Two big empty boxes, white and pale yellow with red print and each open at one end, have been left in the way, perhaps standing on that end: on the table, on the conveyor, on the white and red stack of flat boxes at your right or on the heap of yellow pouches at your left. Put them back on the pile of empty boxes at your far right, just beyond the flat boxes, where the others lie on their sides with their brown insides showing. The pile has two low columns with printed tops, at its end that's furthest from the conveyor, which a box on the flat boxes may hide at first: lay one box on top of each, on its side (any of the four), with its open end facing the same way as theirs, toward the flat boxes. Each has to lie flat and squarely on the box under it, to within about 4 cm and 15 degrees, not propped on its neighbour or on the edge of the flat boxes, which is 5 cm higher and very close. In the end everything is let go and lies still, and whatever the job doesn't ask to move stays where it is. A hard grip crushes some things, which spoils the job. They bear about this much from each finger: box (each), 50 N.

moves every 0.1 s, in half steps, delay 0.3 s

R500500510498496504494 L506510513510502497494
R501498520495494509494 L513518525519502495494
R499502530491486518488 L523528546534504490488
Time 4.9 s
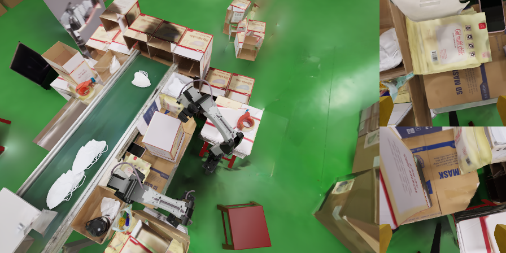C566 R490744378466590527558498581094 L417747274462590523556503583094

R490504532491480523488 L534526557548506489488
R482510525490472529488 L542526567555506485488
R479518515490468532488 L547526573558508483494
R475524508488464533488 L547524573560510482500
R473526504490464535488 L549522571560510479500
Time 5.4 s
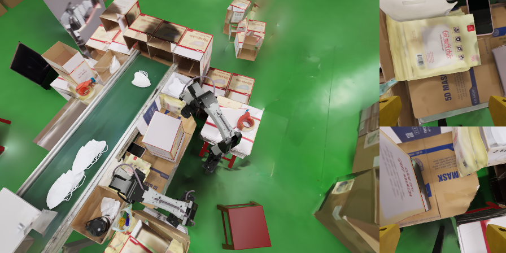C566 R492746384460589522557505582077 L418755279467588535557489582077

R470528501491464536488 L550520570561512476500
R470528499491464536488 L552518569561512476500
R471528496489466537488 L552518566559514474500
R472528497491466539488 L557516562558516473500
R473530496492468540488 L560514560557518471500
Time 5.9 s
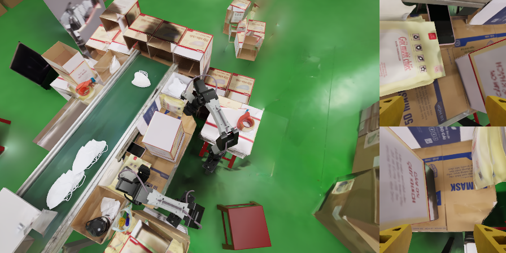C566 R490754388444582507542521588054 L423765291476574563557458571073

R472530494495470541488 L561514556555520470500
R472528492495470541488 L563514552554522468500
R472528492495472541488 L565514547552526465500
R472528492496474542488 L569514539548530461500
R471528490497474544488 L569516534544532459500
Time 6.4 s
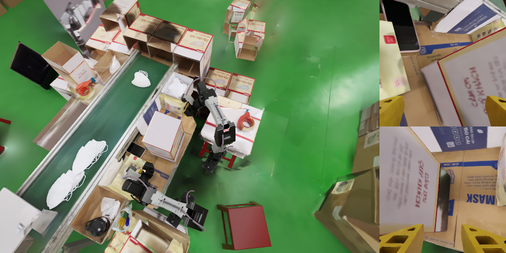C566 R487764388430570489521536591031 L428774303487550586556432548073

R469528484496476545489 L569522526534534456500
R466528481496476545492 L569524521527534454500
R465524477496478542494 L564520515521534459500
R464518475499480540495 L560518510514532460500
R468508477502484534500 L551516505506526464500
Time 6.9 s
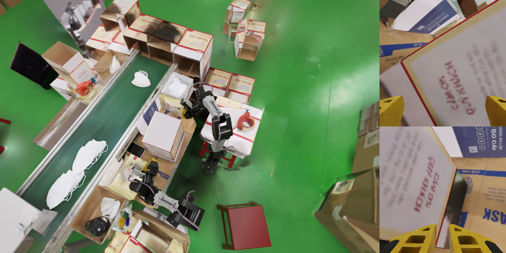C566 R483775385420554473500545589008 L436779311504521598554417515073

R469502479501486530500 L548514507503524469500
R473498483502490527500 L543510508502522475500
R476498486501492523500 L538512508502522477500
R480498488500492518500 L532512505499518480500
R485494491500494516500 L531512506498516481500
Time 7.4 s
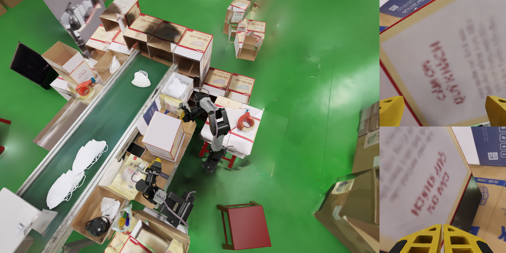C566 R478781382416540463484546587000 L444781314520508598543410499073

R488492495500496513500 L531506506500514487500
R490490498502498512500 L529506507501514489500
R491490495499498508500 L526508507498514488500
R491490495499498508500 L521508503497510490500
R491490495499498508500 L516502500498508494500
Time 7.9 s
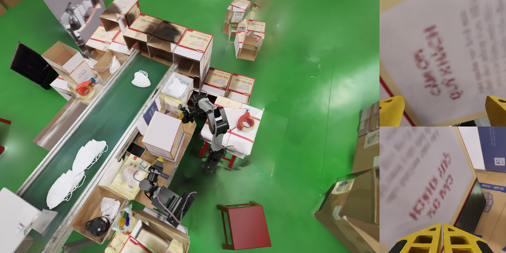C566 R477783381415536461479544587000 L448783316528504596537407493073

R493492498499500508500 L513500500500506497500
R496496498 L510500500502506499500
L510502500500506497500
L510504500497506497500
L510500500
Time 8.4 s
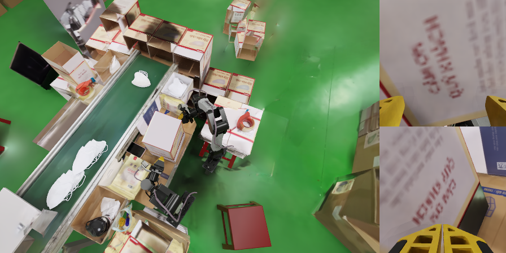C566 R476782380414533460477544587000 L450783317531503595534406492073

L507496499
L504492499502502506500
L502492499504502505500
L500494500
hold
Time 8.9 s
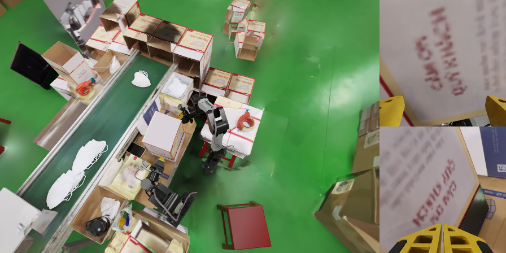C566 R475781380414531461476544587000 L451785317533504594530405493073

L498506501
L498504501
L498504501
L498504501
hold
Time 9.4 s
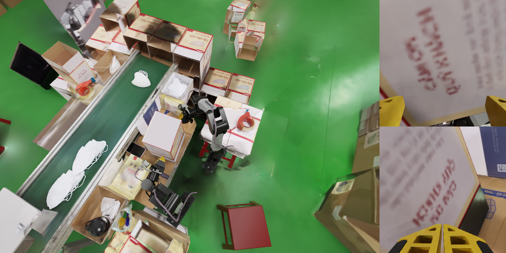C566 R475782380414531461476544587000 L451783317534503594533406491073

hold
hold
hold
R495498488 L502498512
R491498476 L506500523
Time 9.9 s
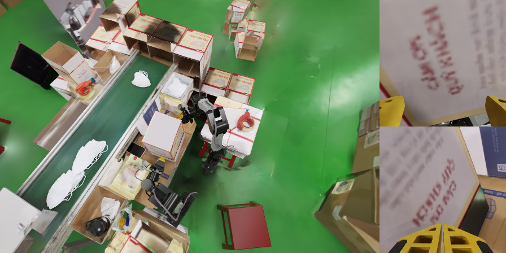C566 R475782380414531461476544587000 L451784317534503594531405492073

R494494477 L504498520
R495492478 L495498522500494503500
R495494481 L491496523500492503500
R496496483 L491492520504494507500
R496494483495500497500 L488486520506494511507
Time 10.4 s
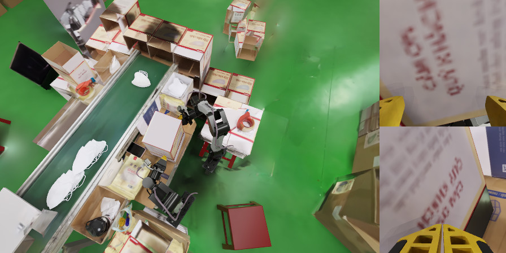C566 R474782377414532461476542587000 L454785319537503593530405491073

R496496485 L488486520505494509507
R496496483 L489488522506494508500
R494496477 L493488524505496506511
R493496469493498498500 L495490525504496505511
R492496465490496498500 L498490523504498505506
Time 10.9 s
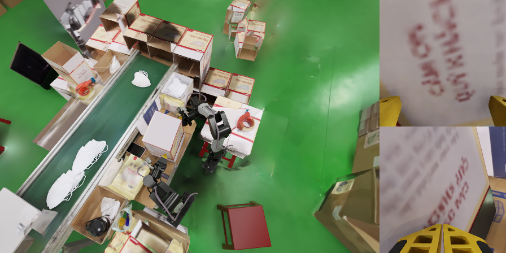C566 R473782375413532462477542588000 L455785321536504593529405493079

R492498465487496497500 L499490521
R492498465486494499500 L500490518
R492498462486492501500 L501490517
R492496462486492501500 L501488517
R492496462486492501500 L501490517
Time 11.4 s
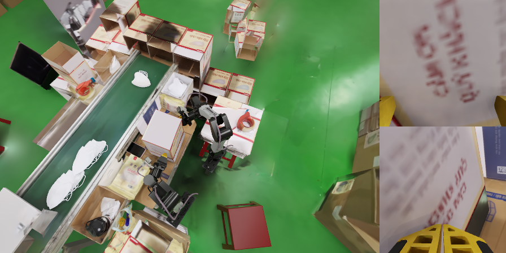C566 R473782376413535466480537591000 L454785323533504594530405493090

R492496462486490501500 L501490517
R492496462487490503500 L501490517
R492496462487490503500 L501490517
R492496462487490503500 L501488517
R492496462487490503500 L501490517
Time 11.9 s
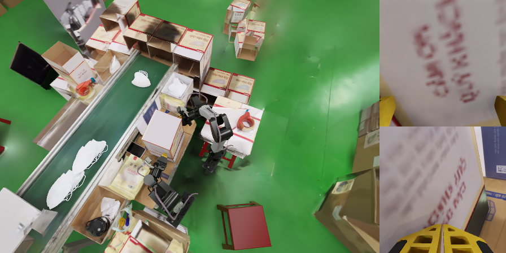C566 R473782376413535467481538590000 L454785323533504594530405493090

R492496462487490503500 L501488517
R492496462487490503500 L501488517
R492496462487490503500 L501490517
R493490467486492501500 L500482516501502502500
R494482471486492501500 L498474517502502499500
R496472470485492497500 L496462517499500493500
R494460471486494499500 L494454518500498487500
R490448472487496500500 L491446518498496478500
R491438474486496499500 L491442518497496471500
R490436475485498497500 L496442517493496467500
R487438477487498497500 L497444515492498465500
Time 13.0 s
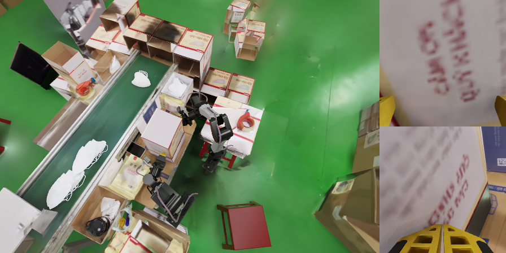C566 R474781376414539466484542589000 L452783323531504595524403497090

R485444479487498497500 L501446514493498469500
R486450480487500497500 L503450513494500471500
R486460480490498500500 L507456512500504484500
R488468479491496502500 L510460512503506495500
R489472480493494504500 L513462510505508503500
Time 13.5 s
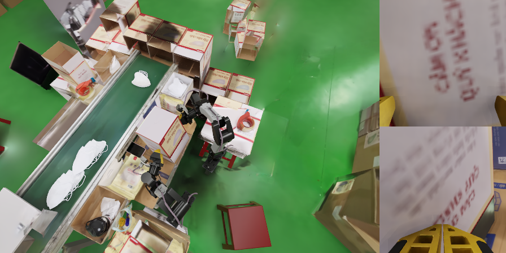C566 R475775375417544467490548587000 L450778324524506597499400506090

R489474480495494507500 L516462510507510505500
R488474482495492507500 L516464510508510506500
R486474480495492507500 L516464510508510506500
R488478482496494508500 L515468509506510508500
R488482479495494507500 L516470507508510509500
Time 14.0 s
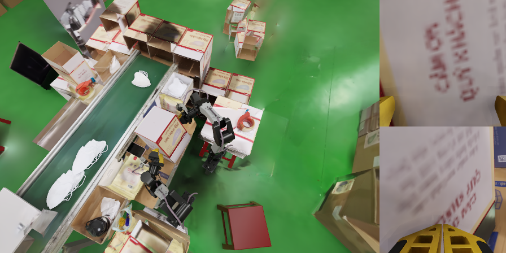C566 R475773375417545467493550586000 L449777325522507597491401509090

R488482479495494507500 L516470507508510509500
R489482478496492508500 L518470506508510509500
R491482479496492508500 L518470506508510509500
R491482479496492508500 L518470506508510509500
R491482479495492509500 L518470506508510509500
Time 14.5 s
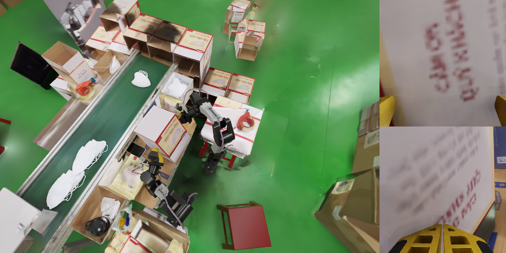C566 R475772375417546467493550586000 L449777325522507597490401509090

R491482479495492509500 L518470506508510509500
R491482479495492509500 L518470506508510509500
R491482479495492509500 L518470506508510509500
R491482479495492509500 L518470506508510509500
R489478478494494505500 L516468507505508503500
R489476478493494504500 L515464509502508496500
R489472478490496500500 L512460508496504485500
R489468478489498496500 L510454510493502479500
R489468478488498495500 L510454510491500476500
R491472479486500493500 L509456511490500475500
R489480478486500493500 L509460511487500475500
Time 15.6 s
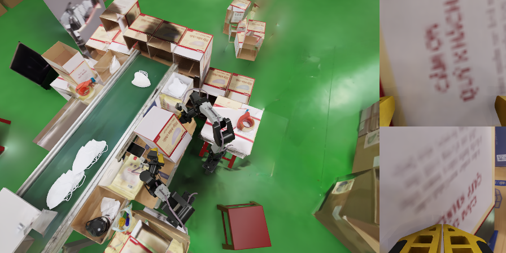C566 R475772375418547467496551586000 L448776325521510597481403514090

R489484478485500491500 L507462512487498475500
R489490478485498491500 L506466513485498476500
R488496479484498493500 L507470515486500473500
R485508481482498491500 L506476516483500473500
R486518483480500488500 L506482516481500471500
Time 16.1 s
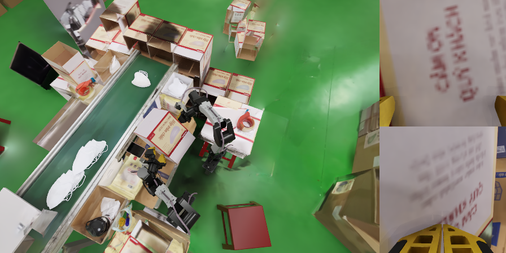C566 R475770375421553468504556583000 L448776325517521596458414527090

R486532486479500487500 L505490519480502470500
R484546487479500484500 L505500522479504468500
R486556486478500482500 L505510522479504468500
R488564482478498479500 L505518519479504468500
R492574478478498477500 L508528519477506469500
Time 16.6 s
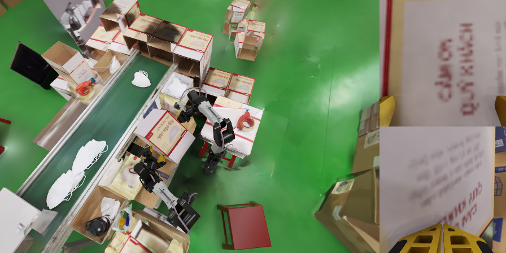C566 R474771375423555468509559580000 L446777326516535592441428537090

R495582475478498477500 L510536518475506469500
R498584473478498477500 L513544515476506471500
R499582470478496477500 L516546513477506472500
R500572469481496480500 L519538510482508478500
R502568467482494481500 L519532510486508480500
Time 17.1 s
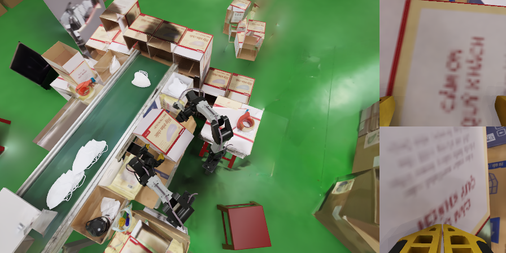C566 R472776378424557468515563576000 L443780328520548586428448546090

R502562467482494484500 L520526509489508483500
R502562467483494486500 L520528509490508485500
R500558466483494486500 L520524509493508485500
R500556466483494486500 L520526509494510487500
R500558466484494487500 L522526508494510487500
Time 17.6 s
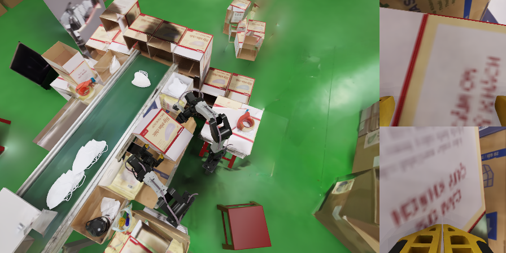C566 R472782378426559467520565573000 L442785329524555580424460550090

R499558467484492487500 L522524508494510487500
R500554466484492487500 L523518509495510488500
R500548466485492489500 L525514508497510490500
R500542466487492490500 L525510508500510490500
R502540467487492490500 L525510508501510492500
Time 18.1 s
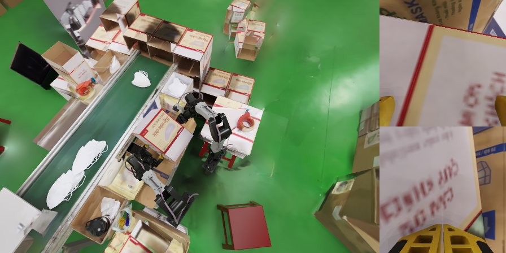C566 R472785378427560467521566572000 L441788329526557578422465552090

R500538469487492490500 L525510508501510492500
R500538469487492490500 L526510507501510492500
R500538469487492490500 L526510507501510492500
R500536469487492490500 L526510507500510490500
R500536469487492490500 L526510507500510490500
R500536469487492490500 L525510508501510492500
R500536469487492490500 L525510508501510492500
R500536469487492490500 L526510507501510492500
R500536469488492492500 L526510507501510492500
R500536469488492492500 L526510507501510492500
R500536469487492490500 L526510507501510492500
R500536469487492490500 L526510507501510492500
R500500500500500500500 L500500500500500500500
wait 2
R500502497
R500502497
R500502497
R500502497
R500502497
R500502497
R497482503501498502500 L493484495506502501500
R495462509505496503500 L487466490510504502500
R489434515511492507500 L481442492518506503500
R479416522520492512500 L479420499526506507500
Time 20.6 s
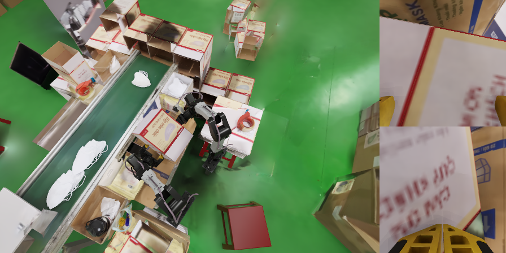C566 R472786378427560467522567571000 L441789329526558577422465552090

R475426520521492513500 L481420508528506508500
R479442509517494512500 L488430507522504508500
R482460497512496508500 L496446511516502507500
R483472486509498505500 L500454516514502504500
R485480481505498503500 L504456517514500504500
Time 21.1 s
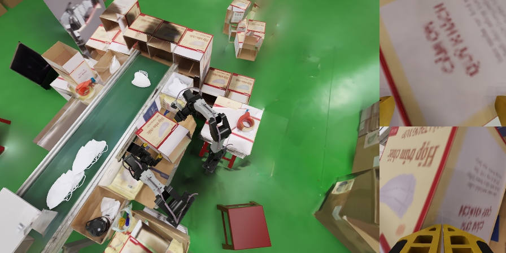C566 R469777379427560466519564574000 L440783330528553580424461552090

R485486476 L508458519511502501500
R490490475496496501500 L513454515512502498500
R491490474494496502500 L517452512512504495500
R492478475493494504500 L519436510512506495500
R494464474493494504500 L522420511513506497500
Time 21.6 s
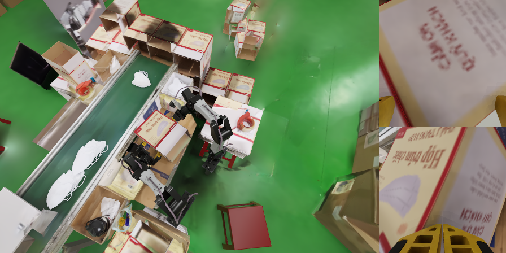C566 R467773380426561471519559579000 L438782331524553581425457550091

R497448474494494505500 L525402508515506496500
R501438473495494507500 L526390507515508496500
R507448468495494507500 L532400505512508493500
R513462466494494505500 L537414504511508491500
R516482466491494505500 L541436502506508485500
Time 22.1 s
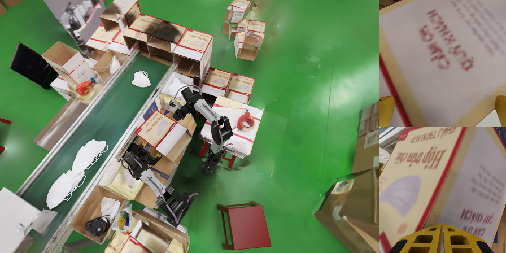C566 R468770379428563471521560578000 L439779330525555580423461551091

R516494466488494505500 L543446501502508480500
R510506471488494505500 L535458508498508476500
R505518475486496501500 L524466514496508473500
R501528479483496498500 L515478521495508468500
R495534481482496497500 L512488527492508465500
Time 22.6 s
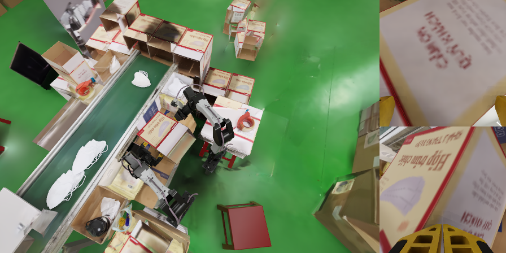C566 R471766376429564471523560576000 L443775327528561574421471554091

R492542484482498497500 L510494528492508465500
R491552486479498494500 L507494531493506467500
R492558484477498491500 L509498529495506468500
R492560484477498491500 L509502529496506467500
R490564482481498492500 L510510528499504470500
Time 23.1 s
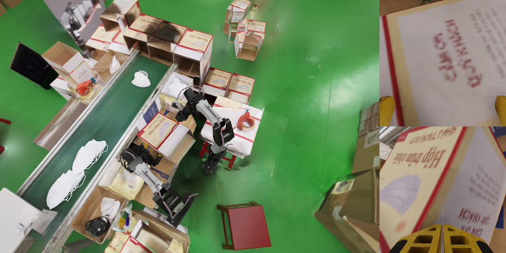C566 R472770376430564469524562574000 L443779327539568562419494558091

R492564481482498494500 L510514528501504473500
R492556478482496494500 L513504525505502478500
R495552478483496496500 L515498524509502480500
R493548479486496496500 L518492524510500481500
R493546479487496497500 L518492524512500480500
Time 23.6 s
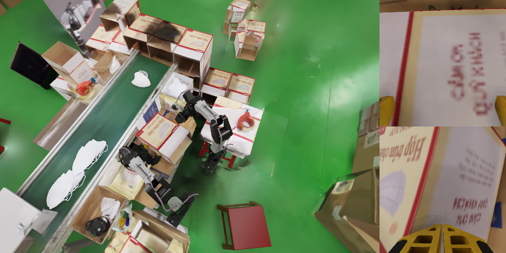C566 R472779376432565467528566570000 L441787328548570553420511559091

R493542479486496496500 L519492523512500480500
R495540478486496496500 L521494522512500480500
R495540478487496497500 L523494522512500480500
R495542478487494497500 L523498522512500480500
R497540477486494496500 L524502519512500480500
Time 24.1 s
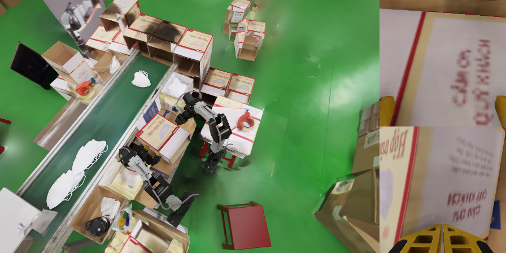C566 R472784376432565466529567569000 L440790328549571551420513559091

R498540476485494494500 L524504519512500480500
R498536476486494496500 L525504518511500478500
R498534476486494496500 L525502518509500480500
R500534474486494496500 L525502518509500480500
R500532474486494496500 L525502518509500480500
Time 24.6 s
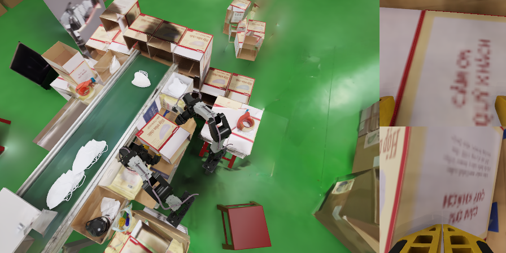C566 R471786377431565466529567569000 L440791329549570552420512559091

R500532474486494496500 L525502518508500481500
R500532474486494496500 L524502517508500481500
R500532474486494496500 L524502517508500481500
R498532476486494496500 L524502517508500481500
R498532476486494496500 L524502517508500481500
R500532474486494496500 L524502517508500481500
R500532474486494496500 L524502517508500481500
R500530474486494496500 L524502517508500481500
R500530474486494496500 L524502517508500481500
R509518485486494496500 L507488496508500481500
R519508495486494496500 L491474476509500480500
R516506497490494498500 L489474480509500482500
R517486520 L475466469511502494500
R522468536507500505500 L465466448507506502500
R530460545509500505500 L455472426501508507500
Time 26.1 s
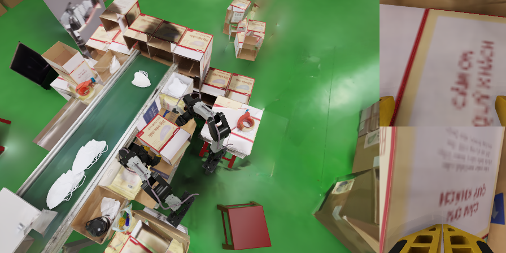C566 R473788374434564460530570565000 L441790326554567551422517560091

R524472548512502505500 L453486440502506512500
R529464538517502504500 L462504432492516519494
R537450526518502500500 L475514417484522521494
R536448525520504499500 L477516418481522521488
R532438510534504498540 L477520415478526523488
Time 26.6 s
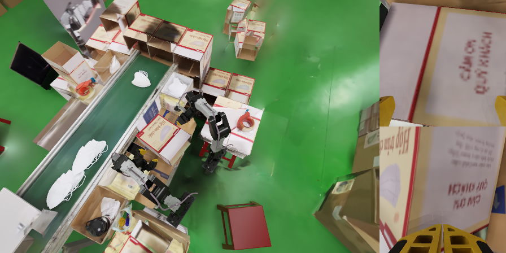C566 R476782375435563459528571564000 L437783319556565551424517562091

R532436492539506494540 L483520410475530526488
R530448489532508492540 L485518422478524523489
R525458474530510489531 L488518416476526525493
R518470459527512486521 L496516410472528523500
R519484463521512485506 L499512418474524519500
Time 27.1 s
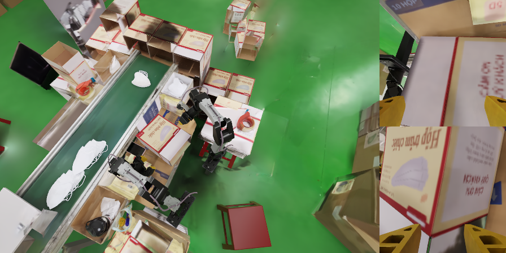C566 R482770373434567467529563572044 L436785306556576534433517573069

R518488462523514487500 L501512413473526520500
R514498457524516485500 L505514408470528520500
R512502464520516486500 L505510415473524517500
R512502461521520488500 L505508415472528516500
R510510458522520489500 L507508411469530515500
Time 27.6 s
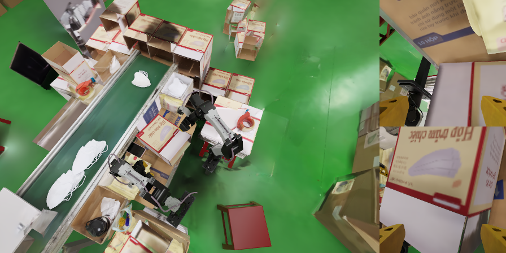C566 R483761361435573480531549582069 L436788296551585515444519581065

R512514467517520489500 L506506420472526513500
R512512474518524493500 L507504414467530514500
R507516474521524493500 L509504407464536516500
R507520468520522496500 L510502399459540516500
R508518475522526498500 L507500396457542517500
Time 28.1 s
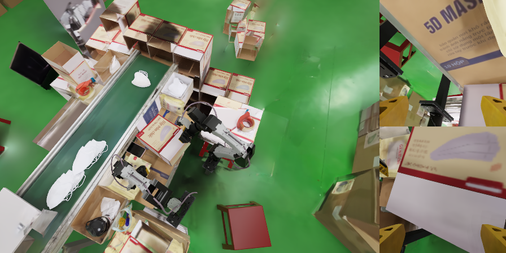C566 R484759345435576490530537588069 L436790285544590496455525586065

R504522486521528501500 L504498395456544516500
R501520492522530505500 L504496395455544514500
R497524500522532508500 L500492396455544514500
R494520499523532512500 L498490398453544515500
R490522500524532517500 L497488399453546515500
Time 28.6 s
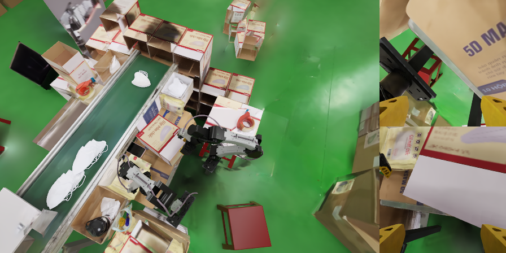C566 R485761329434575495524529593069 L439792272533589469474540588065

R484522500525532521500 L494486401453546515500
R476528499529534525500 L491484404453544515500
R471532496531536531500 L489482405453544515500
R463538502534538532500 L488482406455544514500
R459538510535540533500 L487480409455546514500
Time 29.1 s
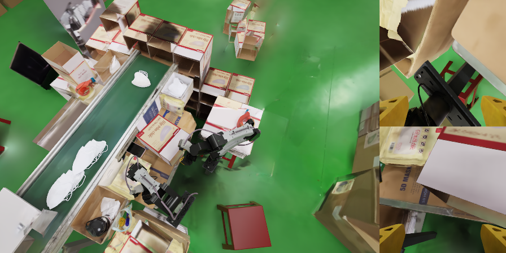C566 R485767318428570501522521595069 L442792257516579441494560580065

R456532518536540535500 L488478414455546514500
R458526522535538533500 L488476419455542514500
R469514531532532526500 L485476437463534512500
R473508533529528523500 L484476446466530510500
R475500529525526521500 L486478452469528510500
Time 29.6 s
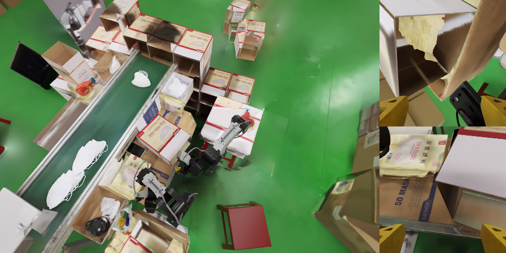C566 R478778309419556517527511595069 L443791243494564423509577563065

R478506526527524517500 L490480454471526509500
R482506528526520515500 L490482459474522509500
R487500529521518513500 L490482466478518508500
R490500529523518509500 L490482469478516508500
R489502527523518509500 L493484469479516507500
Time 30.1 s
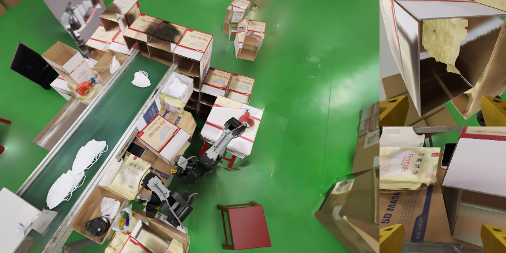C566 R472783308416546529536506593069 L443789236480552417515586549065

R488504526522518511500 L493484469479518507500
R489502525522516511500 L493484469479518507500
R494500528520516509500 L492484475481514505500
R499496530518514506500 L492486481484510506500
R500494528517514504500 L493486485488508505500
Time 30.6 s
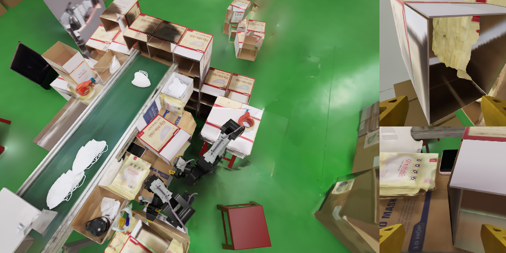C566 R470785307415540534539503592069 L443789232472545415517589542065

R499492527515512506500 L494488487488506505500
R499492527512512505500 L494488487490506503500
R500494526512512505500 L496490485490504503500
R499494524511512504500 L495490488493504504500
R500496518508510504500 L496492493494502502500
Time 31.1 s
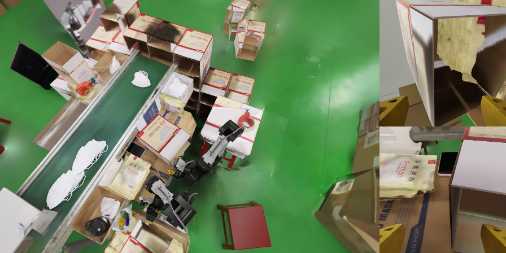C566 R469785307415538536539501592069 L442788231469541415517591538065

R500496513505506503500 L498496494
R499496508 L502498496
R499498506
hold
hold
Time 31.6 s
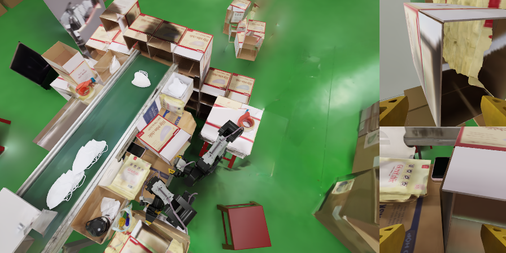C566 R469785309416534541543497590069 L441787230465538414517593534065

hold
hold
R490502503499504498500 L497506477491496505500
R482504507499506498500 L492510455484494508500
R470506511499510498500 L486508442476496512500
R464504509497512500500 L480500438468500508500
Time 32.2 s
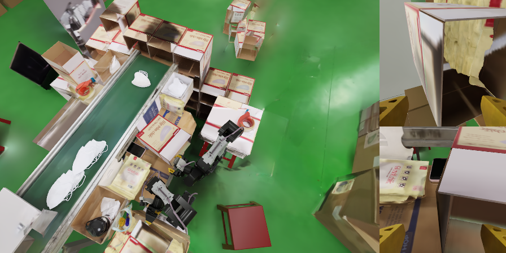C566 R469784310416534543544496590069 L442787229466537413516593533065

R458502509499512498500 L482492450468504505500
R454496504496510501500 L484484462470508499500
R456492500497508503500 L488482473475508495500
R460494499496506501500 L492482478477506488500
R463494496497506500494 L496488483479504487494
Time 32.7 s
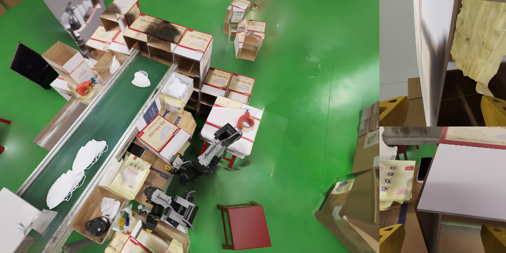C566 R464788315421534552553494585069 L441791219470525408502597526065

R465492498496506501494 L496490485481504487494
R463492496495506504488 L497492487484502487488
R465492498495506504488 L498490488486502486488
R474492493497502503488 L499492493489502486488
R481490490497500503488 L499492496491502489488
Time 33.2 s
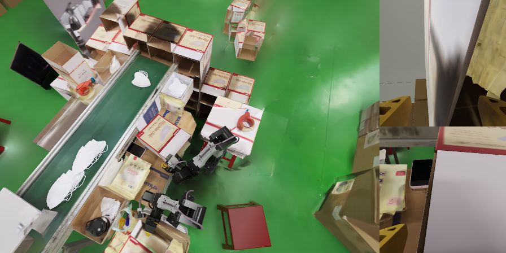C566 R459789318426534558559493580062 L439791215468516407499598518057

R484488487495498504488 L499494498494502492488
R484486487495498504488 L497494500495502497488
R484486487495498504488 L498494501496500498488
R485488489495498504488 L498492501497500500488
R490492490496498501488 L496492501498500501488
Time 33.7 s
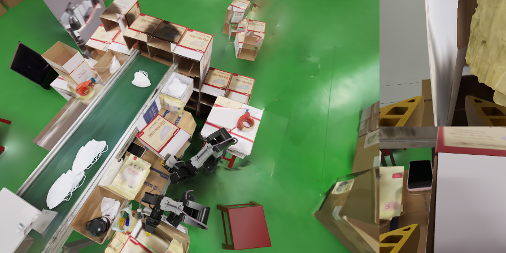C566 R457790319427534560561492579041 L439791214468514406504599514036

R492498494497498500488 L491492502499500506488
R496500495499498498488 L494492502501500504490
R499502498499500498490 L497494503501500502493
R500502500500500500492 L497498503
L494502502
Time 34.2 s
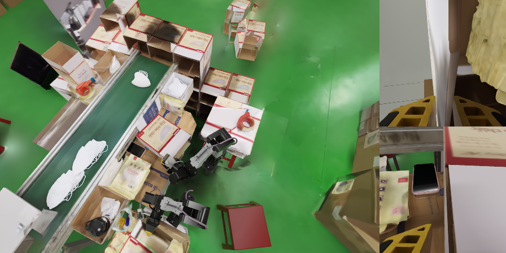C566 R455788317426534559561495579016 L439790213468513406505599512011

L494504502
L494504502
L497504503
L497504503
R502500499500500500496 L497504503503502500496
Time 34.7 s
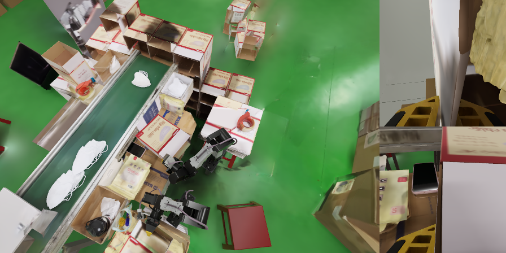C566 R455788317426534559561495579002 L439789213469511406505599510005

L497504503
L498506501
R502500499500500500504 L498508501
L498508501
L501510502
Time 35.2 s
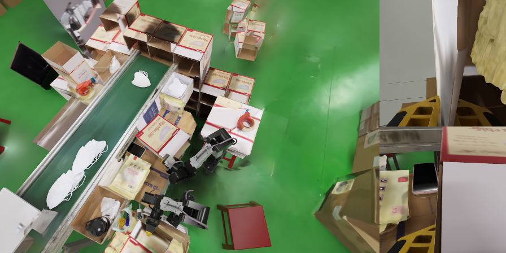C566 R455788317426534559561495579001 L439788213469510405503600509003

R501488502 L499498496506500498504
R501476502 L497486490504496499500
R501456502 L495470481503494497500
R500436500 L492460475503492495500
R497422500498500507500 L494454471500490490500
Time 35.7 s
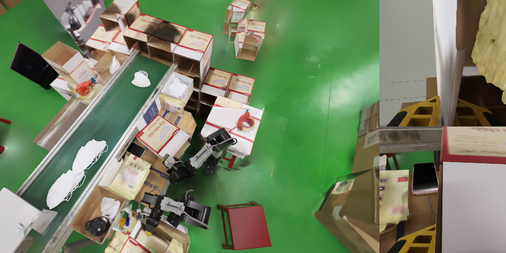C566 R455788317427534559561494579001 L439787213470510405502599510003

R496410501498502510500 L494452471497490487500
R497418503499504511500 L498448478494492487500
R498432504499504511500 L503444487493494488500
R499446506500504510500 L506444492491494492500
R502452506502504509500 L509450492490490498500
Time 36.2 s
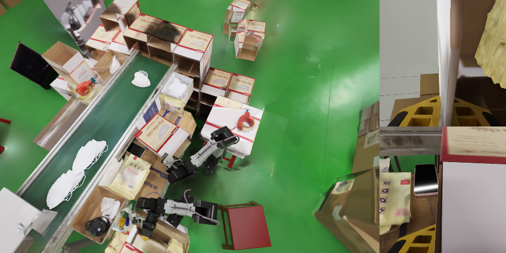C566 R455781317427538558559492580002 L437781209473515405499599515002

R502456506500504510500 L511452491490490500500
R501460507500504510500 L514454491488488502500
R502464509500504510500 L515454490487488503500
R502464509502504509500 L517452489485488504500
R502464506502504509500 L517450489485486504500
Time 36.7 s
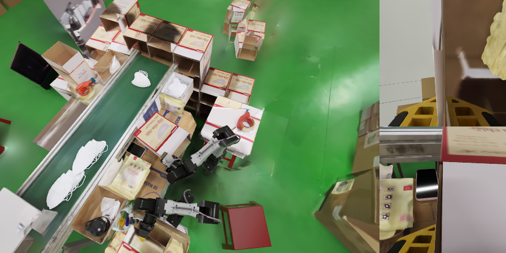C566 R454776317427538557559493580002 L434775209471519406506598518001

R502464506502504509500 L517446489485486504500
R501470507502504509500 L518452488484484503500
R502480509504504505500 L520460486484484503500
R502490506 L523466487483484501500
R501496502 L523466487484484503500
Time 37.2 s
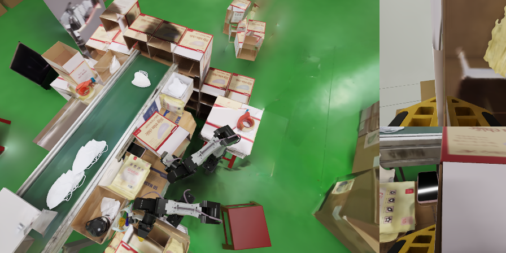C566 R454774317426536557560495580002 L433772209468520407506598519002

L523468487484482503500
L523468487484482503500
L521468488484482503500
L521474488486484501500
L518480490488486502500
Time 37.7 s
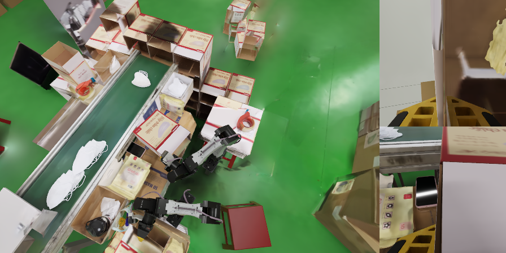C566 R455772317427534559561495579002 L433771209468520407506598519002

L515486493490490500500
L511490494493492501500
L506494495496494501500
hold
hold
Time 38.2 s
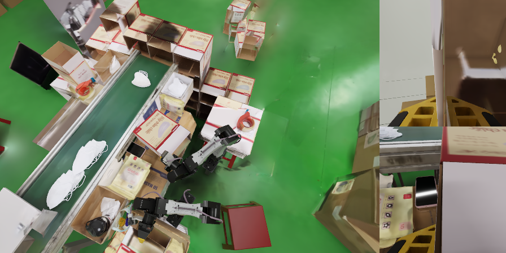C566 R455772317427534559561495579002 L435767208473514405504599514002

hold
hold
hold
hold
R515484509491500505500 L497478505
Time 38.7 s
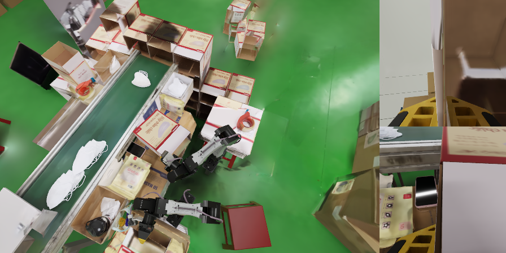C566 R455772317427534559561494579002 L436766208475512404503599512001

R532466517482500510500 L495452509
R547440529468502521500 L510416510497504500500
R556430537459504529500 L527392511494504502500
R554430541454506533500 L537376513492510506500
R548432543453506534500 L534366513493512516500
R541432547454508533500 L522366521498520525500
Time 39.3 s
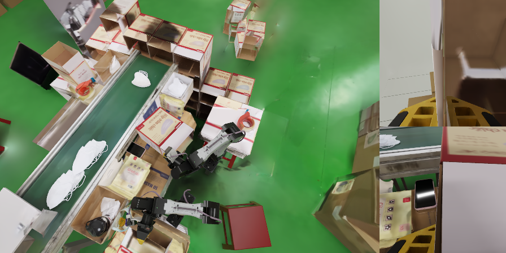C566 R461764321425535557561503579002 L437758208476514404509599512001

R537428548456508534500 L512372524499524524500
R535426549458508534500 L499384530503528526500
R535428549458506534500 L490398535506528523500
R535428549461506535500 L482410538509530524500
R534430547464504535500 L475418542512532527500
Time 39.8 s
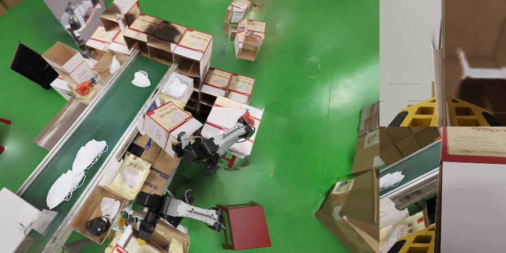C566 R472748332421531553561539569002 L443730212463507407492599511001

R535432549467506535500 L469430547514534527500
R535434549470506535500 L468436552515536524500
R536440550475508536500 L463444559517538520500
R538444552479510538500 L463450565519540520500
R534454550485512536500 L464458566521538519500
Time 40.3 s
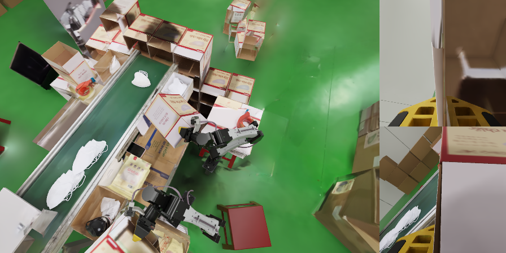C566 R484730347421520557553568550002 L441709218444504417474594522001

R530462545490512532500 L466466569520538518500
R513474525493504524500 L473478556516530513500
R513484528495506522500 L474482563517532512500
R515488537498512523500 L473480571520534512500
R509496529498508517500 L477486563516530510500
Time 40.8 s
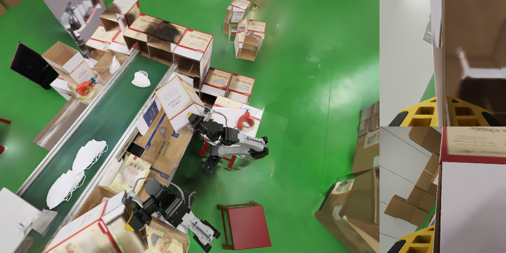C566 R496720362432509573545583533001 L435698229425503433468586539001

R504514533498510510500 L478500570518530509500
R503526541498512510500 L479506582518534509500
R501526538496510508500 L480508576516530507500
R499530537495510507500 L482516582517530504500
R499530540496510508500 L486526590514530501500
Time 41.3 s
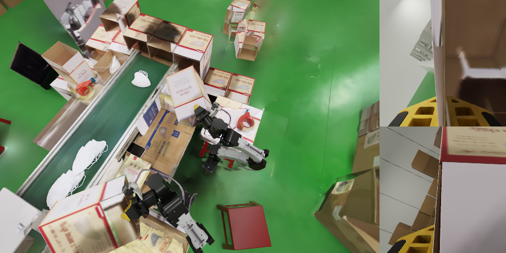C566 R505716371446499584539588525001 L432694240414502448470579554001

R504534549498514507500 L486530600515534503500
R505542556495514504500 L490532601518532503500
R503544560494514502500 L495540598516530500500
R501548564493514504500 L497546601513528500500
R489542546494504502500 L497542578509520498500
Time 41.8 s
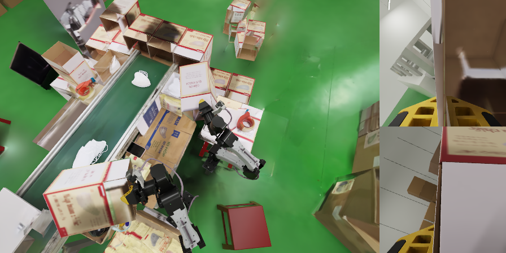C566 R513718380466495594538591518001 L429695255406503465477571567001

R494544552493504504500 L501542577507520496500
R504544561494508505500 L505544581510522497500
R516548575494512505500 L510548593514526499500
R500550557491502502500 L506542570510520497500
R497548557490500503500 L507544572506520495500
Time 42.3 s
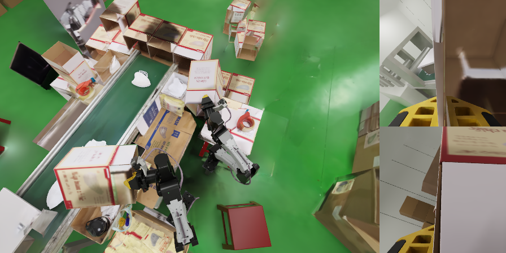C566 R519721390483495599538592511001 L429700270402504478486566574001

R503542563495500507500 L511546579508522494500
R514544577494504508500 L516552595509526492500
R504548561491498505500 L512548581508522494500
R501548561492494506500 L514548579508522494500
R505542569495492509500 L518548581509524492500
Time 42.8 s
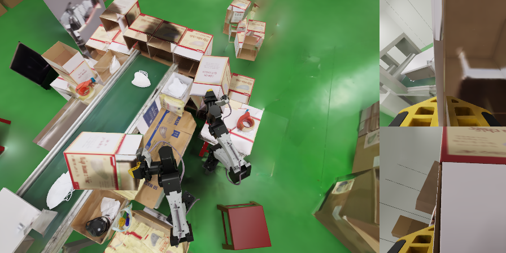C566 R526725402499496600536593504001 L430704283401505489494559580001

R516540575496496511500 L522552593508526491500
R503542560494492508500 L520550577504522492500
R502534558495488509500 L521550579505524491500
R508524563499488511500 L525546581508524491500
R517522577499490514500 L530548592510526490500
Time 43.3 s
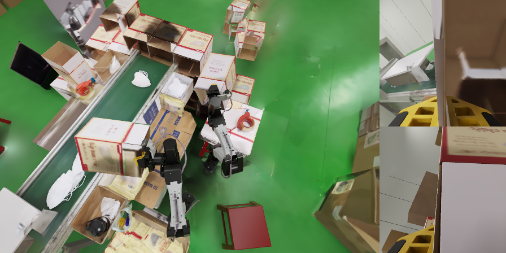C566 R532731414508500600534594497001 L432709295400506498502554584001

R506512560500488513500 L525546578505522491500
R504502559503486513500 L528544578505524488500
R511496564507486515500 L534536579508526488500
R520500577507488515500 L538534590513528487500
R507506559505486512500 L533524574511524488500
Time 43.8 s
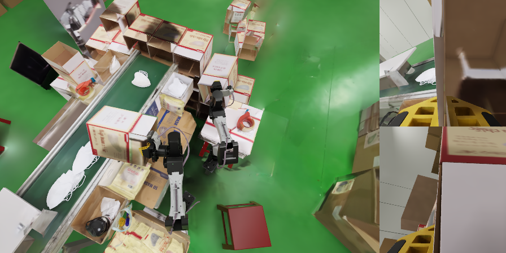C566 R539739427512507599530595489001 L435715309401509509513549586001

R506510557503484513500 L534518573511524488500
R511506564504484515500 L540514576513526487500
R520506577507486515500 L547514588516530484500
R510506559505486512500 L539516572511526485500
R510512559503484513500 L540516573511526485500
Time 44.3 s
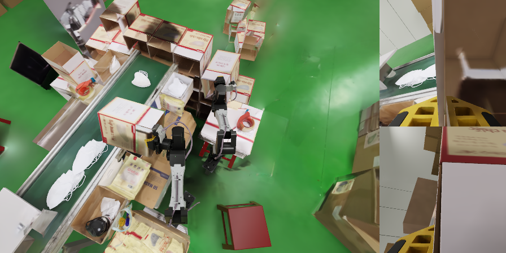C566 R546743439513508599524597489002 L439720323403514521525545586001

R512510565506484513500 L544512578511528485500
R521514576507484515500 L553512589513530484500
R512514558505484512500 L546514571509528485500
R509520558505484512500 L547514573510528484500
R511516564507482515500 L549510579513528484500
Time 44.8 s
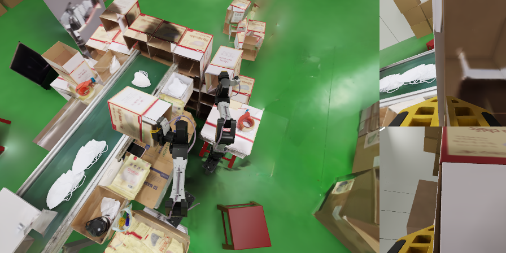C566 R553746452512508599518598490002 L444722336407518533537537585001

R518520576508482516500 L557508591514532483500
R512522555506484513500 L550514573509528485500
R506530555506484513500 L551516572509530485500
R506530560507482512500 L554512578510530484500
R513536572509482514500 L561510590512534483500
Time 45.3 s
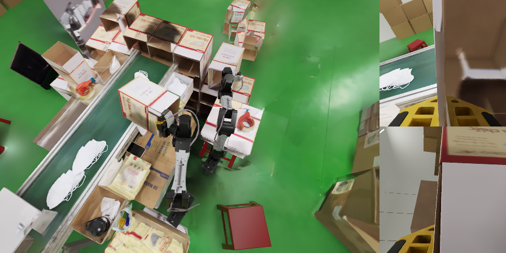C566 R559752464511508599512599491002 L450724350413521545550530581001

R509534552505484512500 L554510572509530485500
R501546546505484512500 L558514574509532485500
R495550548507484512500 L562510578510532484500
R495558556507484512500 L567508590514536483500
R493554542503484510500 L560512570509532485500
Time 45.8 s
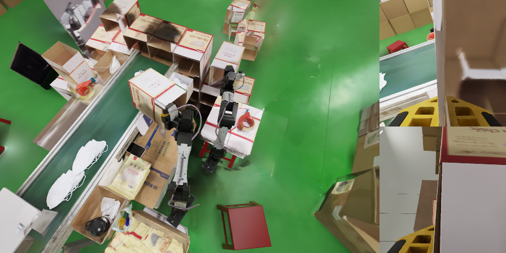C566 R564760475508507599507599492002 L456727362421524556561523576001

R486562530502486509500 L561514571509534485500
R478562523505486509500 L565510579510534484500
R472566526506486508500 L568508586513536484500
R473558520504486507500 L563510567510532487500
R470556514501488507500 L561512558507532486500
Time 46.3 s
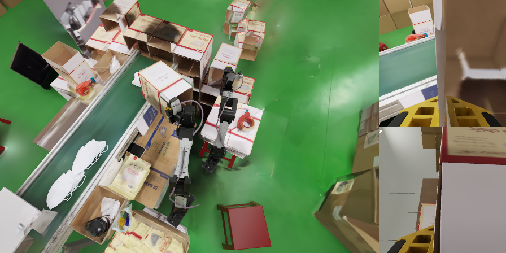C566 R565770483506507600504600493002 L461729374429526566570516570001

R464542509502488506500 L557506554508530488500
R460536507504488505500 L556500552510528487500
R458540506502488506500 L554502546508526488500
R464540504499488506500 L546502534505522491500
R467542501498488504500 L543500524505520493500
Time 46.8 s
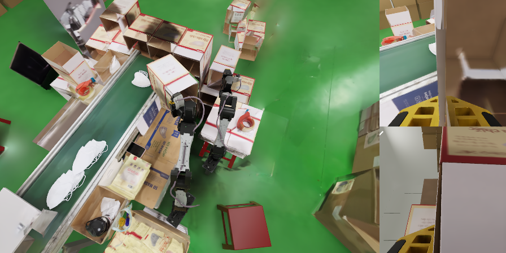C566 R564780485506504600503600496002 L467731386439525575579508561001

R469540500498490504500 L538496518505518493500
R467542498498490504500 L536494515503516495500
R465546498497488505500 L536498512503516495500
R466550497497488505500 L533496512503514495500
R466552497497488505500 L529498510502512496500
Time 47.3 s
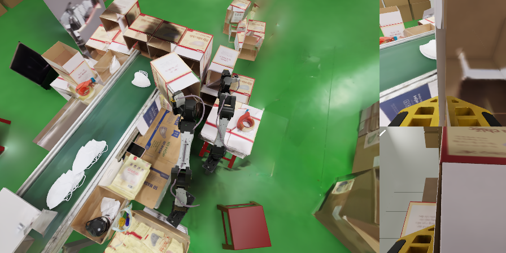C566 R562782486505503600503600497002 L468732390443525578581505558002

R468550495497488505500 L522500508500510497500
R469546494494488505500 L511498504
R471542493494490505500
R472540494495490504500
R472540494495490504500
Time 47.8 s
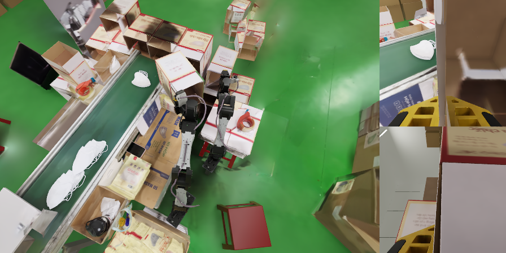C566 R561784487505502600503600498002 L473732391449525582585503552002

R472538494495488504500
R475538495494488505500
R482524497495490504500 L497502500
R487508497500494503500 L497502500
R492502499
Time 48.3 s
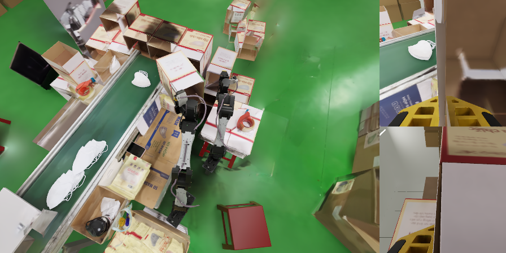C566 R560787486504503600502600497002 L473731392450525583586502552002

R494502499
hold
hold
hold
hold
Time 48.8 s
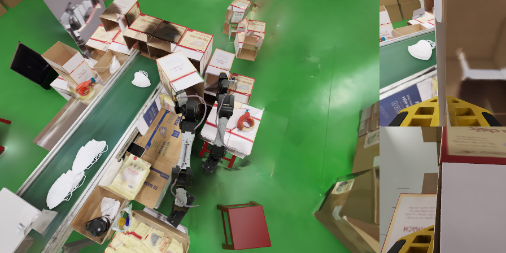C566 R558789486501504600501600496002 L473732392450525582586503552002

R503500500500500500540
R503500500500500500540
R503504500497500500524
R503504500
R503504500
R503504500
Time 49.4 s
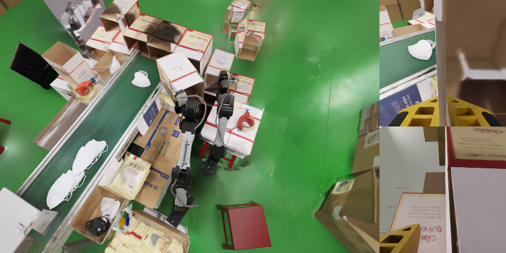C566 R557788486500502600501600498041 L473732392449526582586503552002

hold
hold
R497498471500502500527
R491498442502502499527
R485492419502502499513
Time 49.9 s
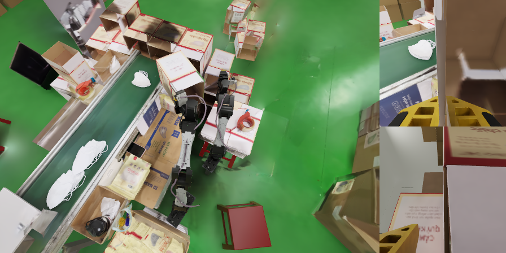C566 R557789486500504600501600496043 L473732392449526582586503552002

R484464415507502499500
R482444416512500498500
R487448443512500498500
R484458443507500499500
R481464433506500498500
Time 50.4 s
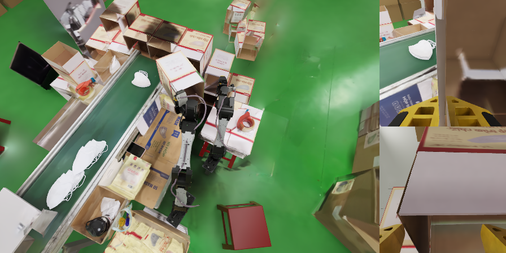C566 R555795472500508600500600492070 L473732392449526582585503552002

R478460417507498499500
R484456440509500498500
R484456440509498498500
R481458433507496499500
R477456418507496499500
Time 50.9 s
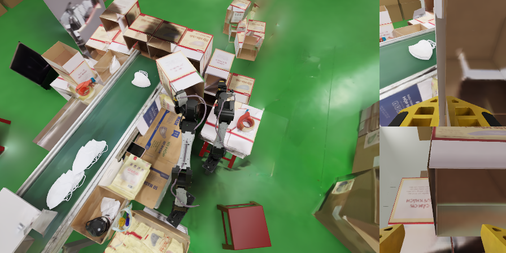C566 R552792458500507600500600493070 L473732392449526582585503552002

R480456441509496498500
R479452443509492498500
R476452437507490499500
R472444422507488499500
R480452444507490499500
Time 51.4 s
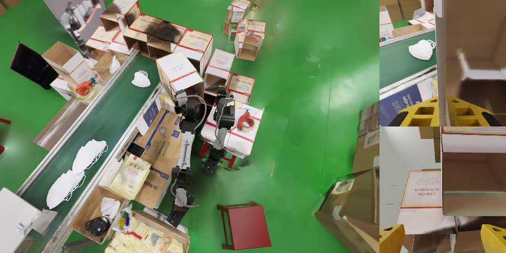C566 R550788446499506600500600494070 L473732392449526582585503552002

R475440435507484499500
R469428422504478499500
R459396409508470501500
R461370412516466500500
R460370417513462500500
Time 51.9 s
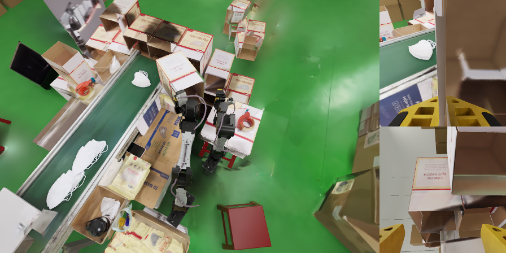C566 R545781432490507599500600493070 L473732392449526582585503552002

R455374420510460500500
R453358427513460500500
R453342427517460499500
R452344426517462499500
R449352423514462499500
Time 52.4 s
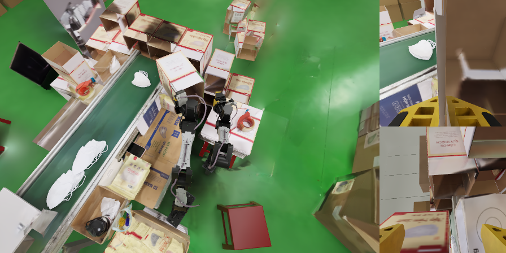C566 R538764416472509596499600491070 L473732392449526582585503552002

R445356424512462498500
R443356425512462498500
R438354437512460498500
R433358447510460497500
R436374467510462497500
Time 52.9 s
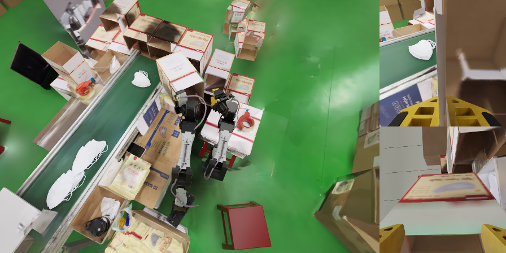C566 R529736402448506585499600493070 L473732392449526582585503552002

R440400487509466498500
R463442496506478498500
R481470495504490499500
R491482492506496498500
R492482491506498498500
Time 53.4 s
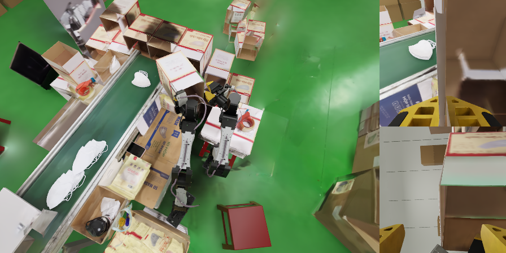C566 R519712395431503572500600497070 L473732392449526582585503552002

R494482489506498498500
R495480491507498499500
R496482493507498499500
R498488494
R498492494
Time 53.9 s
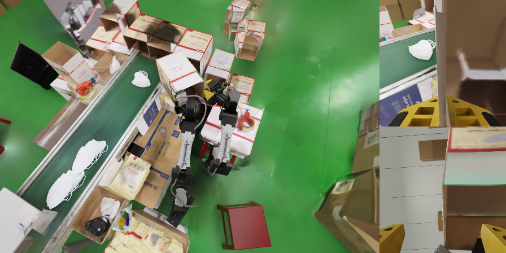C566 R517711396427504569500600495070 L473732392449526582585503552002

R499494496
R499496496
hold
hold
hold
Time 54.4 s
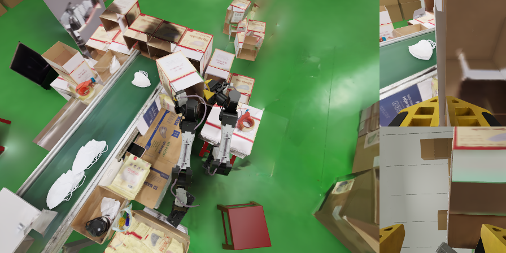C566 R516709396427502568501600497070 L473732392449526582585503552002

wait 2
R488504517497502500500
R474506534496502498500
R466510554495506497500
R474514569492512496500
R480518571493514495500
R487512560496516495494
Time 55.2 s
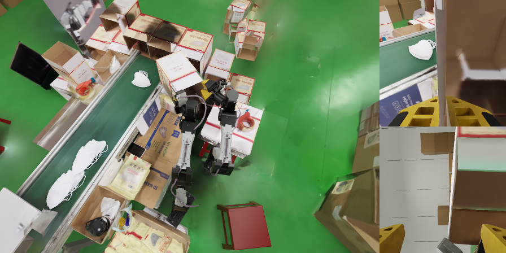C566 R512708395424502565501600498070 L473732392449526582585503552002

R490508547499514496494
R493500539502512496488
R497502534499510496489
R498506533499510496488
R497506528499508496488
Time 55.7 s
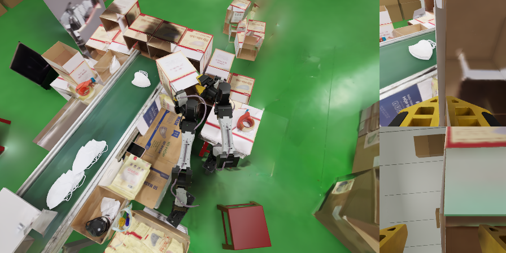C566 R505711405425506566502600492062 L473732392449526582585503552002

R496508527499508496488
R496508527499508496490
R496508527499508496494
R501504523500506497500
R504504520502506496488
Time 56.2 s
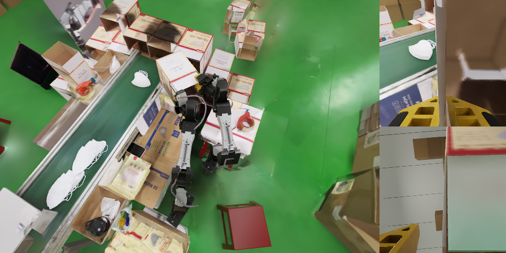C566 R503712409426508567502600491042 L473732392449526582585503552002

R504504515502506496494
R505502512502506496488
R505502512500504497488
R505502512500504497488
R505504509500504497490
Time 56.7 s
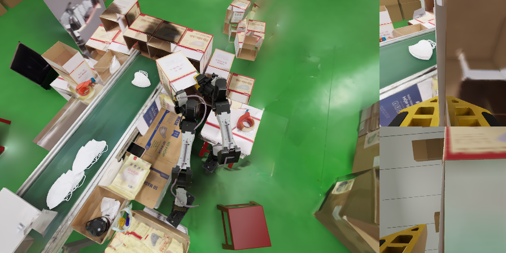C566 R502712411427508568503600490027 L473732392449526582585503552002

R504506507500504497492
R503504503
R503502503
R503502503
R503502503
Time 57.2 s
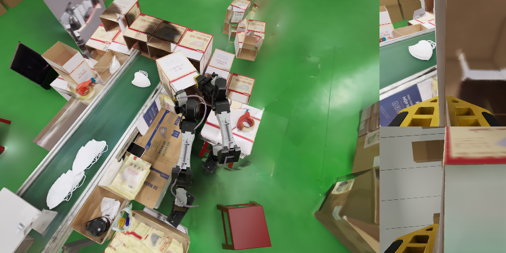C566 R502712412428509569504600491005 L473731392449525582585503552002

R503502503
R503502503498502501496
hold
hold
hold
hold
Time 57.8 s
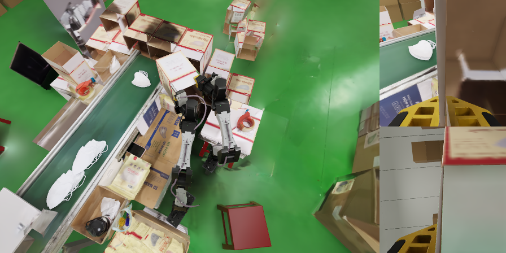C566 R502712412428509569504600491002 L473731392449525582585502552002

R501500502500500500504
R501502502
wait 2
L500502500500500500540
L500502500500500500540
L500502500500500500525
R497494490
R495494488
R497494490
R497494490 L500504500
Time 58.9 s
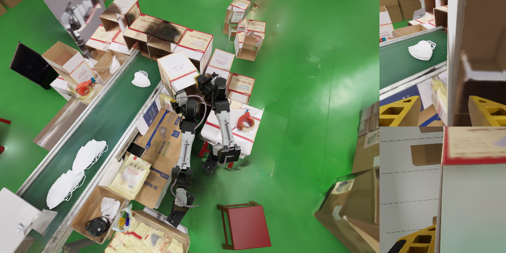C566 R503713413430510570504599490001 L473731392449525582585502552042

R497494490 L499504498
R498494491 L514500473
R499494493 L529496447
R501496494 L528488449
L532462435506500498500
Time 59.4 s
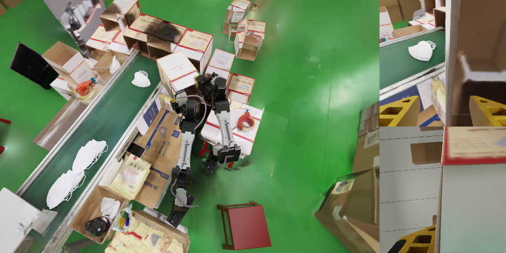C566 R502713413429510569504599490001 L473731392449525582585502552044

L529456422507498496500
L534462410506498498500
L528468430506498498500
R518502503498504501500 L510478427
R537500504 L495490419
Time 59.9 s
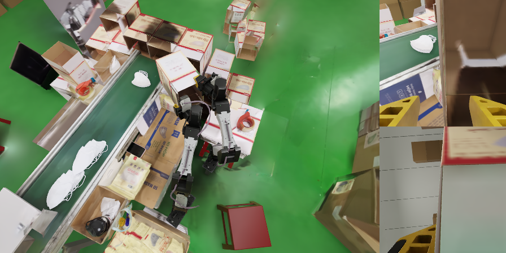C566 R502712412428509569504600491001 L479732382449526582586504551044

R551500502497506503500 L492490405
R537502498 L494480424
R545502494497502503500 L487480425
R557502494495504504500 L479494421
R574504496494506505500 L474500412
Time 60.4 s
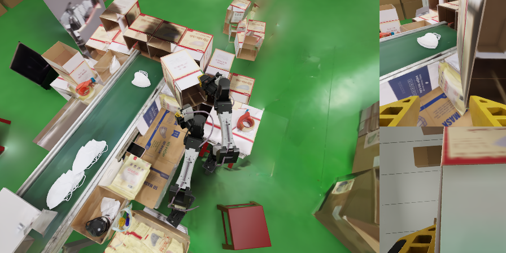C566 R508712413431508572503600491001 L481730369449526582585504552044

R553506495495502504500 L480496431
R551506496497502505500 L479494443
R559508496495502507500 L479502450
R575508500495504507500 L477510447
R552508501495502507500 L480506460
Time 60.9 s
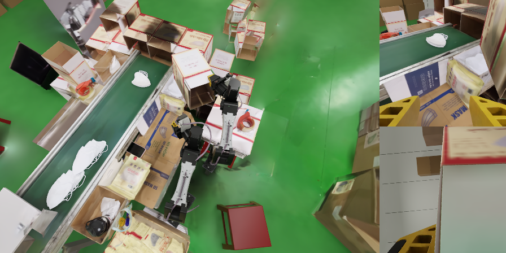C566 R522711413436507577501600491001 L477726352449524583585501552044

R550512508495500507500 L488502476
R560516513495500507500 L497506490
R582520521494506508500 L499512496493504501500
R559518518492504509500 L499512496493504501500
R557518518494502508500 L500510497
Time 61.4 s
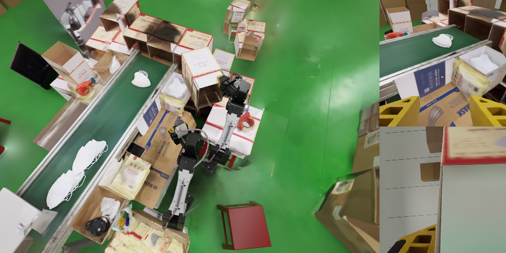C566 R536710412440505580499600493001 L473725345448523582584500554044

R562514519495502507500 L500506497
R582516523497506505500 L500506497
R562512522497506505500 L500502497
R560506523500508503500
R562500524501508502500
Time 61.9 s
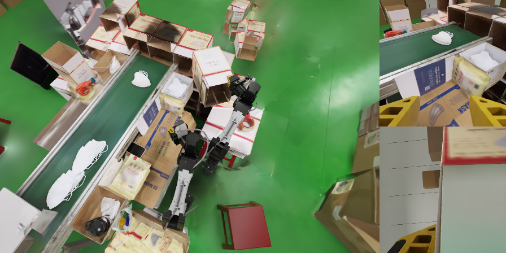C566 R551713415445505584497600493001 L473726345449525582585502553044

R579506533503512503500
R564506527501510504500
R562510532499512506500
R566510536501516504500
R582512546503520503500
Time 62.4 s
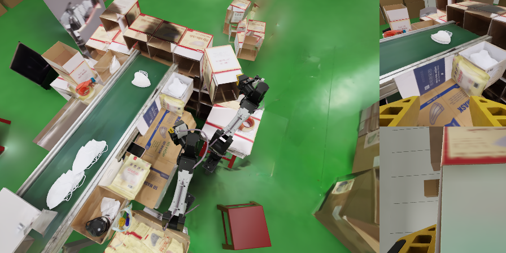C566 R564716419452503588497600495001 L473727345449525582585502552044

R569510539499518506500
R573512541499520506500
R575508544503522503500
R589510551504526502500
R574512543501524504500
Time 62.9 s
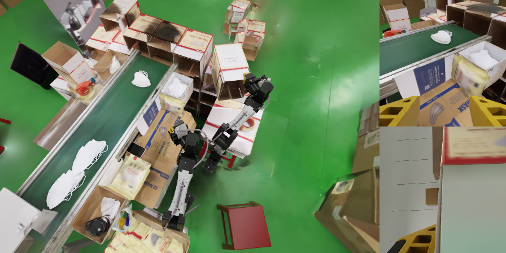C566 R575719425458501591497600498001 L473727345449525582585502552044

R577518543501524504500
R579516546504524502500
R589518554507528502500
R574518543502524506500
R574524543501524507500
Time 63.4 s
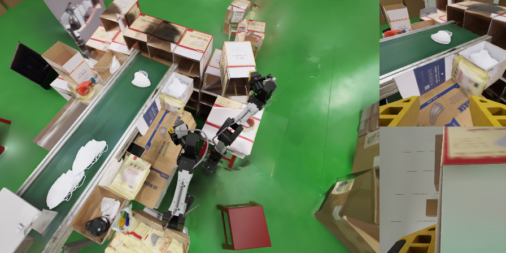C566 R585723431467499594498600500001 L473727345449525582585502552044

R575522547503524503500
R583526553506526501500
R568526542503522503500
R565534545501520504500
R564534549501520502500
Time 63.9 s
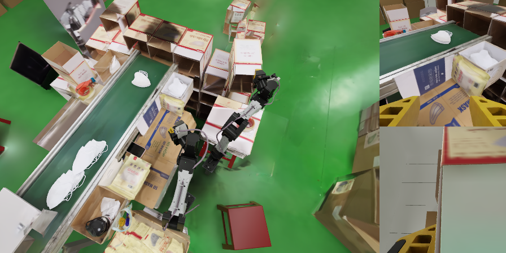C566 R596727439477497597500600503001 L473727345449525582585502552044

R568540558501520502500
R554536546500518503500
R551542546498516501500
R545544551500516500500
R546550558499516498500
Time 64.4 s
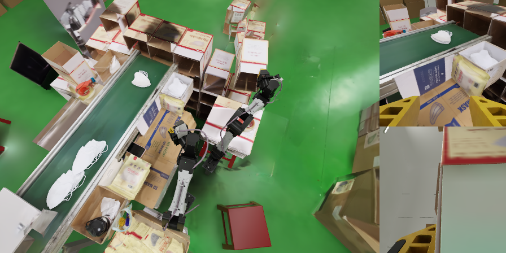C566 R609737448489496599500600504001 L473727345449525582585502552044

R534544550497512500500
R525552549497510500500
R522554552499510498500
R523564556499510498500
R518554547497508500500
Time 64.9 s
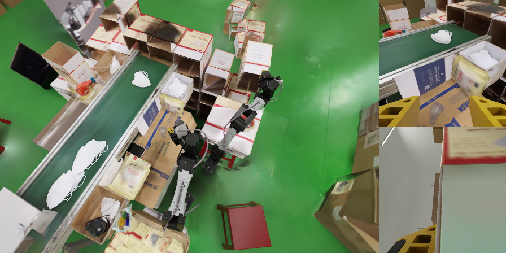C566 R617747454496499600499600501001 L473727345449525582585502552044

R512562542497508500500
R506564542499508498500
R503574544499508498500
R501566538496506501500
R494576534495504504500
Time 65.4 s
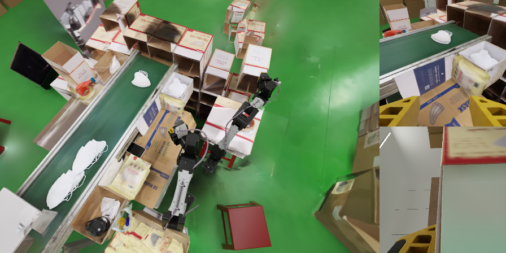C566 R620759460499501600498600499001 L473727345449525582585502552044

R487578529
R482586525498504501500
R481588521494504505500
R480594517491504508500
R480584514492504506500
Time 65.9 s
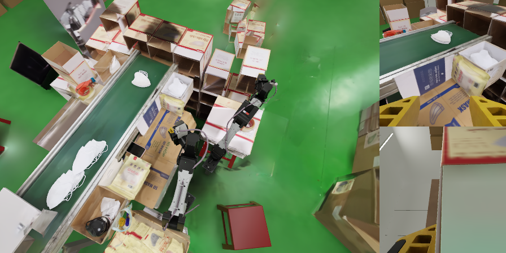C566 R619768465501499600502600501001 L473727345449525582585502552044

R482574512494504505500
R483568511494504505500
R483564511494504505500
R485560510493502504500
R486558509493502504500
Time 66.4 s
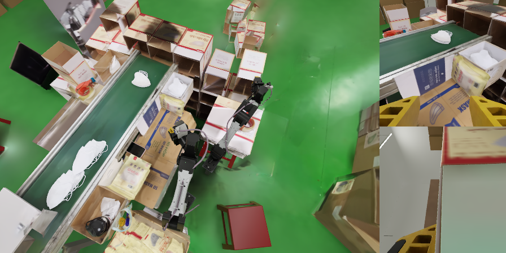C566 R616778466502499600501600501001 L473727345449525582585502552044

R486556509494502505500
R484558508494502505500
R484558508494502505500
R485554510492502506500
R489548509494502505500
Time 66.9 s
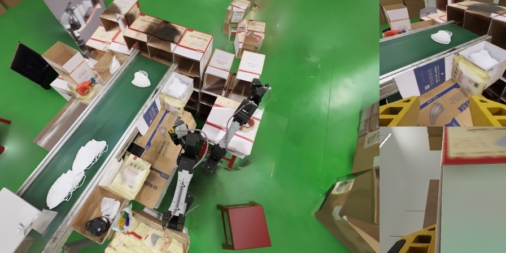C566 R615782466502500600502600500001 L473727345449525582585502552044

R491542508494502505500
R491540508494502505500
R491540508494502505500
R491540508494502505500
R492536506494502505500
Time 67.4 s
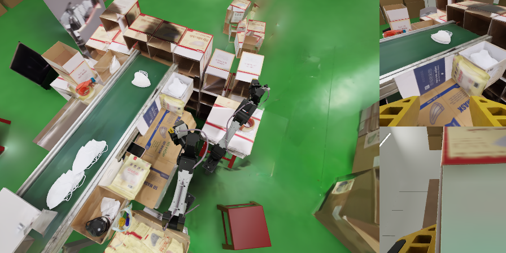C566 R613784466502500600502600500001 L473727345449525582585502552044

R495522504
R501506502
hold
hold
R502502499500502500540
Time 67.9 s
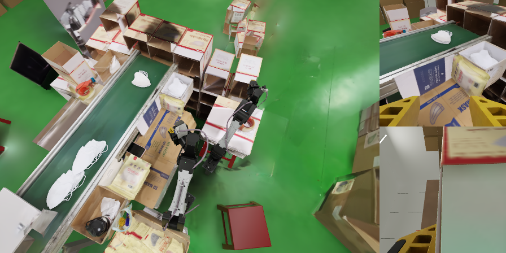C566 R612789467502502600500600498001 L473727345449525582585502552044

R502502499500502500540
R500502500498500501524
R500504500
R497504500
hold
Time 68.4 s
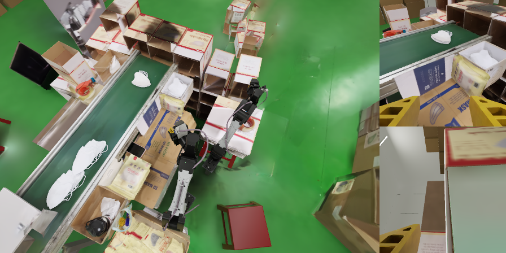C566 R612788467504502600500600498041 L473727345449525582585502552044

hold
hold
R493502469500498500517
R487504441500498500517
R491496448502500499508
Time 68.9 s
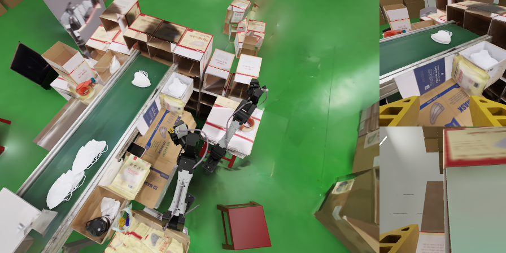C566 R613789467504503600500600497043 L473727345449525582585502552044

R494458440506500495500
R497434427509500492500
R493434413509500492500
R500438430509500492500
R495436434508500494500
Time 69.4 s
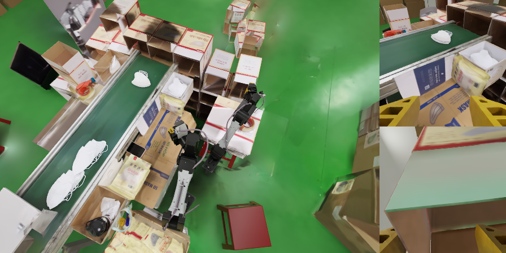C566 R608796460503507600496600493059 L473727344449525582585502552044

R491430430508500494500
R489420421509500492500
R495422437511500491500
R496402451509498492500
R494384461508498494500
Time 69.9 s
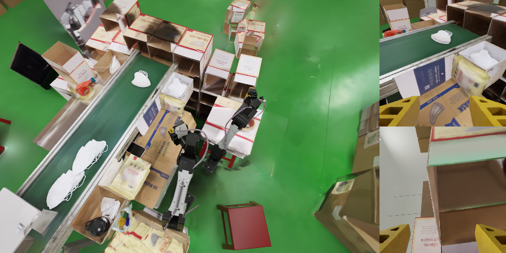C566 R605791444504507600495600493059 L473727344449525582585502552044

R499376493509498492500
R506380523511498491500
R510418528509498492500
R508438516509500492500
R502454506509500492500
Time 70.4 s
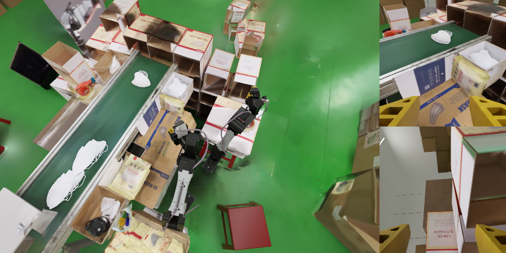C566 R604776438504506600496600494059 L473727344449525582585502552044

R501460504508500494500
R501458504508500494500
R501460504508500494500
R500462503508500494500
R500470500506500495500
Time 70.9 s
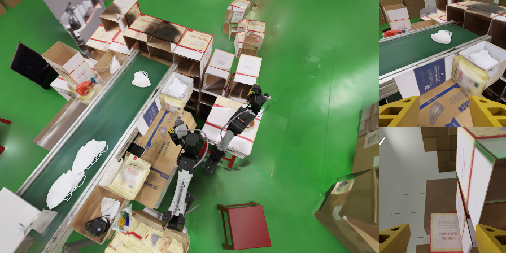C566 R606772440503506600497600494059 L473727344449525582585502552044

R500476500
R500484500
R500492500
hold
hold
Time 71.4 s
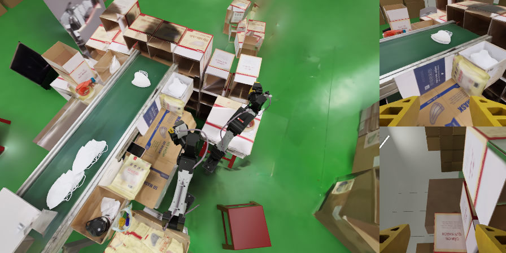C566 R606768441503503600499600497059 L473727344449525582585502552044

hold
hold
hold
hold
hold
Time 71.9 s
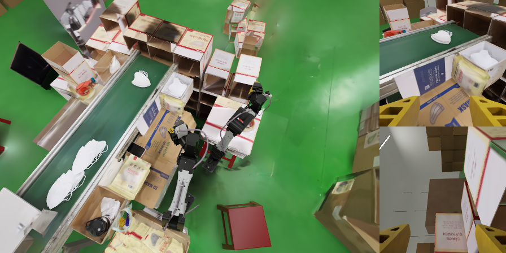C566 R606767441503502600499600498059 L473727344449525582585502552044

hold
hold
hold
hold
hold
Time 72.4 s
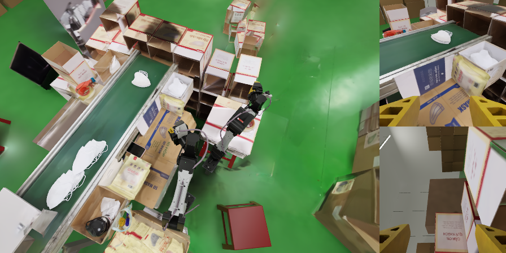C566 R606767441503502600499600498059 L473727344449525582585502552044

hold
hold
hold
hold
hold
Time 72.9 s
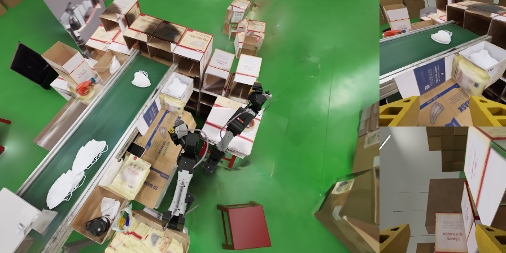C566 R606767441503502600499600498059 L473727344449525582585502552044

done
